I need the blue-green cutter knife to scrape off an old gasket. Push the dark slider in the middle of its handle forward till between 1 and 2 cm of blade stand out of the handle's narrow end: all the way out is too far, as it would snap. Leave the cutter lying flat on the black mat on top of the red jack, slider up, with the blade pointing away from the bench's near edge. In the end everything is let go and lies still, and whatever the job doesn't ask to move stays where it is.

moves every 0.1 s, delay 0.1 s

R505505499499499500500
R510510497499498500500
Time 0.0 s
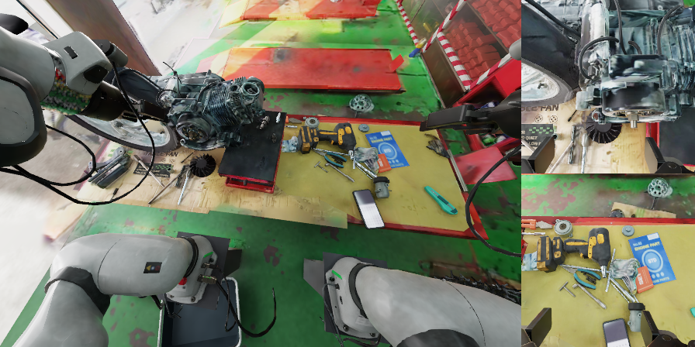C566 R597578311506587549599502485090e560538164 L420584335506589546599500488090e417537185

R523523493497495499500
R536534490496492498500
R550547487494490498500
R559555487493488498500
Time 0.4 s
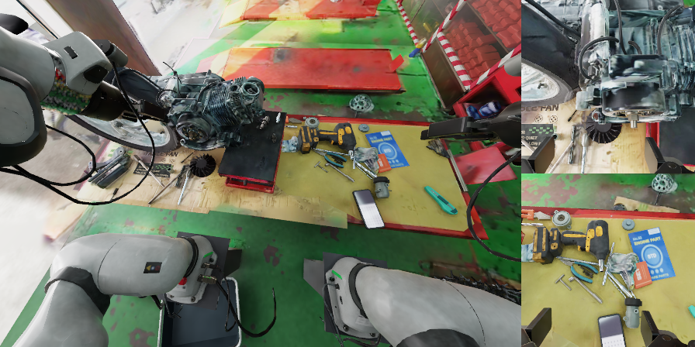C566 R604586308503589546600501492090e562536164 L420584335506589546599500488090e417537185

R564560486492487497500
R566562486492487497500
R566563486491487497500
R567564486491487496500
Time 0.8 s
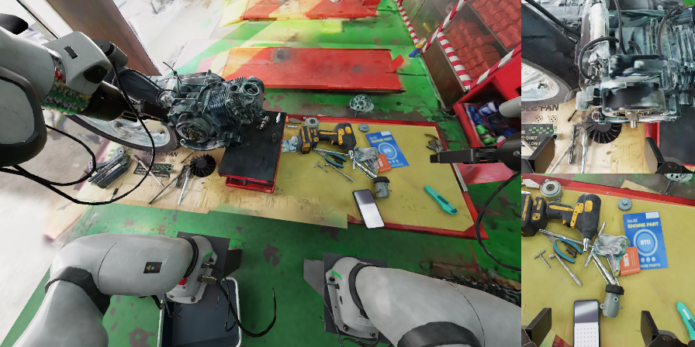C566 R621604302497591541600501505090e567530170 L420584335506589546599500488090e417537185

R567564485491487496500
R569562485490487496500
R570561485489487496493
R571560487489486495493
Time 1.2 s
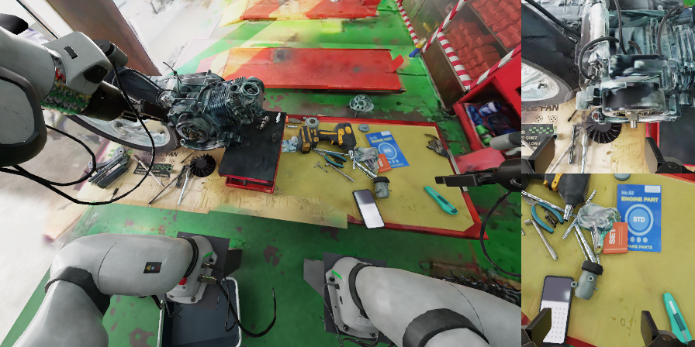C566 R638623296494594534598500518089e576522183 L420584335506589546599500488090e417537185

R571561489489485495490
R572562488488485495500
R572562488488486495492
R559552492490489496495
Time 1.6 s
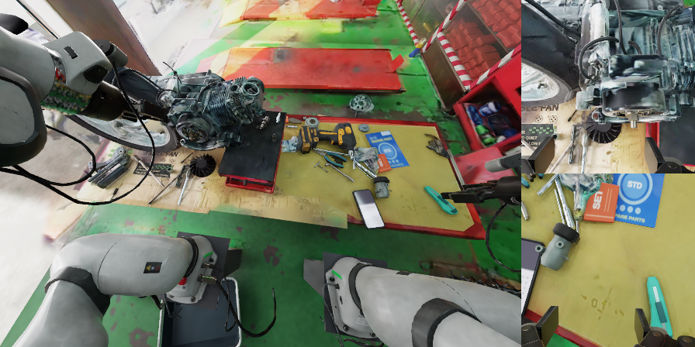C566 R655642290490596527595501532079e588515203 L420584335506589546599500488090e417537185

R550539494490491495500
R544523496491493492500e515500561
R546516495491492491500e528508522
R541516494492493492500e543515487
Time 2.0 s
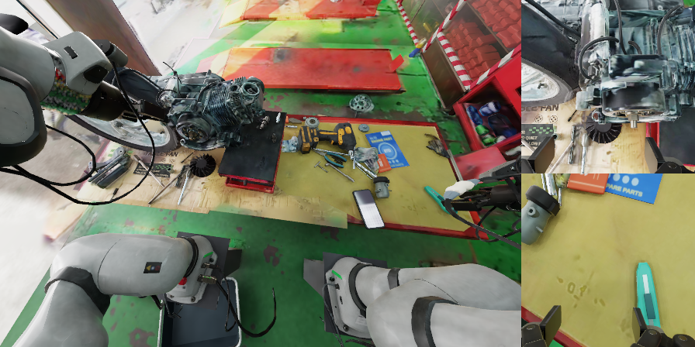C566 R665651289491598520592501539075e593513228 L420584335506589546599500488090e417537185

R544531489494492496500e575527456
R541535487496493499500e587530439
R540537488497493500500e594533428
R533534492498494501500e591531422
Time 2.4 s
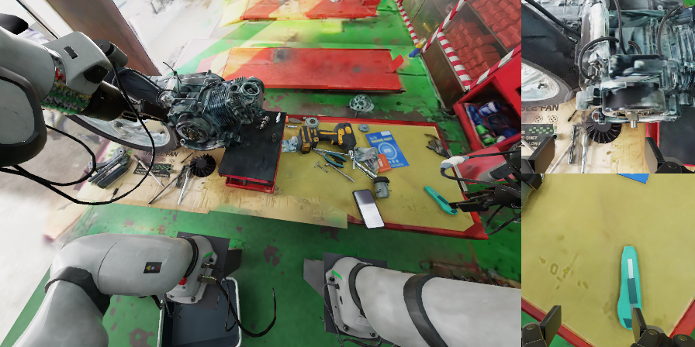C566 R672654286495599513591499542075e592514239 L420584335506589546599500488090e417537185

R526530497499495501500e587529418
R521525500500495501500e581527416
R518519502500496501500e573525414
R516512504e565522414
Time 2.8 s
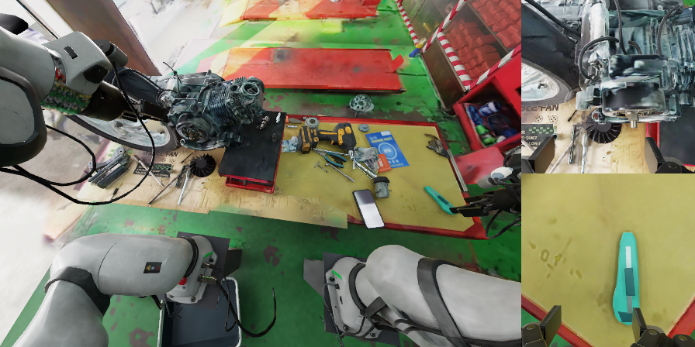C566 R675660284493599510589501546075e599516239 L420584335506589546599500488090e417537185

R515505506e557520416
R515500508503500499500e549518421
R515496510504501498500e542516427
R516492513506502498500e534515436
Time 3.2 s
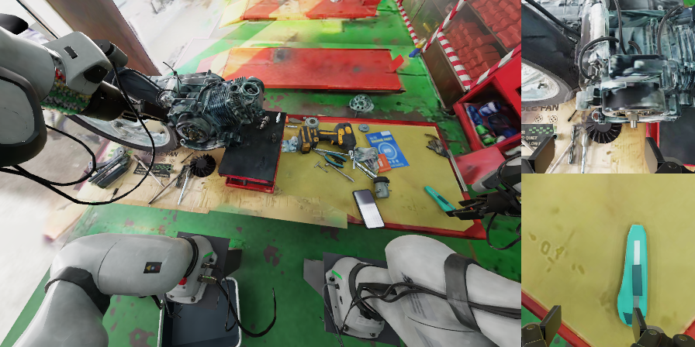C566 R674665282491599506588505548075e607518231 L420584335506589546599500488090e417537185

R518488514507502497500e526512446
R518486514507503498500e518510459
R514489511505503499500
R508495509503502500500
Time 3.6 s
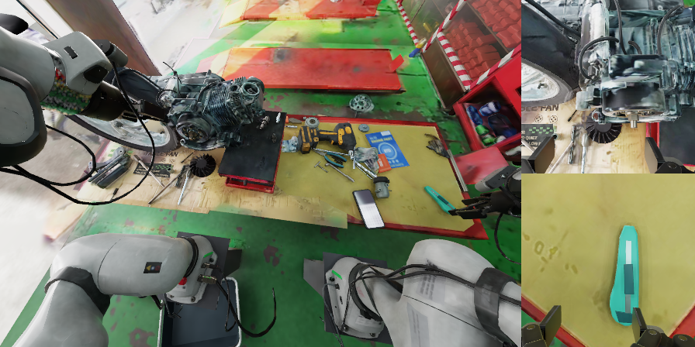C566 R678662283493599511588501547075e612520221 L420584335506589546599500488090e417537185

R503498507
R502498506
R502498505
R502499503
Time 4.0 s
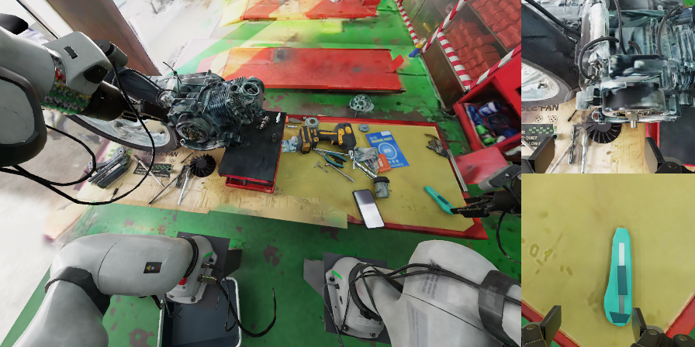C566 R678662285494599512588500547075e613520219 L420584335506589546599500488090e417537185

R502500501
hold
hold
hold
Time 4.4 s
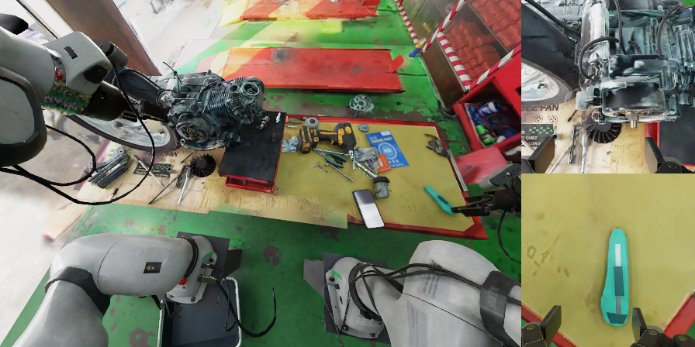C566 R679662285493599512589500546075e613521219 L420584335506589546599500488090e417537185

hold
hold
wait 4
R502502499499500499495
R503505499499500499495
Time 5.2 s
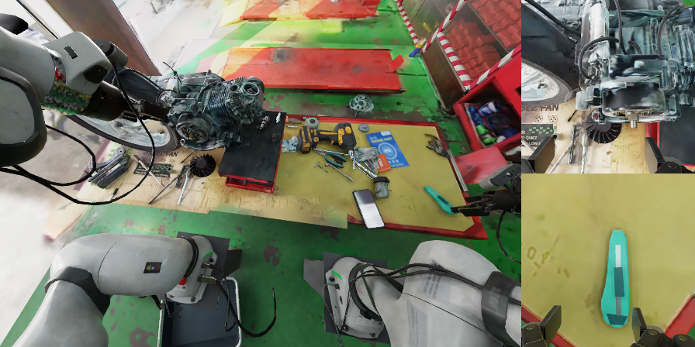C566 R679662286493599513589500546074e614521218 L420584335506589546599500488090e417537185

R503505500
R504507501
R505509502
R506510503
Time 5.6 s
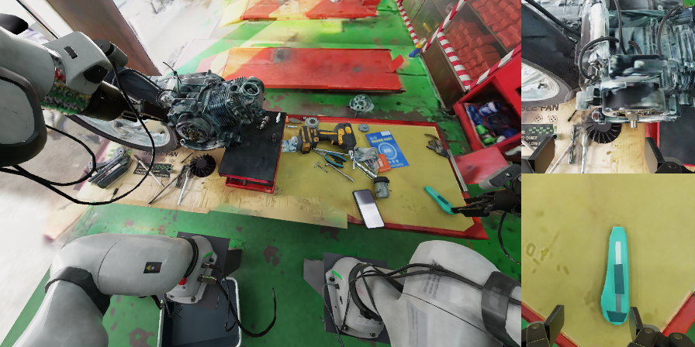C566 R679662285494599511589500546070e614522218 L420584335506589546599500488090e417537185

R506511504
R507512505
R507512505
R507512506
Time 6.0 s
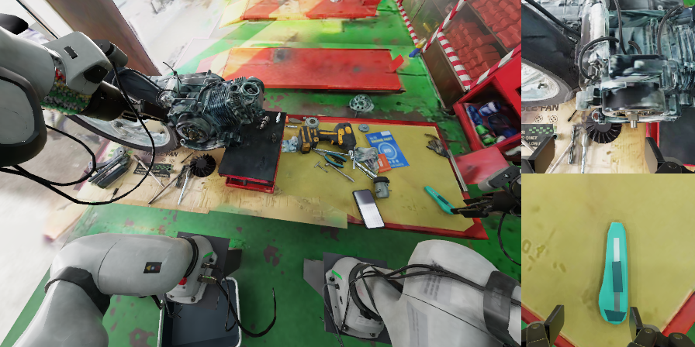C566 R681664284493599511589501546070e617523217 L420584335506589546599500488090e417537185

R507512506
R507511506
R508511506
R508512506
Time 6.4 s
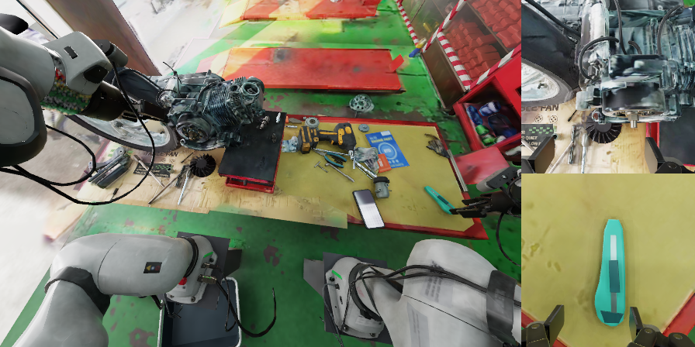C566 R682667284493599511589501546070e619525217 L420584335506589546599500488090e417537185

R508511506
R507512506
R507512506
R507512506
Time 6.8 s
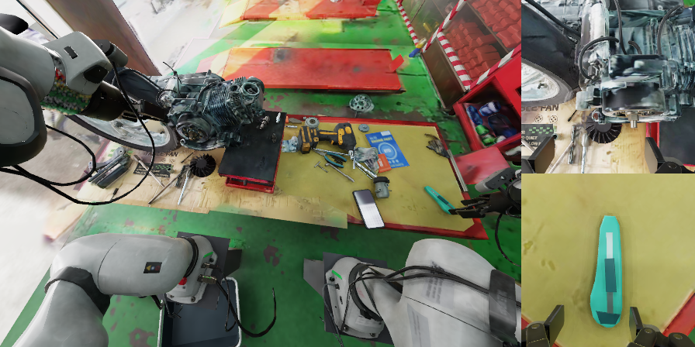C566 R683669285492599511589502546070e622527217 L420584335506589546599500488090e417537185

R506512506
R505513505
R504513505
R503513505
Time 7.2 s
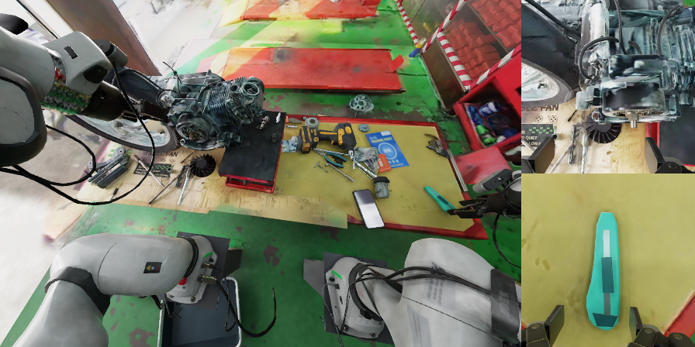C566 R684671285492599511589502546070e624528217 L420584335506589546599500488090e417537185

R503513505
R503512505
R504512505501500498494
R504512505501500498494
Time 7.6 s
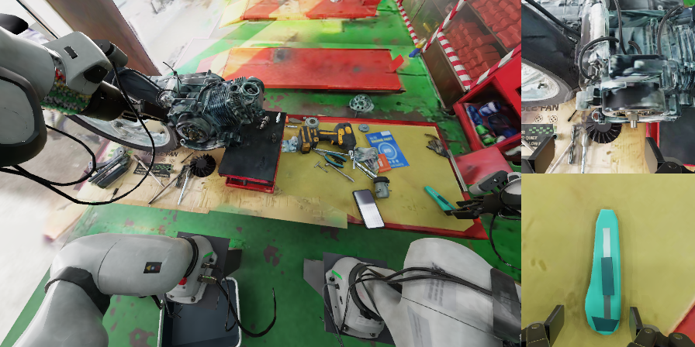C566 R684674285492599511589502546069e625530217 L420584335506589546599500488090e417537185

R504511505501501498486
R503510505501501499492
R503509505501500499490
R504509505
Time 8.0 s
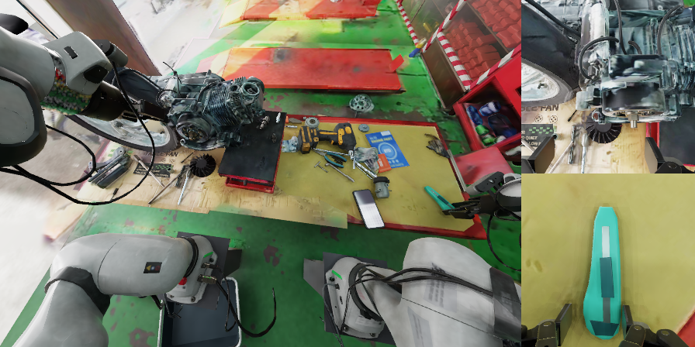C566 R684676285492599511589502546055e627531217 L420584335506589546599500488090e417537185

R504509505
R504509505
R503509505
R503509504
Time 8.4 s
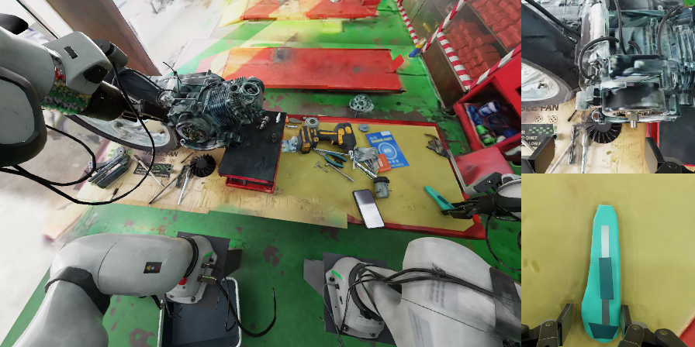C566 R684677285492599511589502546053e628532217 L420584335506589546599500488090e417537185

R503509504
R500500500500500500500
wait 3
R500499500
R500497500
R500497500
R500497500
R499497500
R499497500
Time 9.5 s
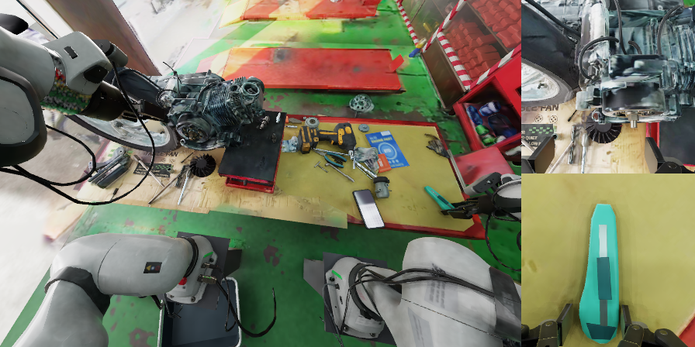C566 R684678285492599511589502546053e628532217 L420584335506589546599500488090e417537185

R499497500
R499498499
R499498499
R500498499
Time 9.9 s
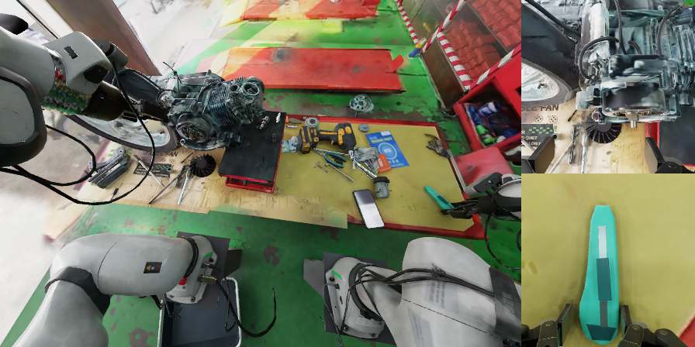C566 R684678285492599512589502546053e628532217 L420584335506589546599500488090e417537185

R500498499
R500498498
R500498498
R500499498
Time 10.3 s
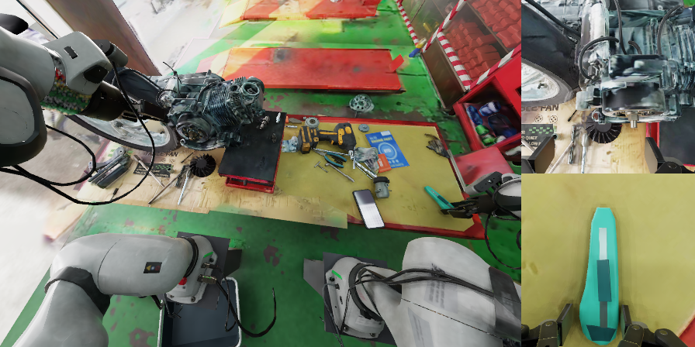C566 R684677285492599511589502547053e628532218 L420584335506589546599500488090e417537185

R500500498
R499501498
R499502499
R498502499
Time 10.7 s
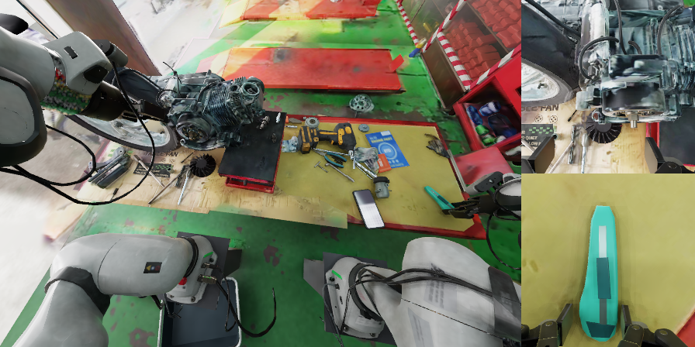C566 R684677285492599511589502546053e627531218 L420584335506589546599500488090e417537185

R498501500
hold
hold
R499500500500500500460
R499500500500500500460
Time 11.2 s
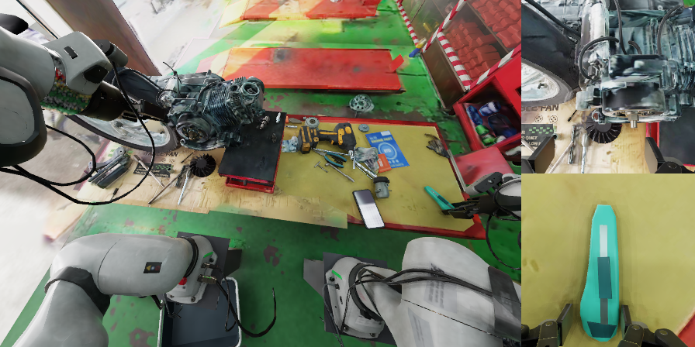C566 R684677285492599511588502547051e627531218 L420584335506589546599500488090e417537185

R500500500500500500460
R500500500500500500461
R500499500500500500461
R500499500500500500461
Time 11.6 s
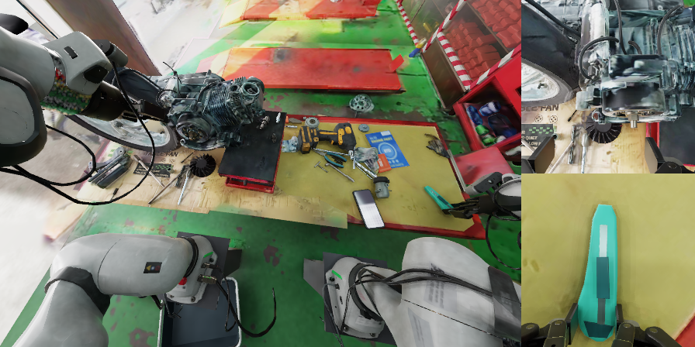C566 R684677285492599511588502547040e627531218 L420584335506589546599500488090e417537185

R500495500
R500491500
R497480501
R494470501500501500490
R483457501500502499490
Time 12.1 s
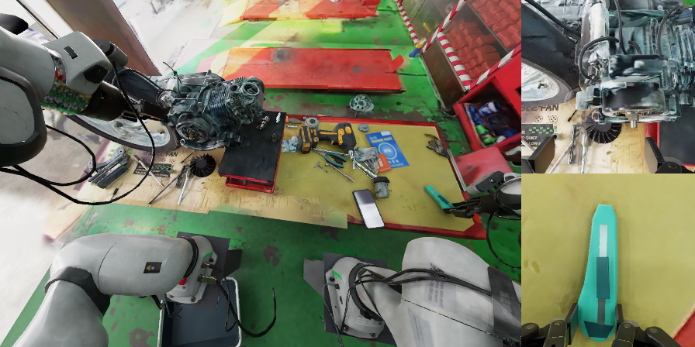C566 R684674286492599512589502546040e624529218 L420584335506589546599500488090e417537185

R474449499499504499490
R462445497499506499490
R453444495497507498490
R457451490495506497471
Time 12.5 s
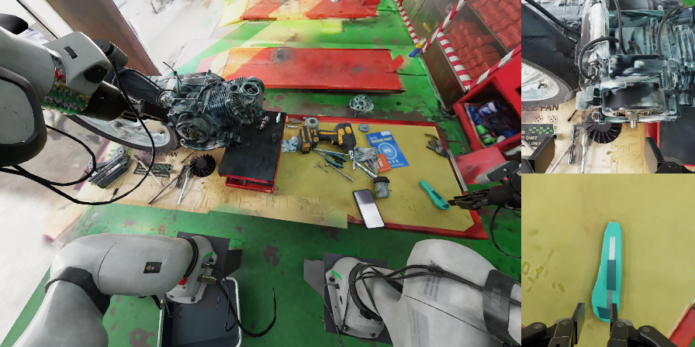C566 R674658292490598518591502541021e610520223 L420584335506589546599500488090e417537185

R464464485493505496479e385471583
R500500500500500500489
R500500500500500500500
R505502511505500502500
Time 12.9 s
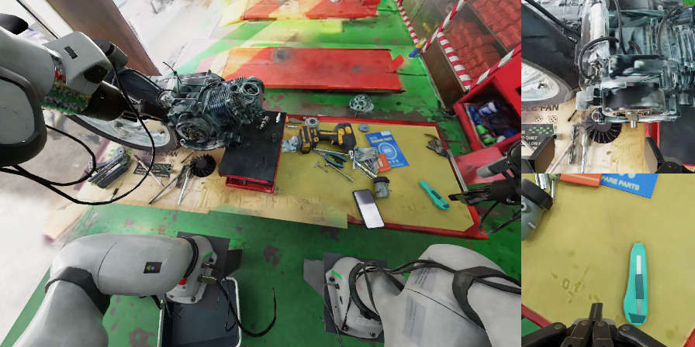C566 R665651289492599513592502539000e590512234 L420584335506589546599500488090e417537185

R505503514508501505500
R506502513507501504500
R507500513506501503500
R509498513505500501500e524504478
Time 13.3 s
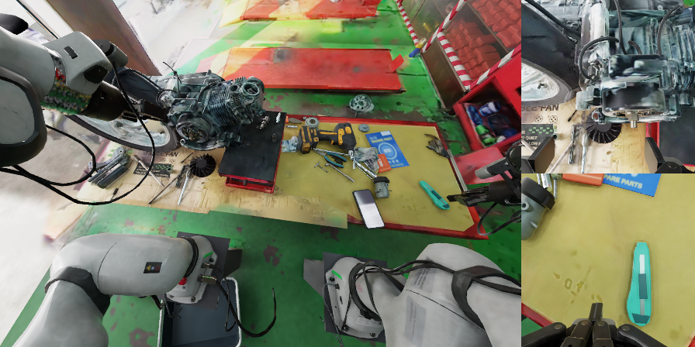C566 R664652290489598516593504538000e591513233 L420584335506589546599500488090e417537185

R510497513504500500500e521504480
R508497512504500501500
R505497511504501502500
R501499508503501502500
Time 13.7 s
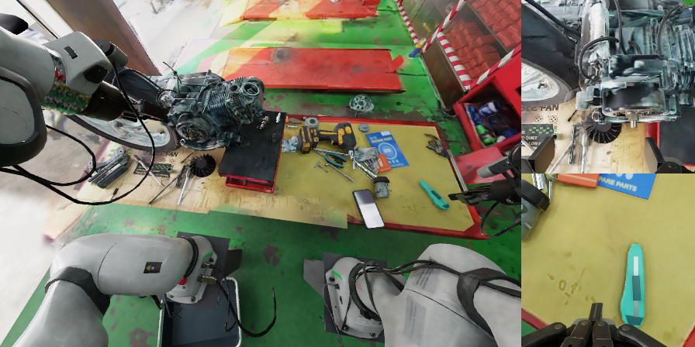C566 R667652292490598518592502538000e595513230 L420584335506589546599500488090e417537185

R499500504
R497501501
R498501499
R498500498
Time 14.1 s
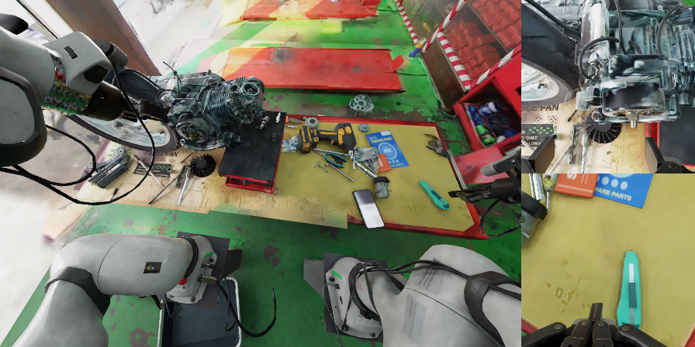C566 R667652294488597521593503538000e598514227 L420584335506589546599500488090e417537185

R499500497
R499500496
R500501495
R500501495
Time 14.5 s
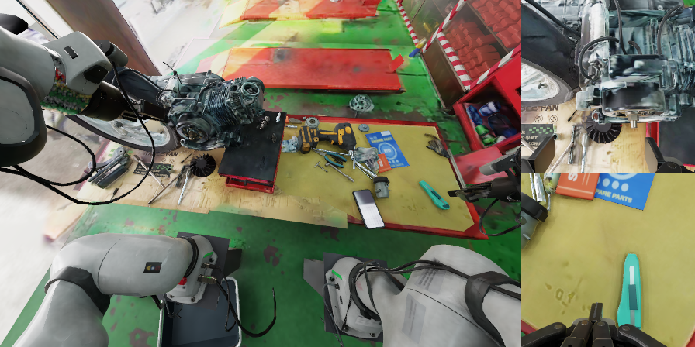C566 R666652294488597521593503538000e598514227 L420584335506589546599500488090e417537185

R500501495
R503505496498500499514
R506509496498500499507
R512519499499501499522
R516527506501501500511
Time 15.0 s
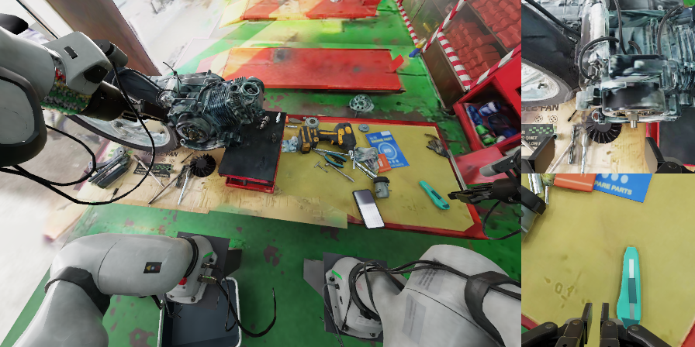C566 R669653291491598516593502537009e600515226 L420584335506589546599500488090e417537185

R517536514504501501534
R518542519505501503520
R520545520506501504534
R521547519505501505520
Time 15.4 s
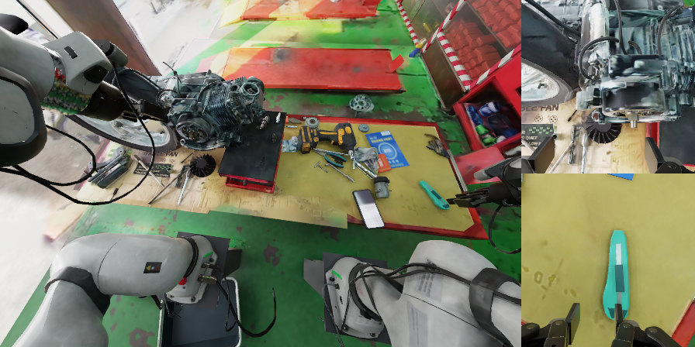C566 R675661291495599516593499536043e610519223 L420584335506589546599500488090e417537185

R517540517504501504523
R513534515503501504510
R507524513502500503506
R503516510
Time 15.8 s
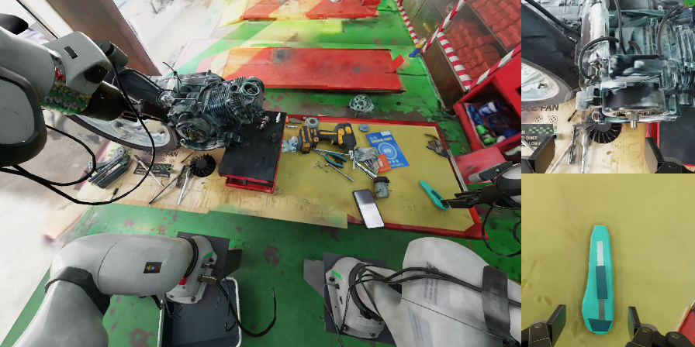C566 R680669293493598519594500535066e620525221 L420584335506589546599500488090e417537185

R501511508
R499510506
R499510505
R498511505
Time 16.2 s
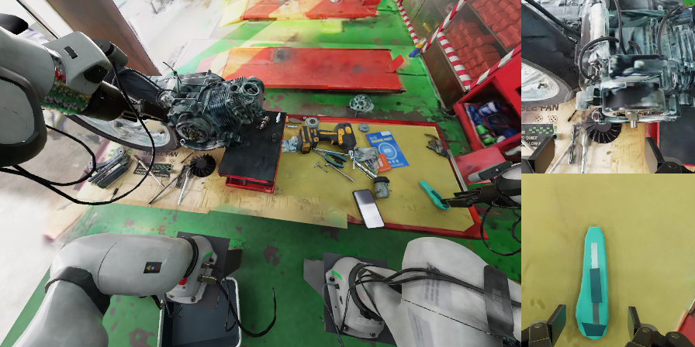C566 R680669294493598519594500535066e622527221 L420584335506589546599500488090e417537185

R498510505
R499508505
R500505503
R501502501
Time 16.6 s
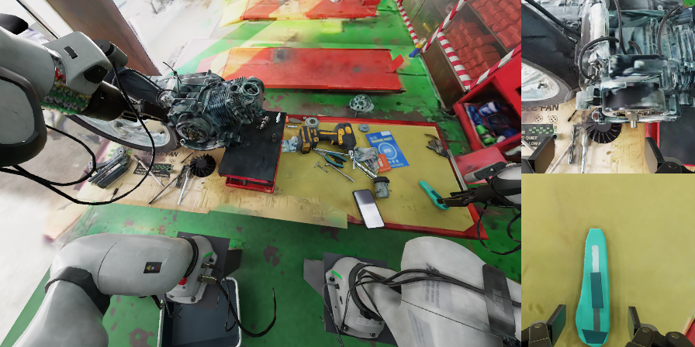C566 R680672295491598519593501536066e624528222 L420584335506589546599500488090e417537185

hold
R501498499
R500498499
R500498499
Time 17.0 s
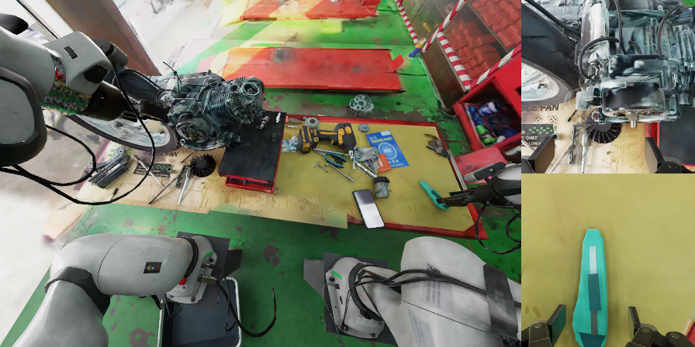C566 R680672296491598520593501536066e625529222 L420584335506589546599500488090e417537185

R499498499
R499498499
R499498499
R499498499
R499498499
R499498499
R499498499
R499498499
R499498499
R499498498
R499498498
R500499498
R500499498
R499499498
R499500498
R498500498
R498500498
R498501498
R499500498
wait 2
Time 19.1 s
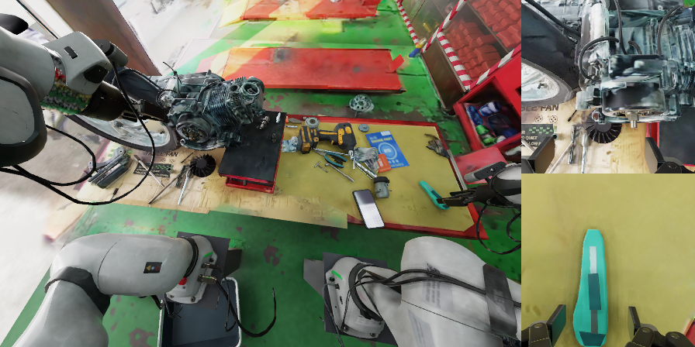C566 R680672295491598519593501535066e624528222 L420584335506589546599500488090e417537185

hold
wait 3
R499501498499500500500
R498502496498500499500
R498503494497500499500
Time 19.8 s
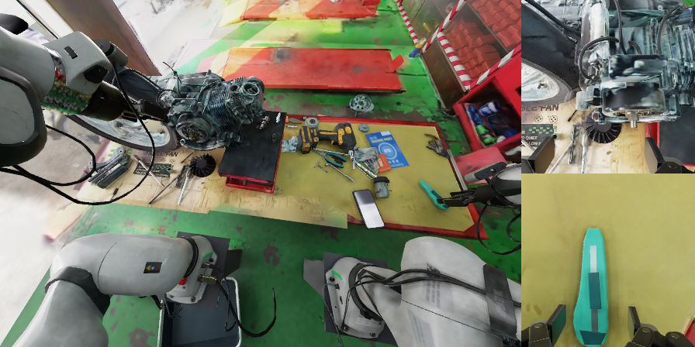C566 R680672295491598519593501535066e624528222 L420584335506589546599500488090e417537185

R498504491496500498500
R499504490495500497500
R500505489495500497500
R501506492495501497500
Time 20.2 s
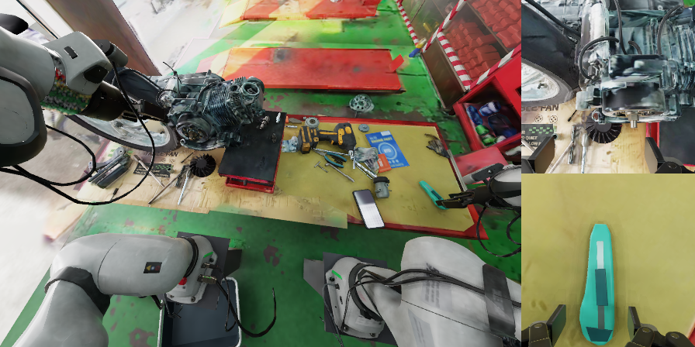C566 R679672293492598516593501537066e623527222 L420584335506589546599500488090e417537185

R502507495496501497500
R502509498497501497500
R503510500498501498500
R503510501
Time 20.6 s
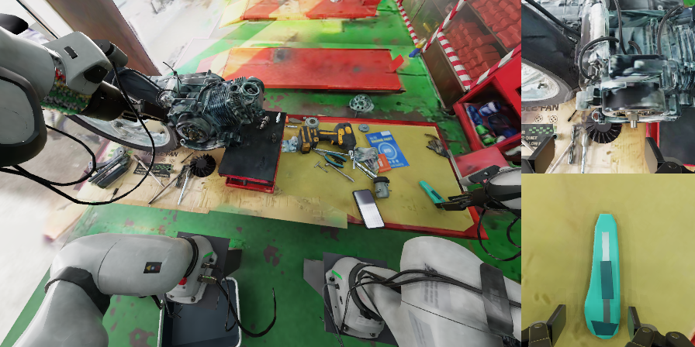C566 R678674291493599514593501537066e623527223 L420584335506589546599500488090e417537185

R503510502
R503511503500501498489
R503511504500501498489
R502512504500501499486
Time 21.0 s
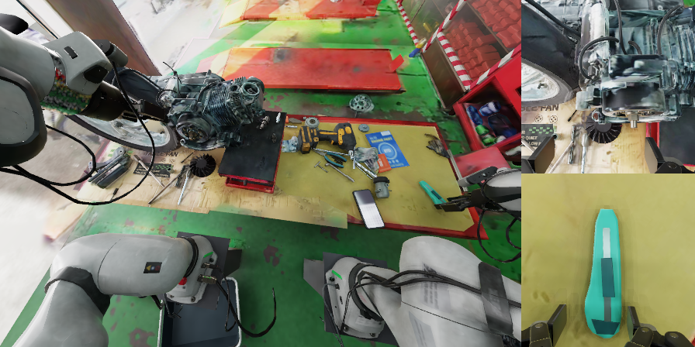C566 R678675290494599513593501537055e623527224 L420584335506589546599500488090e417537185

R502512505
R503512505
R503513506
R503514506
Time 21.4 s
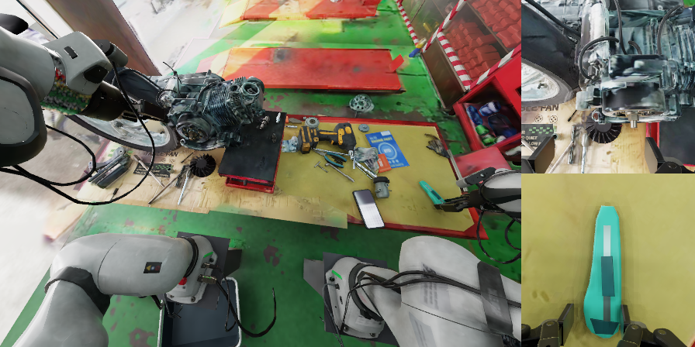C566 R678676289494599512593501537051e623527224 L420584335506589546599500488090e417537185

R503515507
R502516507
R502517508
R502517508
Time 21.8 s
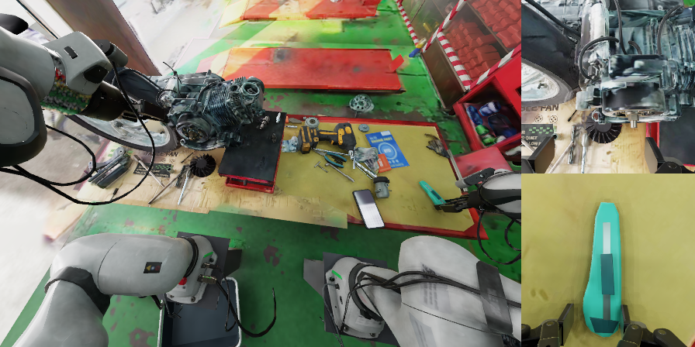C566 R678676289495599512593501537051e623528225 L420584335506589546599500488090e417537185

R502518509
R502518509
R502518509
R502516509
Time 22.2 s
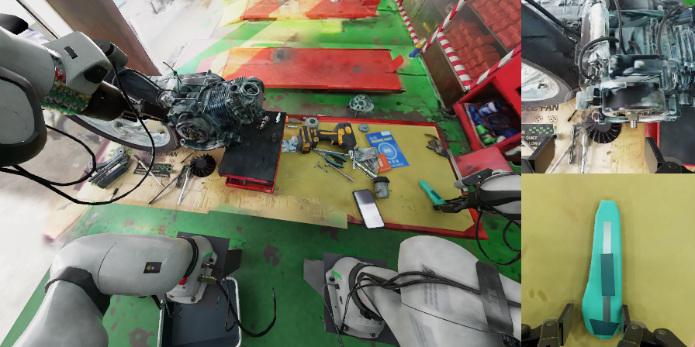C566 R678678289495599512593500537051e624528225 L420584335506589546599500488090e417537185

R503514509
R502513508
R502513508
R502513508
R502513508
R502513508
R500500500500500500500
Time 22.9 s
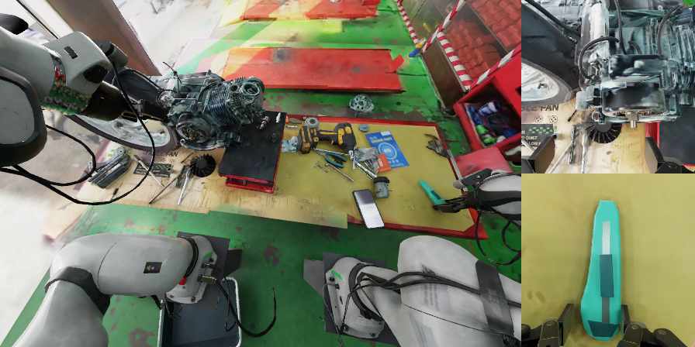C566 R678678289495599512593500536051e624528225 L420584335506589546599500488090e417537185

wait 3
R500500501500500500493
R501499502500500500493
R501499503500500500460
R500500503500500500460
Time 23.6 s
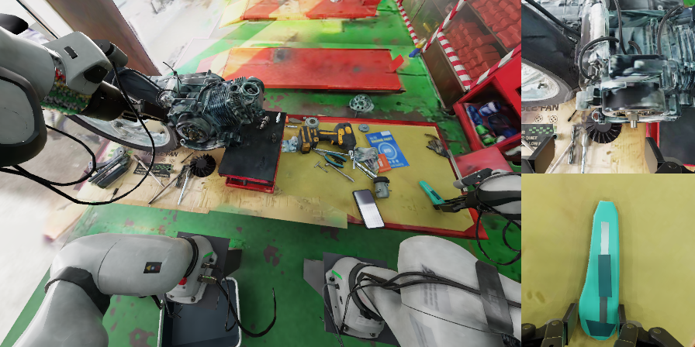C566 R679677289496599512593500536043e624528225 L420584335506589546599500488090e417537185

R500500503500500500460
R500501503500500500461
R500501503500500500461
R500501503500500500461
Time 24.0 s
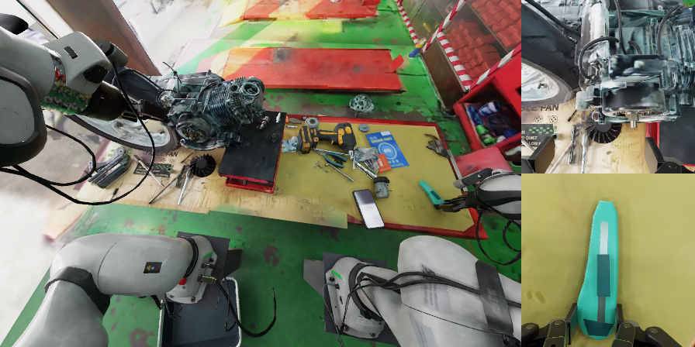C566 R679677289496599512593500536040e624528225 L420584335506589546599500488090e417537185

R500501503
R500501502
hold
hold
hold
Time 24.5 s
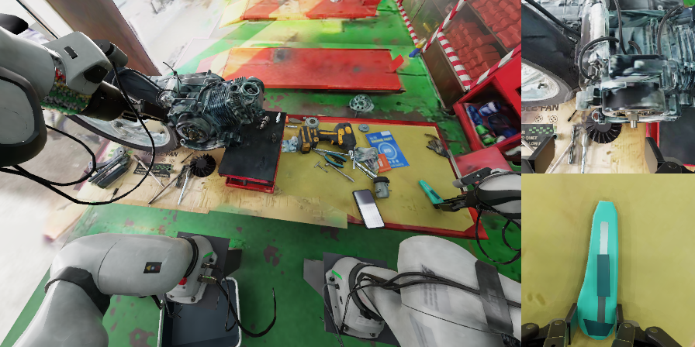C566 R678677290496599512593500536040e624528225 L420584335506589546599500488090e417537185

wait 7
R501496501
R501493501
R501485500
R501478500
R500475500
R498474497
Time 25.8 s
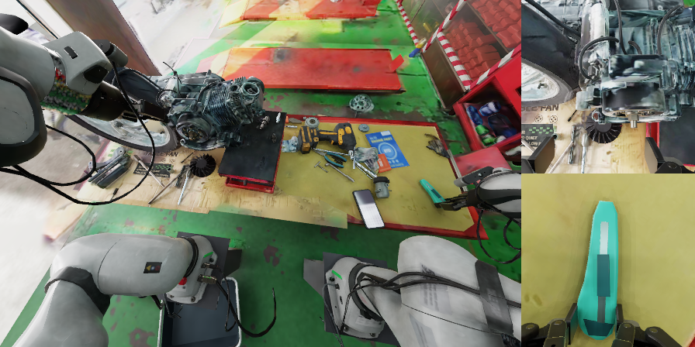C566 R680675291497599513593499536040e623527225 L420584335506589546599500488090e417537185

R496478495
R495483494
R494487493
R493490493
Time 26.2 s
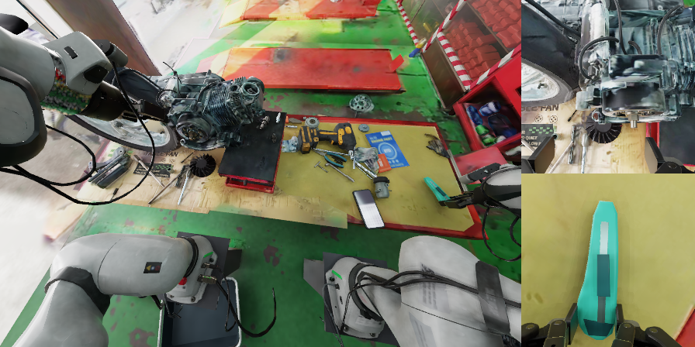C566 R680672292498599512594498535040e621526225 L420584335506589546599500488090e417537185

R493491493
R494492494
R495494495
R496496496
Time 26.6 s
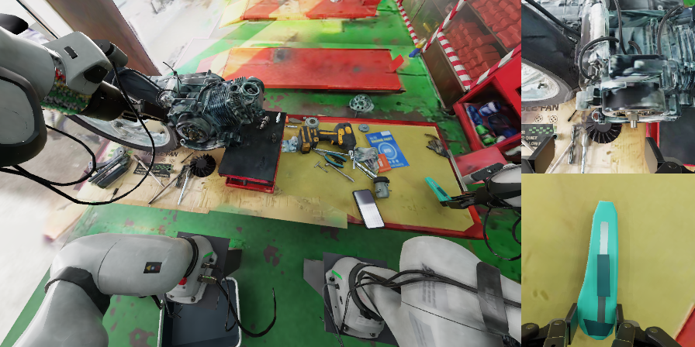C566 R679670291496599512593500536040e620525225 L420584335506589546599500488090e417537185

R497499498
hold
hold
R502501502
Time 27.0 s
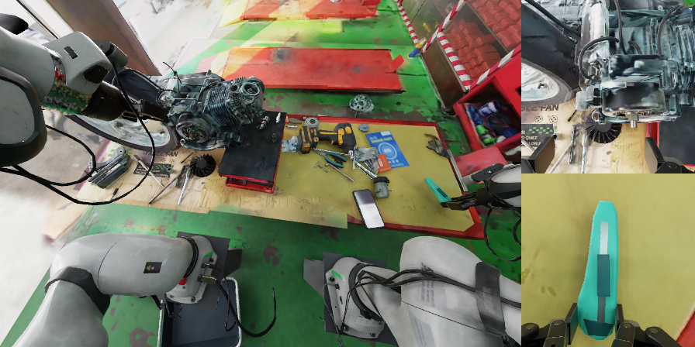C566 R678670290496599511593500537040e618524225 L420584335506589546599500488090e417537185

R502501502
R502501502
R502501502
R502501502
R502501502
R502501502
R502501502
R502501502
R502501502
R502501502
R502501502
R502501502
R501501502
R500502501
R500502501
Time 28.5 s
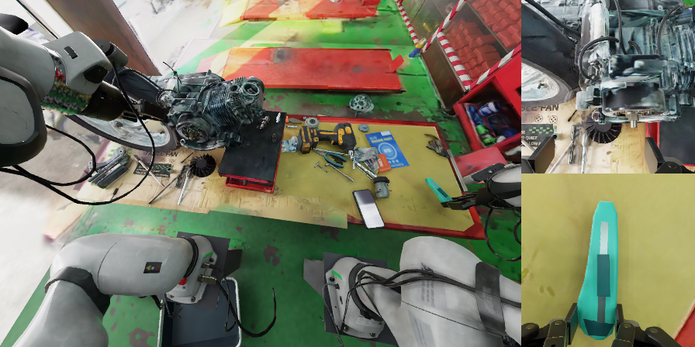C566 R679670290496599512593499536040e618524225 L420584335506589546599500488090e417537185

R500502501
R497499504
R495496507
R488487515500501501490
R481479522
R471467530499502500490
R464458531498503499490
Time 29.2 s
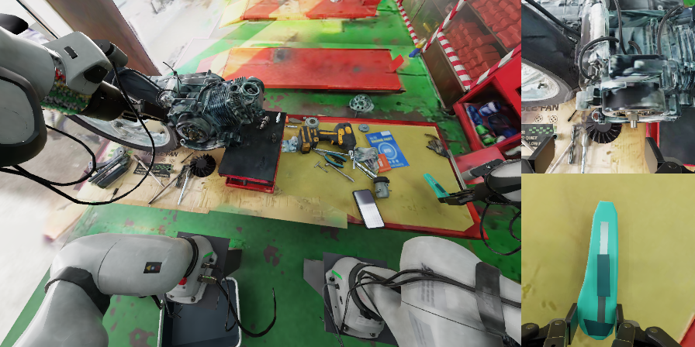C566 R675667298494599516594500535040e616522226 L420584335506589546599500488090e417537185

R457451529496504498490
R453450524494504497490
R448453518492505497490
R447458514491505496490
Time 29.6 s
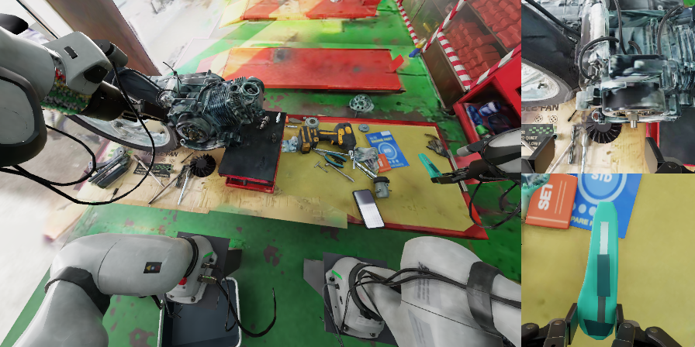C566 R663652315492598520595501533040e604517232 L420584335506589546599500488090e417537185

R448461512491506496490
R449463512491505495490
R450466511491505494490
R449467512492505494490e410498518
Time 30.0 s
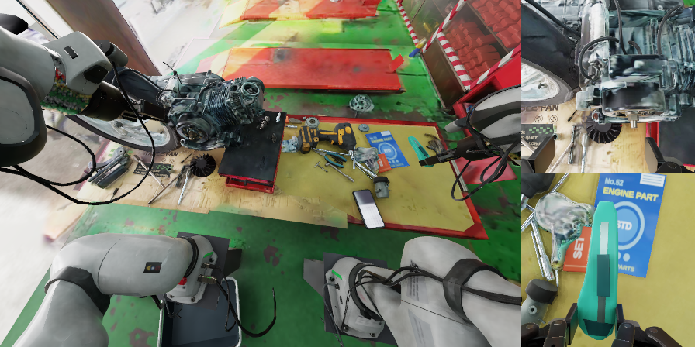C566 R646641326491598519596503528040e584513239 L420584335506589546599500488090e417537185

R446469512492505494490e415502509
R443470512494507495490
R440473510495509496490
R439475508495509496490
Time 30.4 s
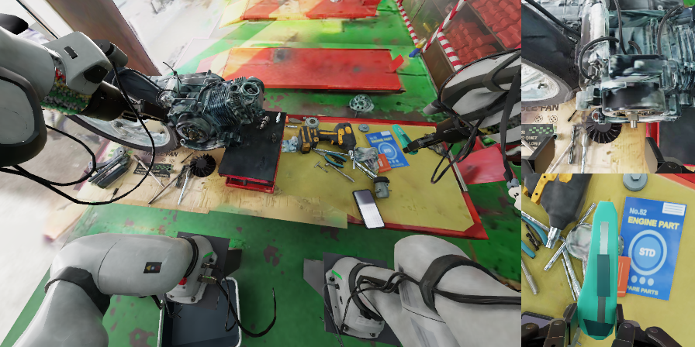C566 R627633335492598517597503526040e565513243 L420584335506589546599500488090e417537185

R438477504495510495490
R438479503495510495490
R437482498496510495490e435516476
R437485494496510495490e438518472
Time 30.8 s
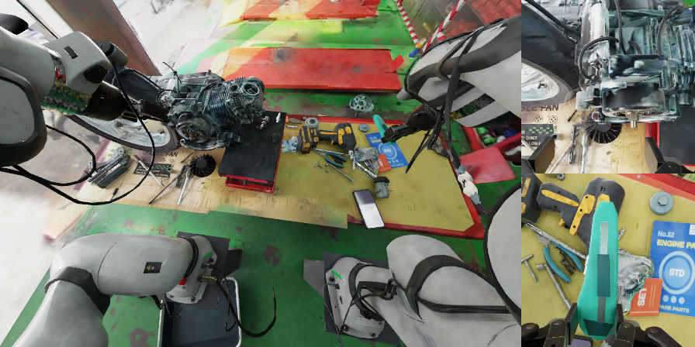C566 R606627342493598516598504521040e550515240 L420584335506589546599500488090e417537185

R436489487497511495490
R436492481497511495490
R437495475497511494490
R438496472498511494490
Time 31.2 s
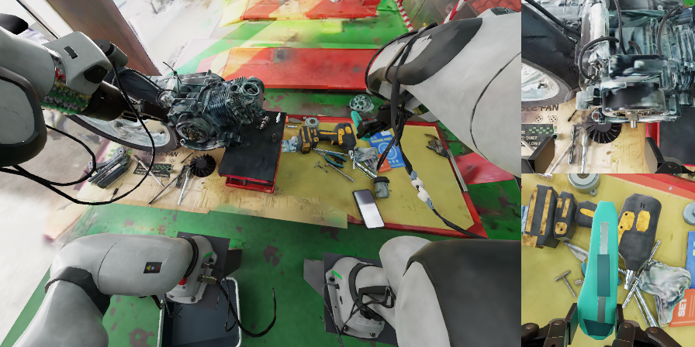C566 R582625343492599515599506516040e537518232 L420584335506589546599500488090e417537185

R440496470498511494490e451528447
R441497469499511494490e457529445
R442497466499511494490
R443497464499511495490
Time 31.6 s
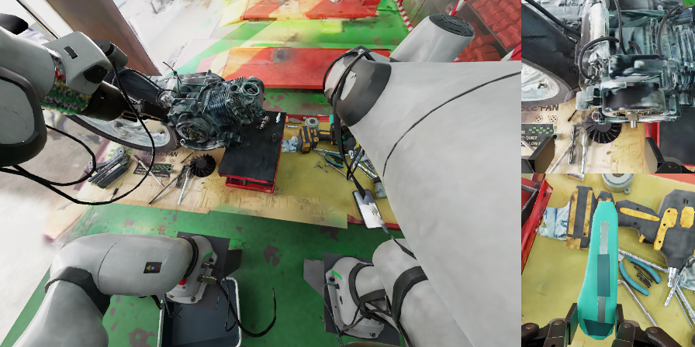C566 R559625339494599514599505510040e528523220 L420584335506589546599500488090e417537185

R446497461500511495490
R448498460500512494490
R449499460500512494490
R450499460501511494490e483536442
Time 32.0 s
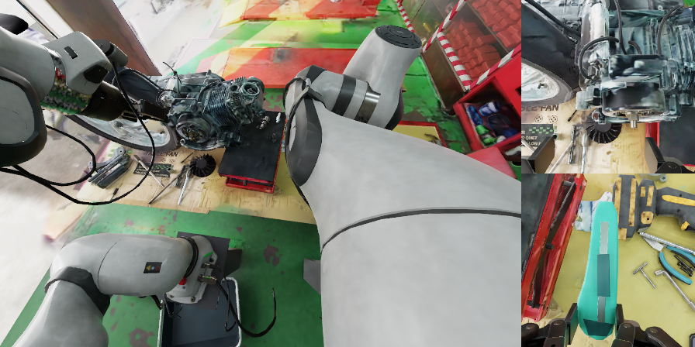C566 R537624330493599513600506505040e523529207 L420584335506589546599500488090e417537185

R453501464501511494490e487533449
R456503468501510494490
R461507475501510495490
R464508482501509495490
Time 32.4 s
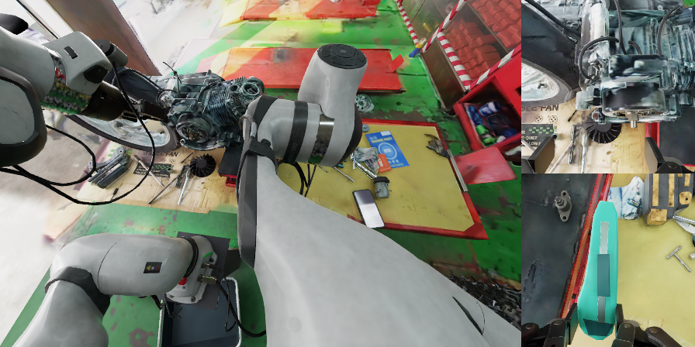C566 R518625322495599513600505500040e521534196 L420584335506589546599500488090e417537185

R467509490501508495490
R469510495501508496490
R471511499501507496490
R474512502501507496490
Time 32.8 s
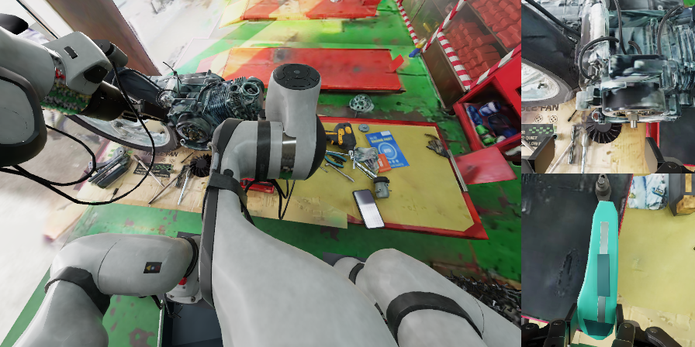C566 R503629318496599513600505498040e520537193 L420584335506589546599500488090e417537185

R480511505502507495490
R484510508502507495490
R492508508502507495490e486513503
R498506508502507496490
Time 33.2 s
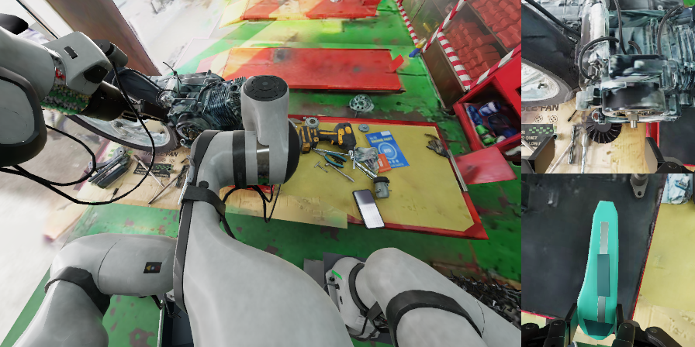C566 R494632318496599512600504498040e518538194 L420584335506589546599500488090e417537185

R505503508502507496490
R508502507502507496490
R510501507502506497490
R511501506502506497490
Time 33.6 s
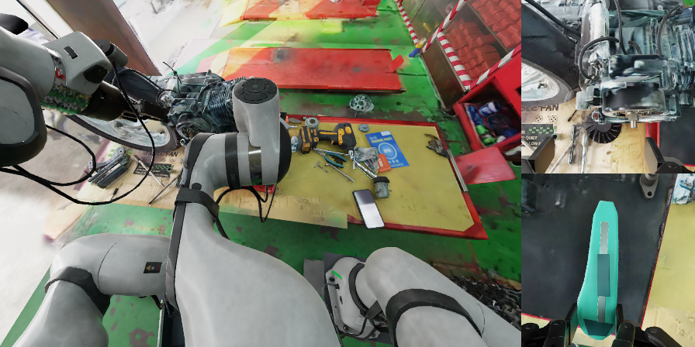C566 R492632318497599512600504497040e517539195 L420584335506589546599500488090e417537185

R511502506502506496490
R511502506502506496490
R510502505502505496490
R509501504502503496490
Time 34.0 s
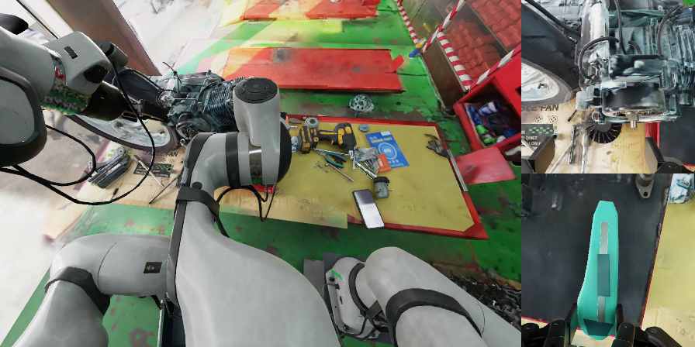C566 R493633319498599513600503493040e516539195 L420584335506589546599500488090e417537185

R507500503502502497490
R505499501501501497490
R503499500
R502500499
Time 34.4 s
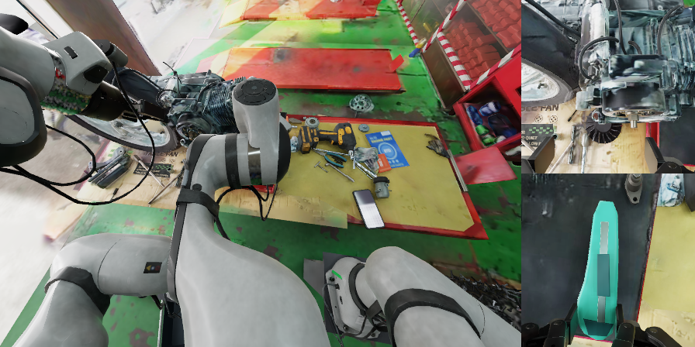C566 R495633320501599515600501491040e515541195 L420584335506589546599500488090e417537185

R501500498
R500500497
R500499498
hold
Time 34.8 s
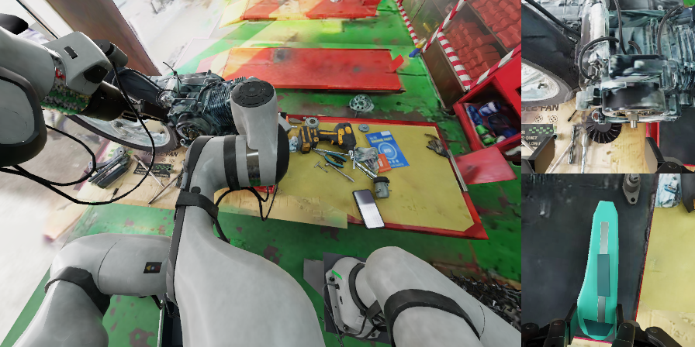C566 R495633320501599515600500491040e514542194 L420584335506589546599500488090e417537185

hold
hold
hold
hold
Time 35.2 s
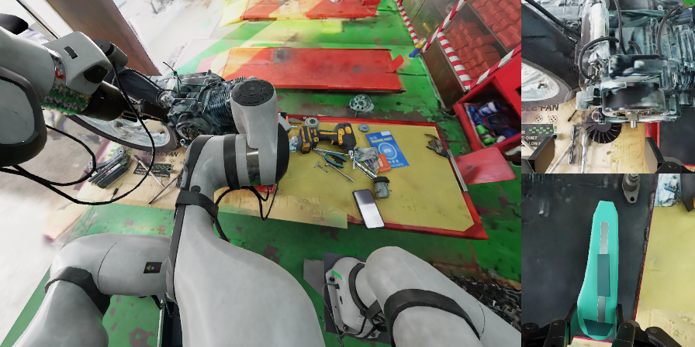C566 R495633320502599514600500491040e514542194 L420584335506589546599500488090e417537185

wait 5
R499501498
R498501498
R498504499
R498507500
R497508500
R497511501500499501490
R497513502
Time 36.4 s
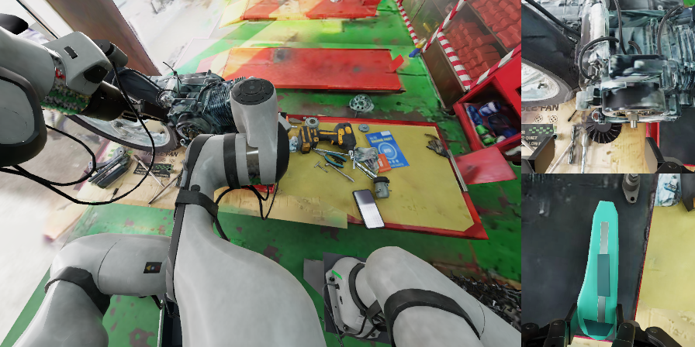C566 R495633320502599514600500492040e514542195 L420584335506589546599500488090e417537185

R497513503
R497514505
R497514506
R496514506
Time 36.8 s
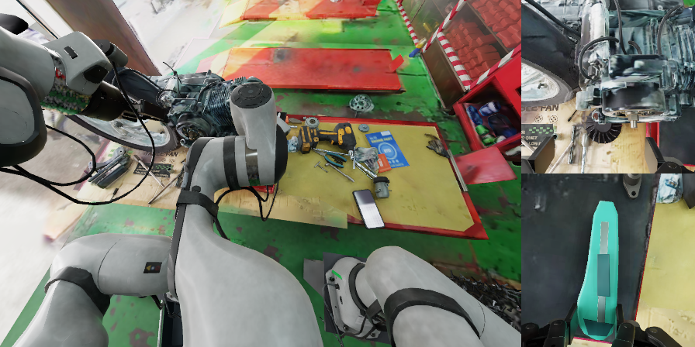C566 R495636319503599513600498492040e514542195 L420584335506589546599500488090e417537185

R496514505501499503490
R495514505501499503490
R494514504501499503490
R494514504502499503490
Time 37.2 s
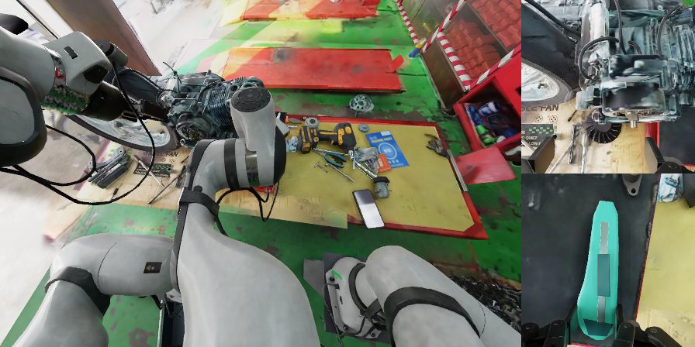C566 R496638320504599512600497492040e513542196 L420584335506589546599500488090e417537185

R494515504502499504490
R500500500500500500490
R500500500
hold
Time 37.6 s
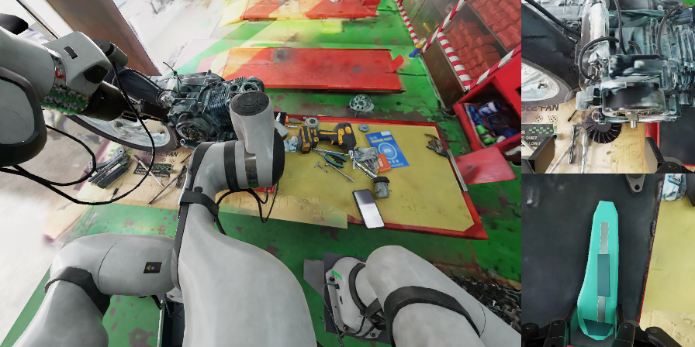C566 R495639319503599512600498492040e513542197 L420584335506589546599500488090e417537185

hold
R501500501500500500518
R501500501500500500518
R501492501500500500518
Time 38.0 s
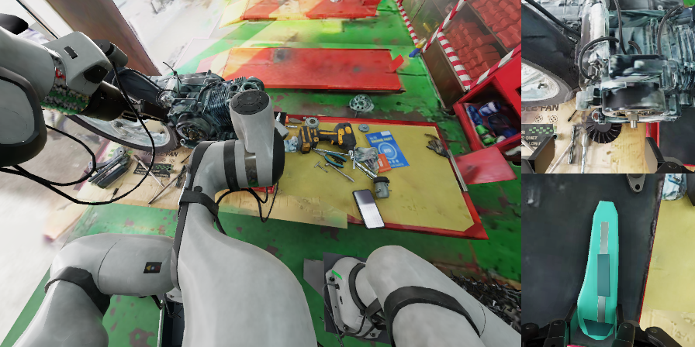C566 R495639319503599512600498492047e513542197 L420584335506589546599500488090e417537185

R501485501500500500511
R501478501503500500500
R500475500506501499500
R501480504512502499493
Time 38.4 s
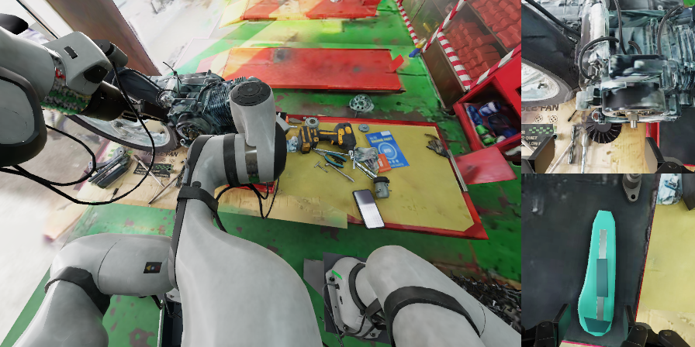C566 R496633321503599513600498492058e514542196 L420584335506589546599500488090e417537185

R503486508516503498493
R507494513520503496468
R512499516521504495475
R514502514520504496477
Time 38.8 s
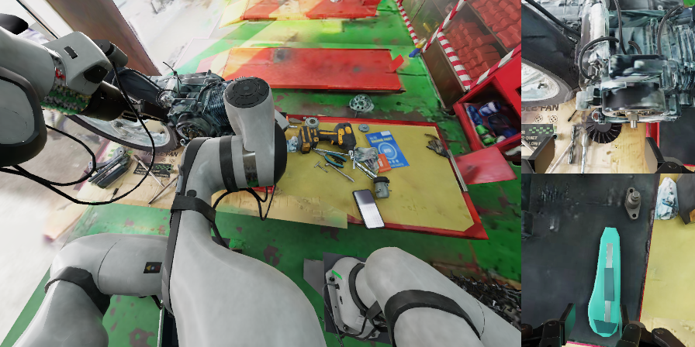C566 R494629324503597524599499490032e515543192 L420584335506589546599500488090e417537185

R512505513518504497469
R512505512516504497475
R511505511515503498477
R510505511515503498494
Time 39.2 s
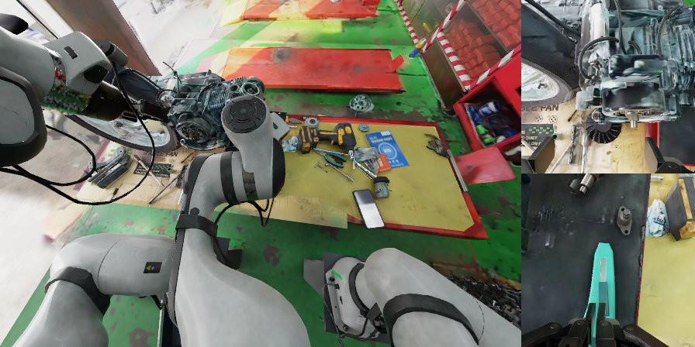C566 R496630327506594535599498488000e514547189 L420584335506589546599500488090e417537185

R509506508512503498500
R508506505510502499500
R508504503508502499500
R508502502507502499500
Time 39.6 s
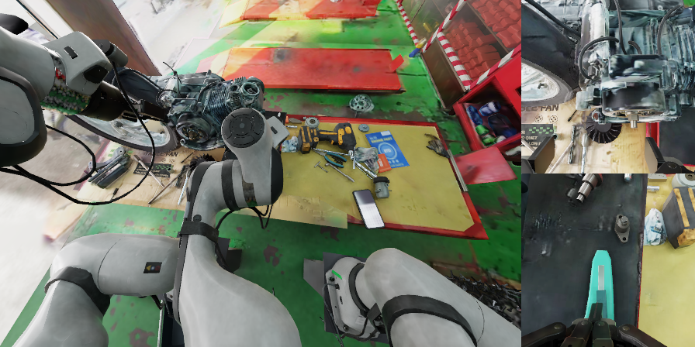C566 R496632329507592540599498487000e512550187 L420584335506589546599500488090e417537185

R507501502506502499500
R507501502506501500500e498514488
R507501502506501500500
R507501501506501499500
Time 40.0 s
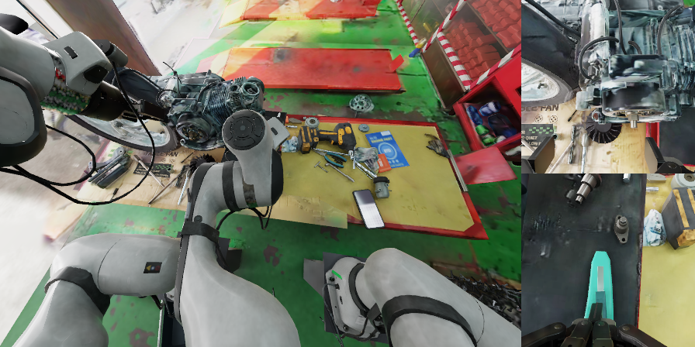C566 R497632329507591541599499486000e512551186 L420584335506589546599500488090e417537185

R506500500505500498500
R503499500503500498500
hold
hold
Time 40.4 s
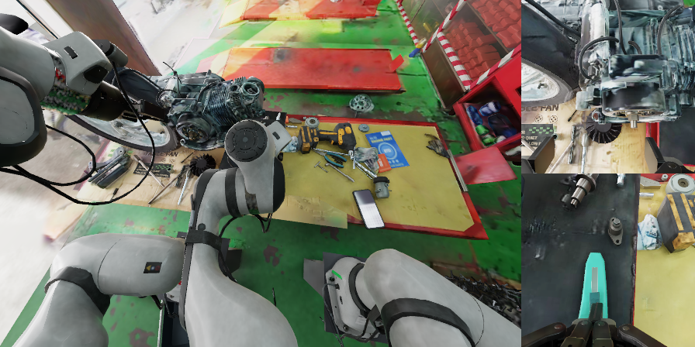C566 R498632329509589545599498485000e512554184 L420584335506589546599500488090e417537185

hold
R499502500
R499502499
R499502499
R499502499
R498502499
R498502500
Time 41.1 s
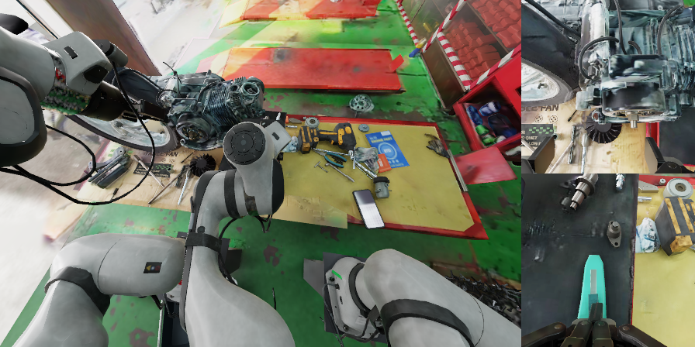C566 R499632329509589546599497485000e511555183 L420584335506589546599500488090e417537185

R498501500
R498501501
R497500500
R496500500
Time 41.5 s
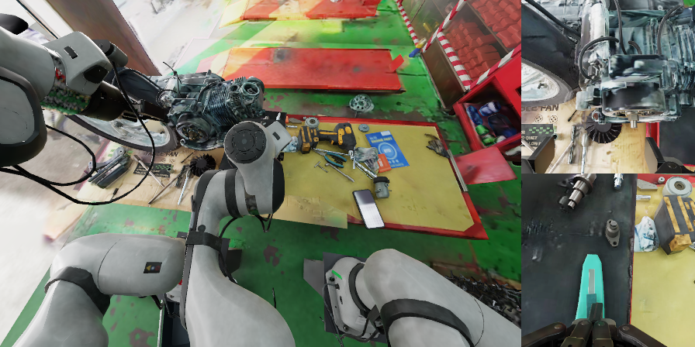C566 R499632329510589545599497485000e511555184 L420584335506589546599500488090e417537185

R496500500
R497499500
R498499501
R499498502
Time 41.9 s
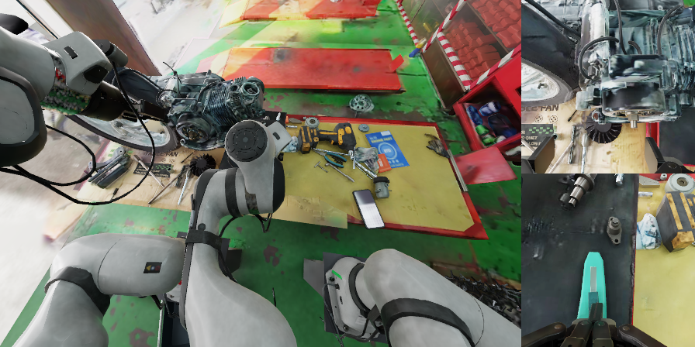C566 R498633329508590544599498485000e512554184 L420584335506589546599500488090e417537185

R500498502
R500498502
hold
hold
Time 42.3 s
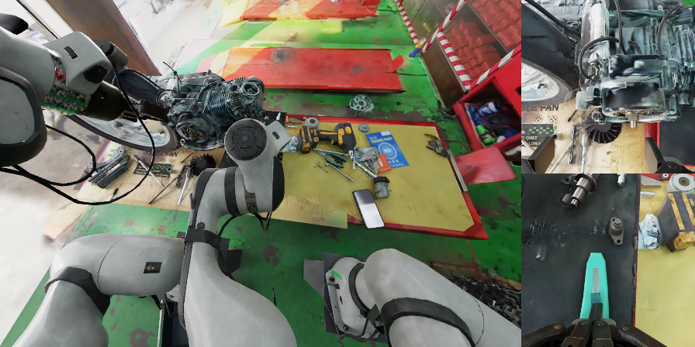C566 R498633329508590544599498485000e511554185 L420584335506589546599500488090e417537185

hold
R502499500
R502502500
R502506500
R502510500
R501515500
R501516500
R501517500
R500515500
R500516499
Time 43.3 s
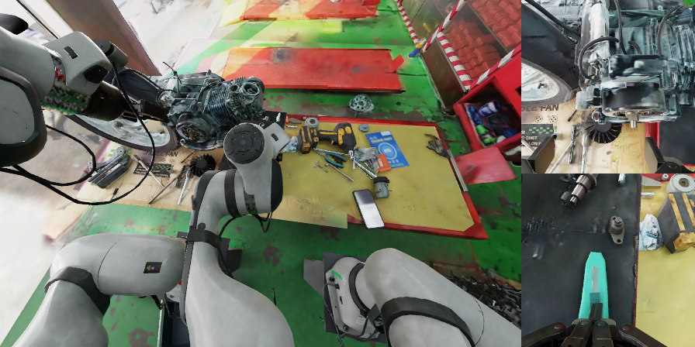C566 R498635330509589545599497485000e511554185 L420584335506589546599500488090e417537185

R500517498
R500518497
R501519500
R501520504
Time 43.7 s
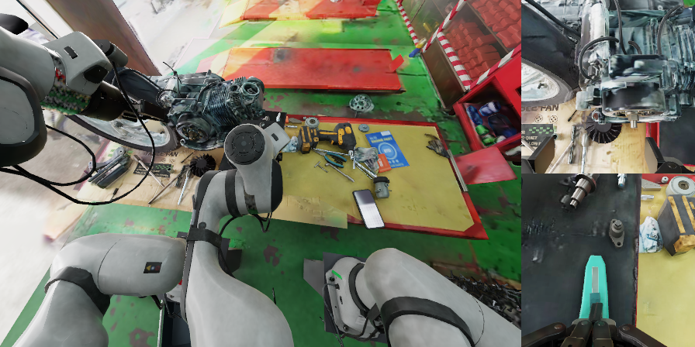C566 R498635331509588546599498485000e510554186 L420584335506589546599500488090e417537185

R501521503
R501521504
R501522504497499501500
R501522503497499501500
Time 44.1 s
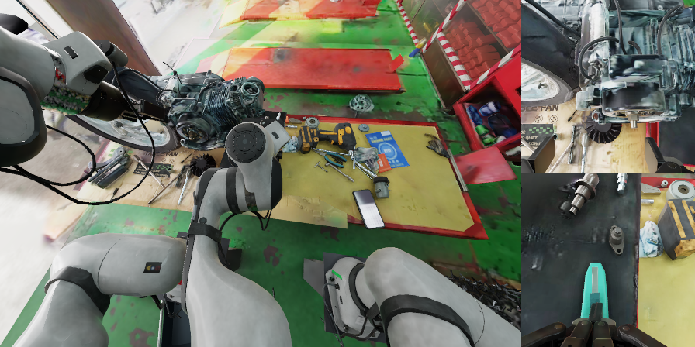C566 R498635334509588547599498485000e509555187 L420584335506589546599500488090e417537185

R502522503497499500500
R502523502496499500500
R502523502496499500500
R502523499496500501500
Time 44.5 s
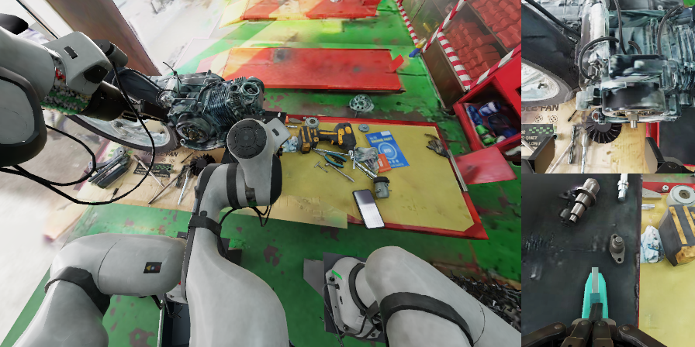C566 R499635337509587548599498485000e508555190 L420584335506589546599500488090e417537185

R501523496496500501500
R501524494495499501500
R501524492495499500500
R500500500500500500500
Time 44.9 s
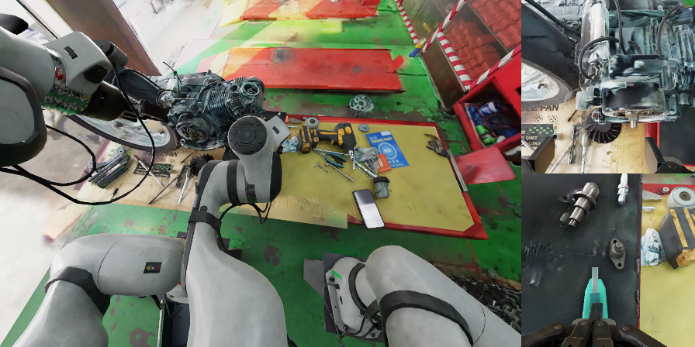C566 R499635338509587548599499485000e507555191 L420584335506589546599500488090e417537185

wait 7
R500498500
R500495500
R500485498500500500514
R500477495500500500510
R500466488499500499540
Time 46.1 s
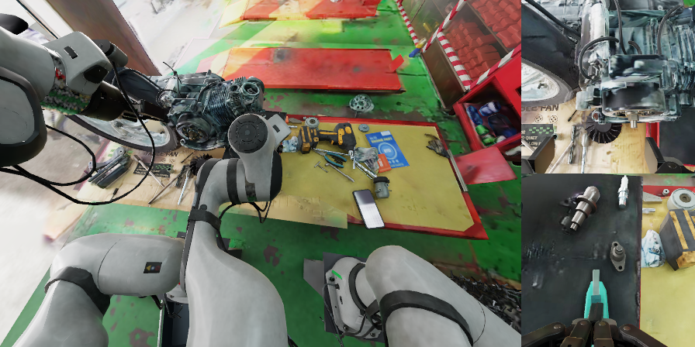C566 R498632339508587548599500484014e508554190 L420584335506589546599500488090e417537185

R499459480499500499529
R498455474500500499540
R498454471501501498540
R501464474501502498540
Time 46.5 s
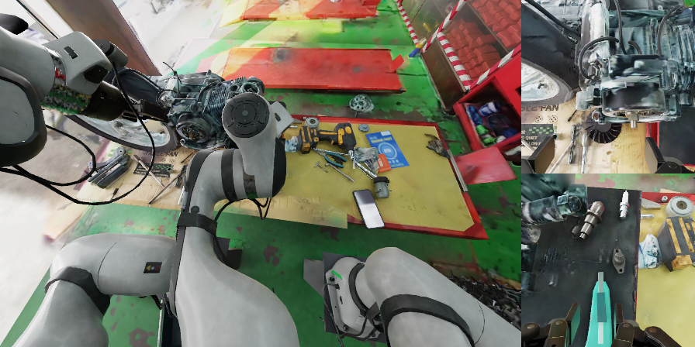C566 R497619335506588547599501487052e512552187 L420584335506589546599500488090e417537185

R504473479501502497537
R507485486502503496525
R510493492502503496512
R510497494503504496500
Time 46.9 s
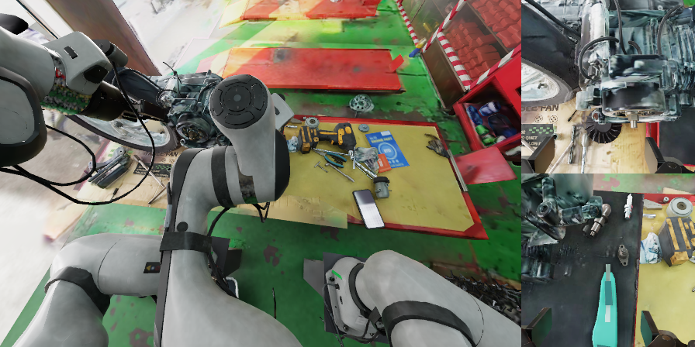C566 R495613331504589546599502488089e515550183 L420584335506589546599500488090e417537185

R510498495503504496500
R510498495502503496500
R510499495502503496500
R509498495502503496500
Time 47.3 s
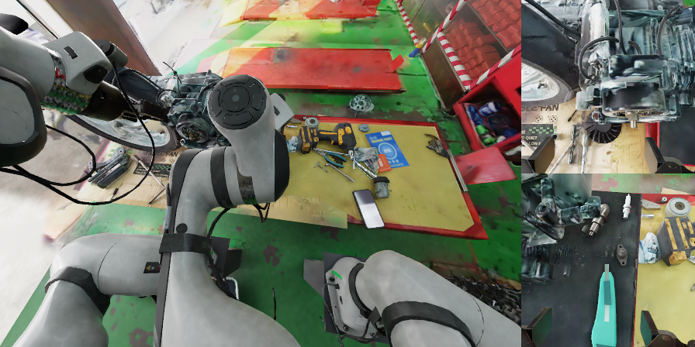C566 R496613330506589546599501486089e515551182 L420584335506589546599500488090e417537185

R507498496502502497500
R505499497
R503499498
hold
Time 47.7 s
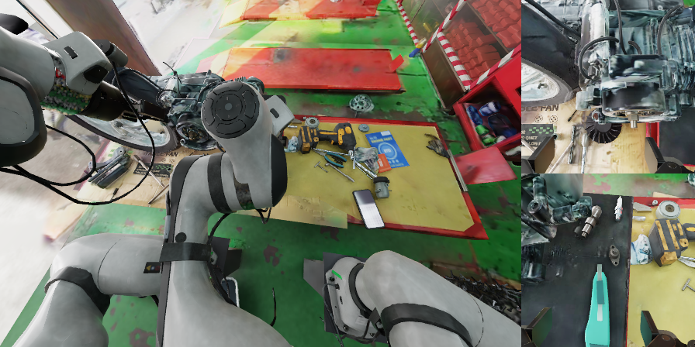C566 R498612329510587548599498484089e514554180 L420584335506589546599500488090e417537185

hold
R498501501
R498502501
R498502500
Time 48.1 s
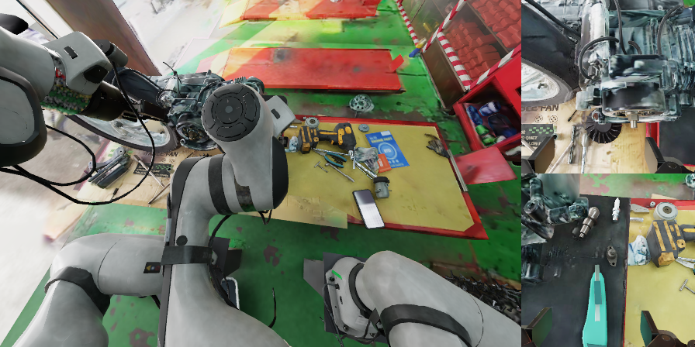C566 R498612329510587548599498484089e514555179 L420584335506589546599500488090e417537185

R498502500
R498502501
R498502501
R498502501
R498502501
R498502501
R498502501
R498501501
R498500501
R498499502
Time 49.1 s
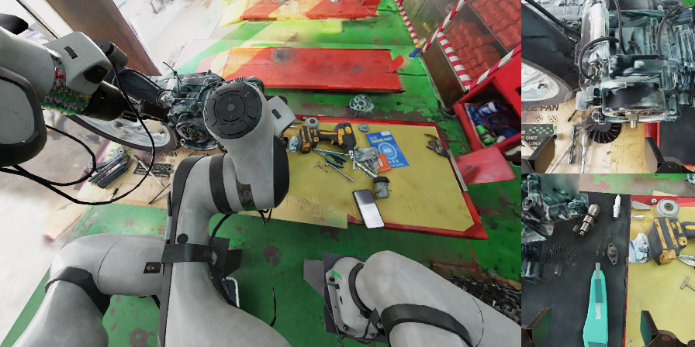C566 R498612329509588547599499484089e515554180 L420584335506589546599500488090e417537185

R499499502
R499498502
R499498502
R499498502
R499499502
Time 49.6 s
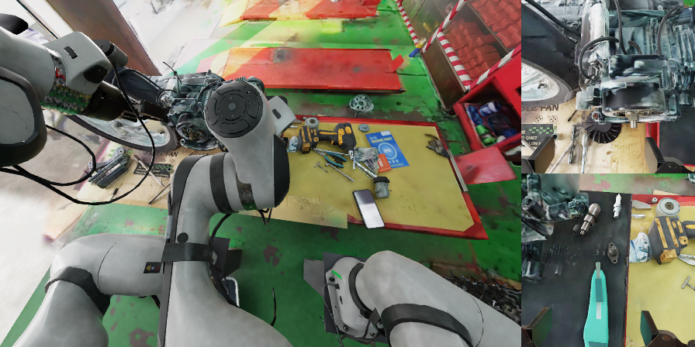C566 R498612329509588547599499484089e515553180 L420584335506589546599500488090e417537185

hold
hold
hold
hold
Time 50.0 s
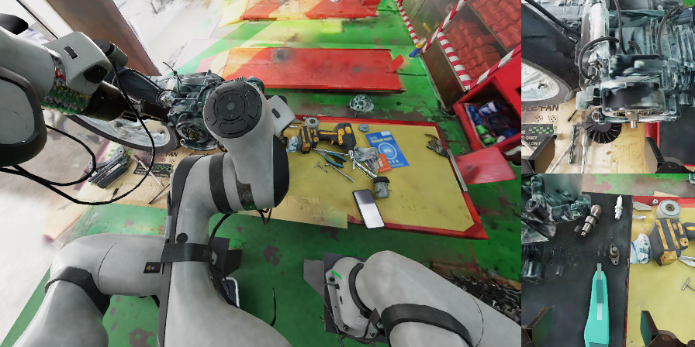C566 R497612329509588547599498485089e515553180 L420584335506589546599500488090e417537185

hold
hold
hold
hold
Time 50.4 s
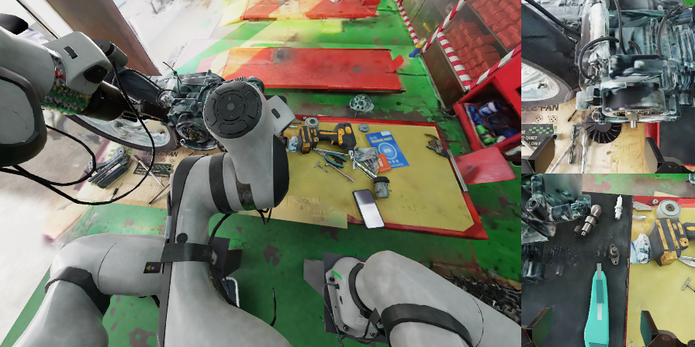C566 R497612329509588547599498485089e515553180 L420584335506589546599500488090e417537185

done
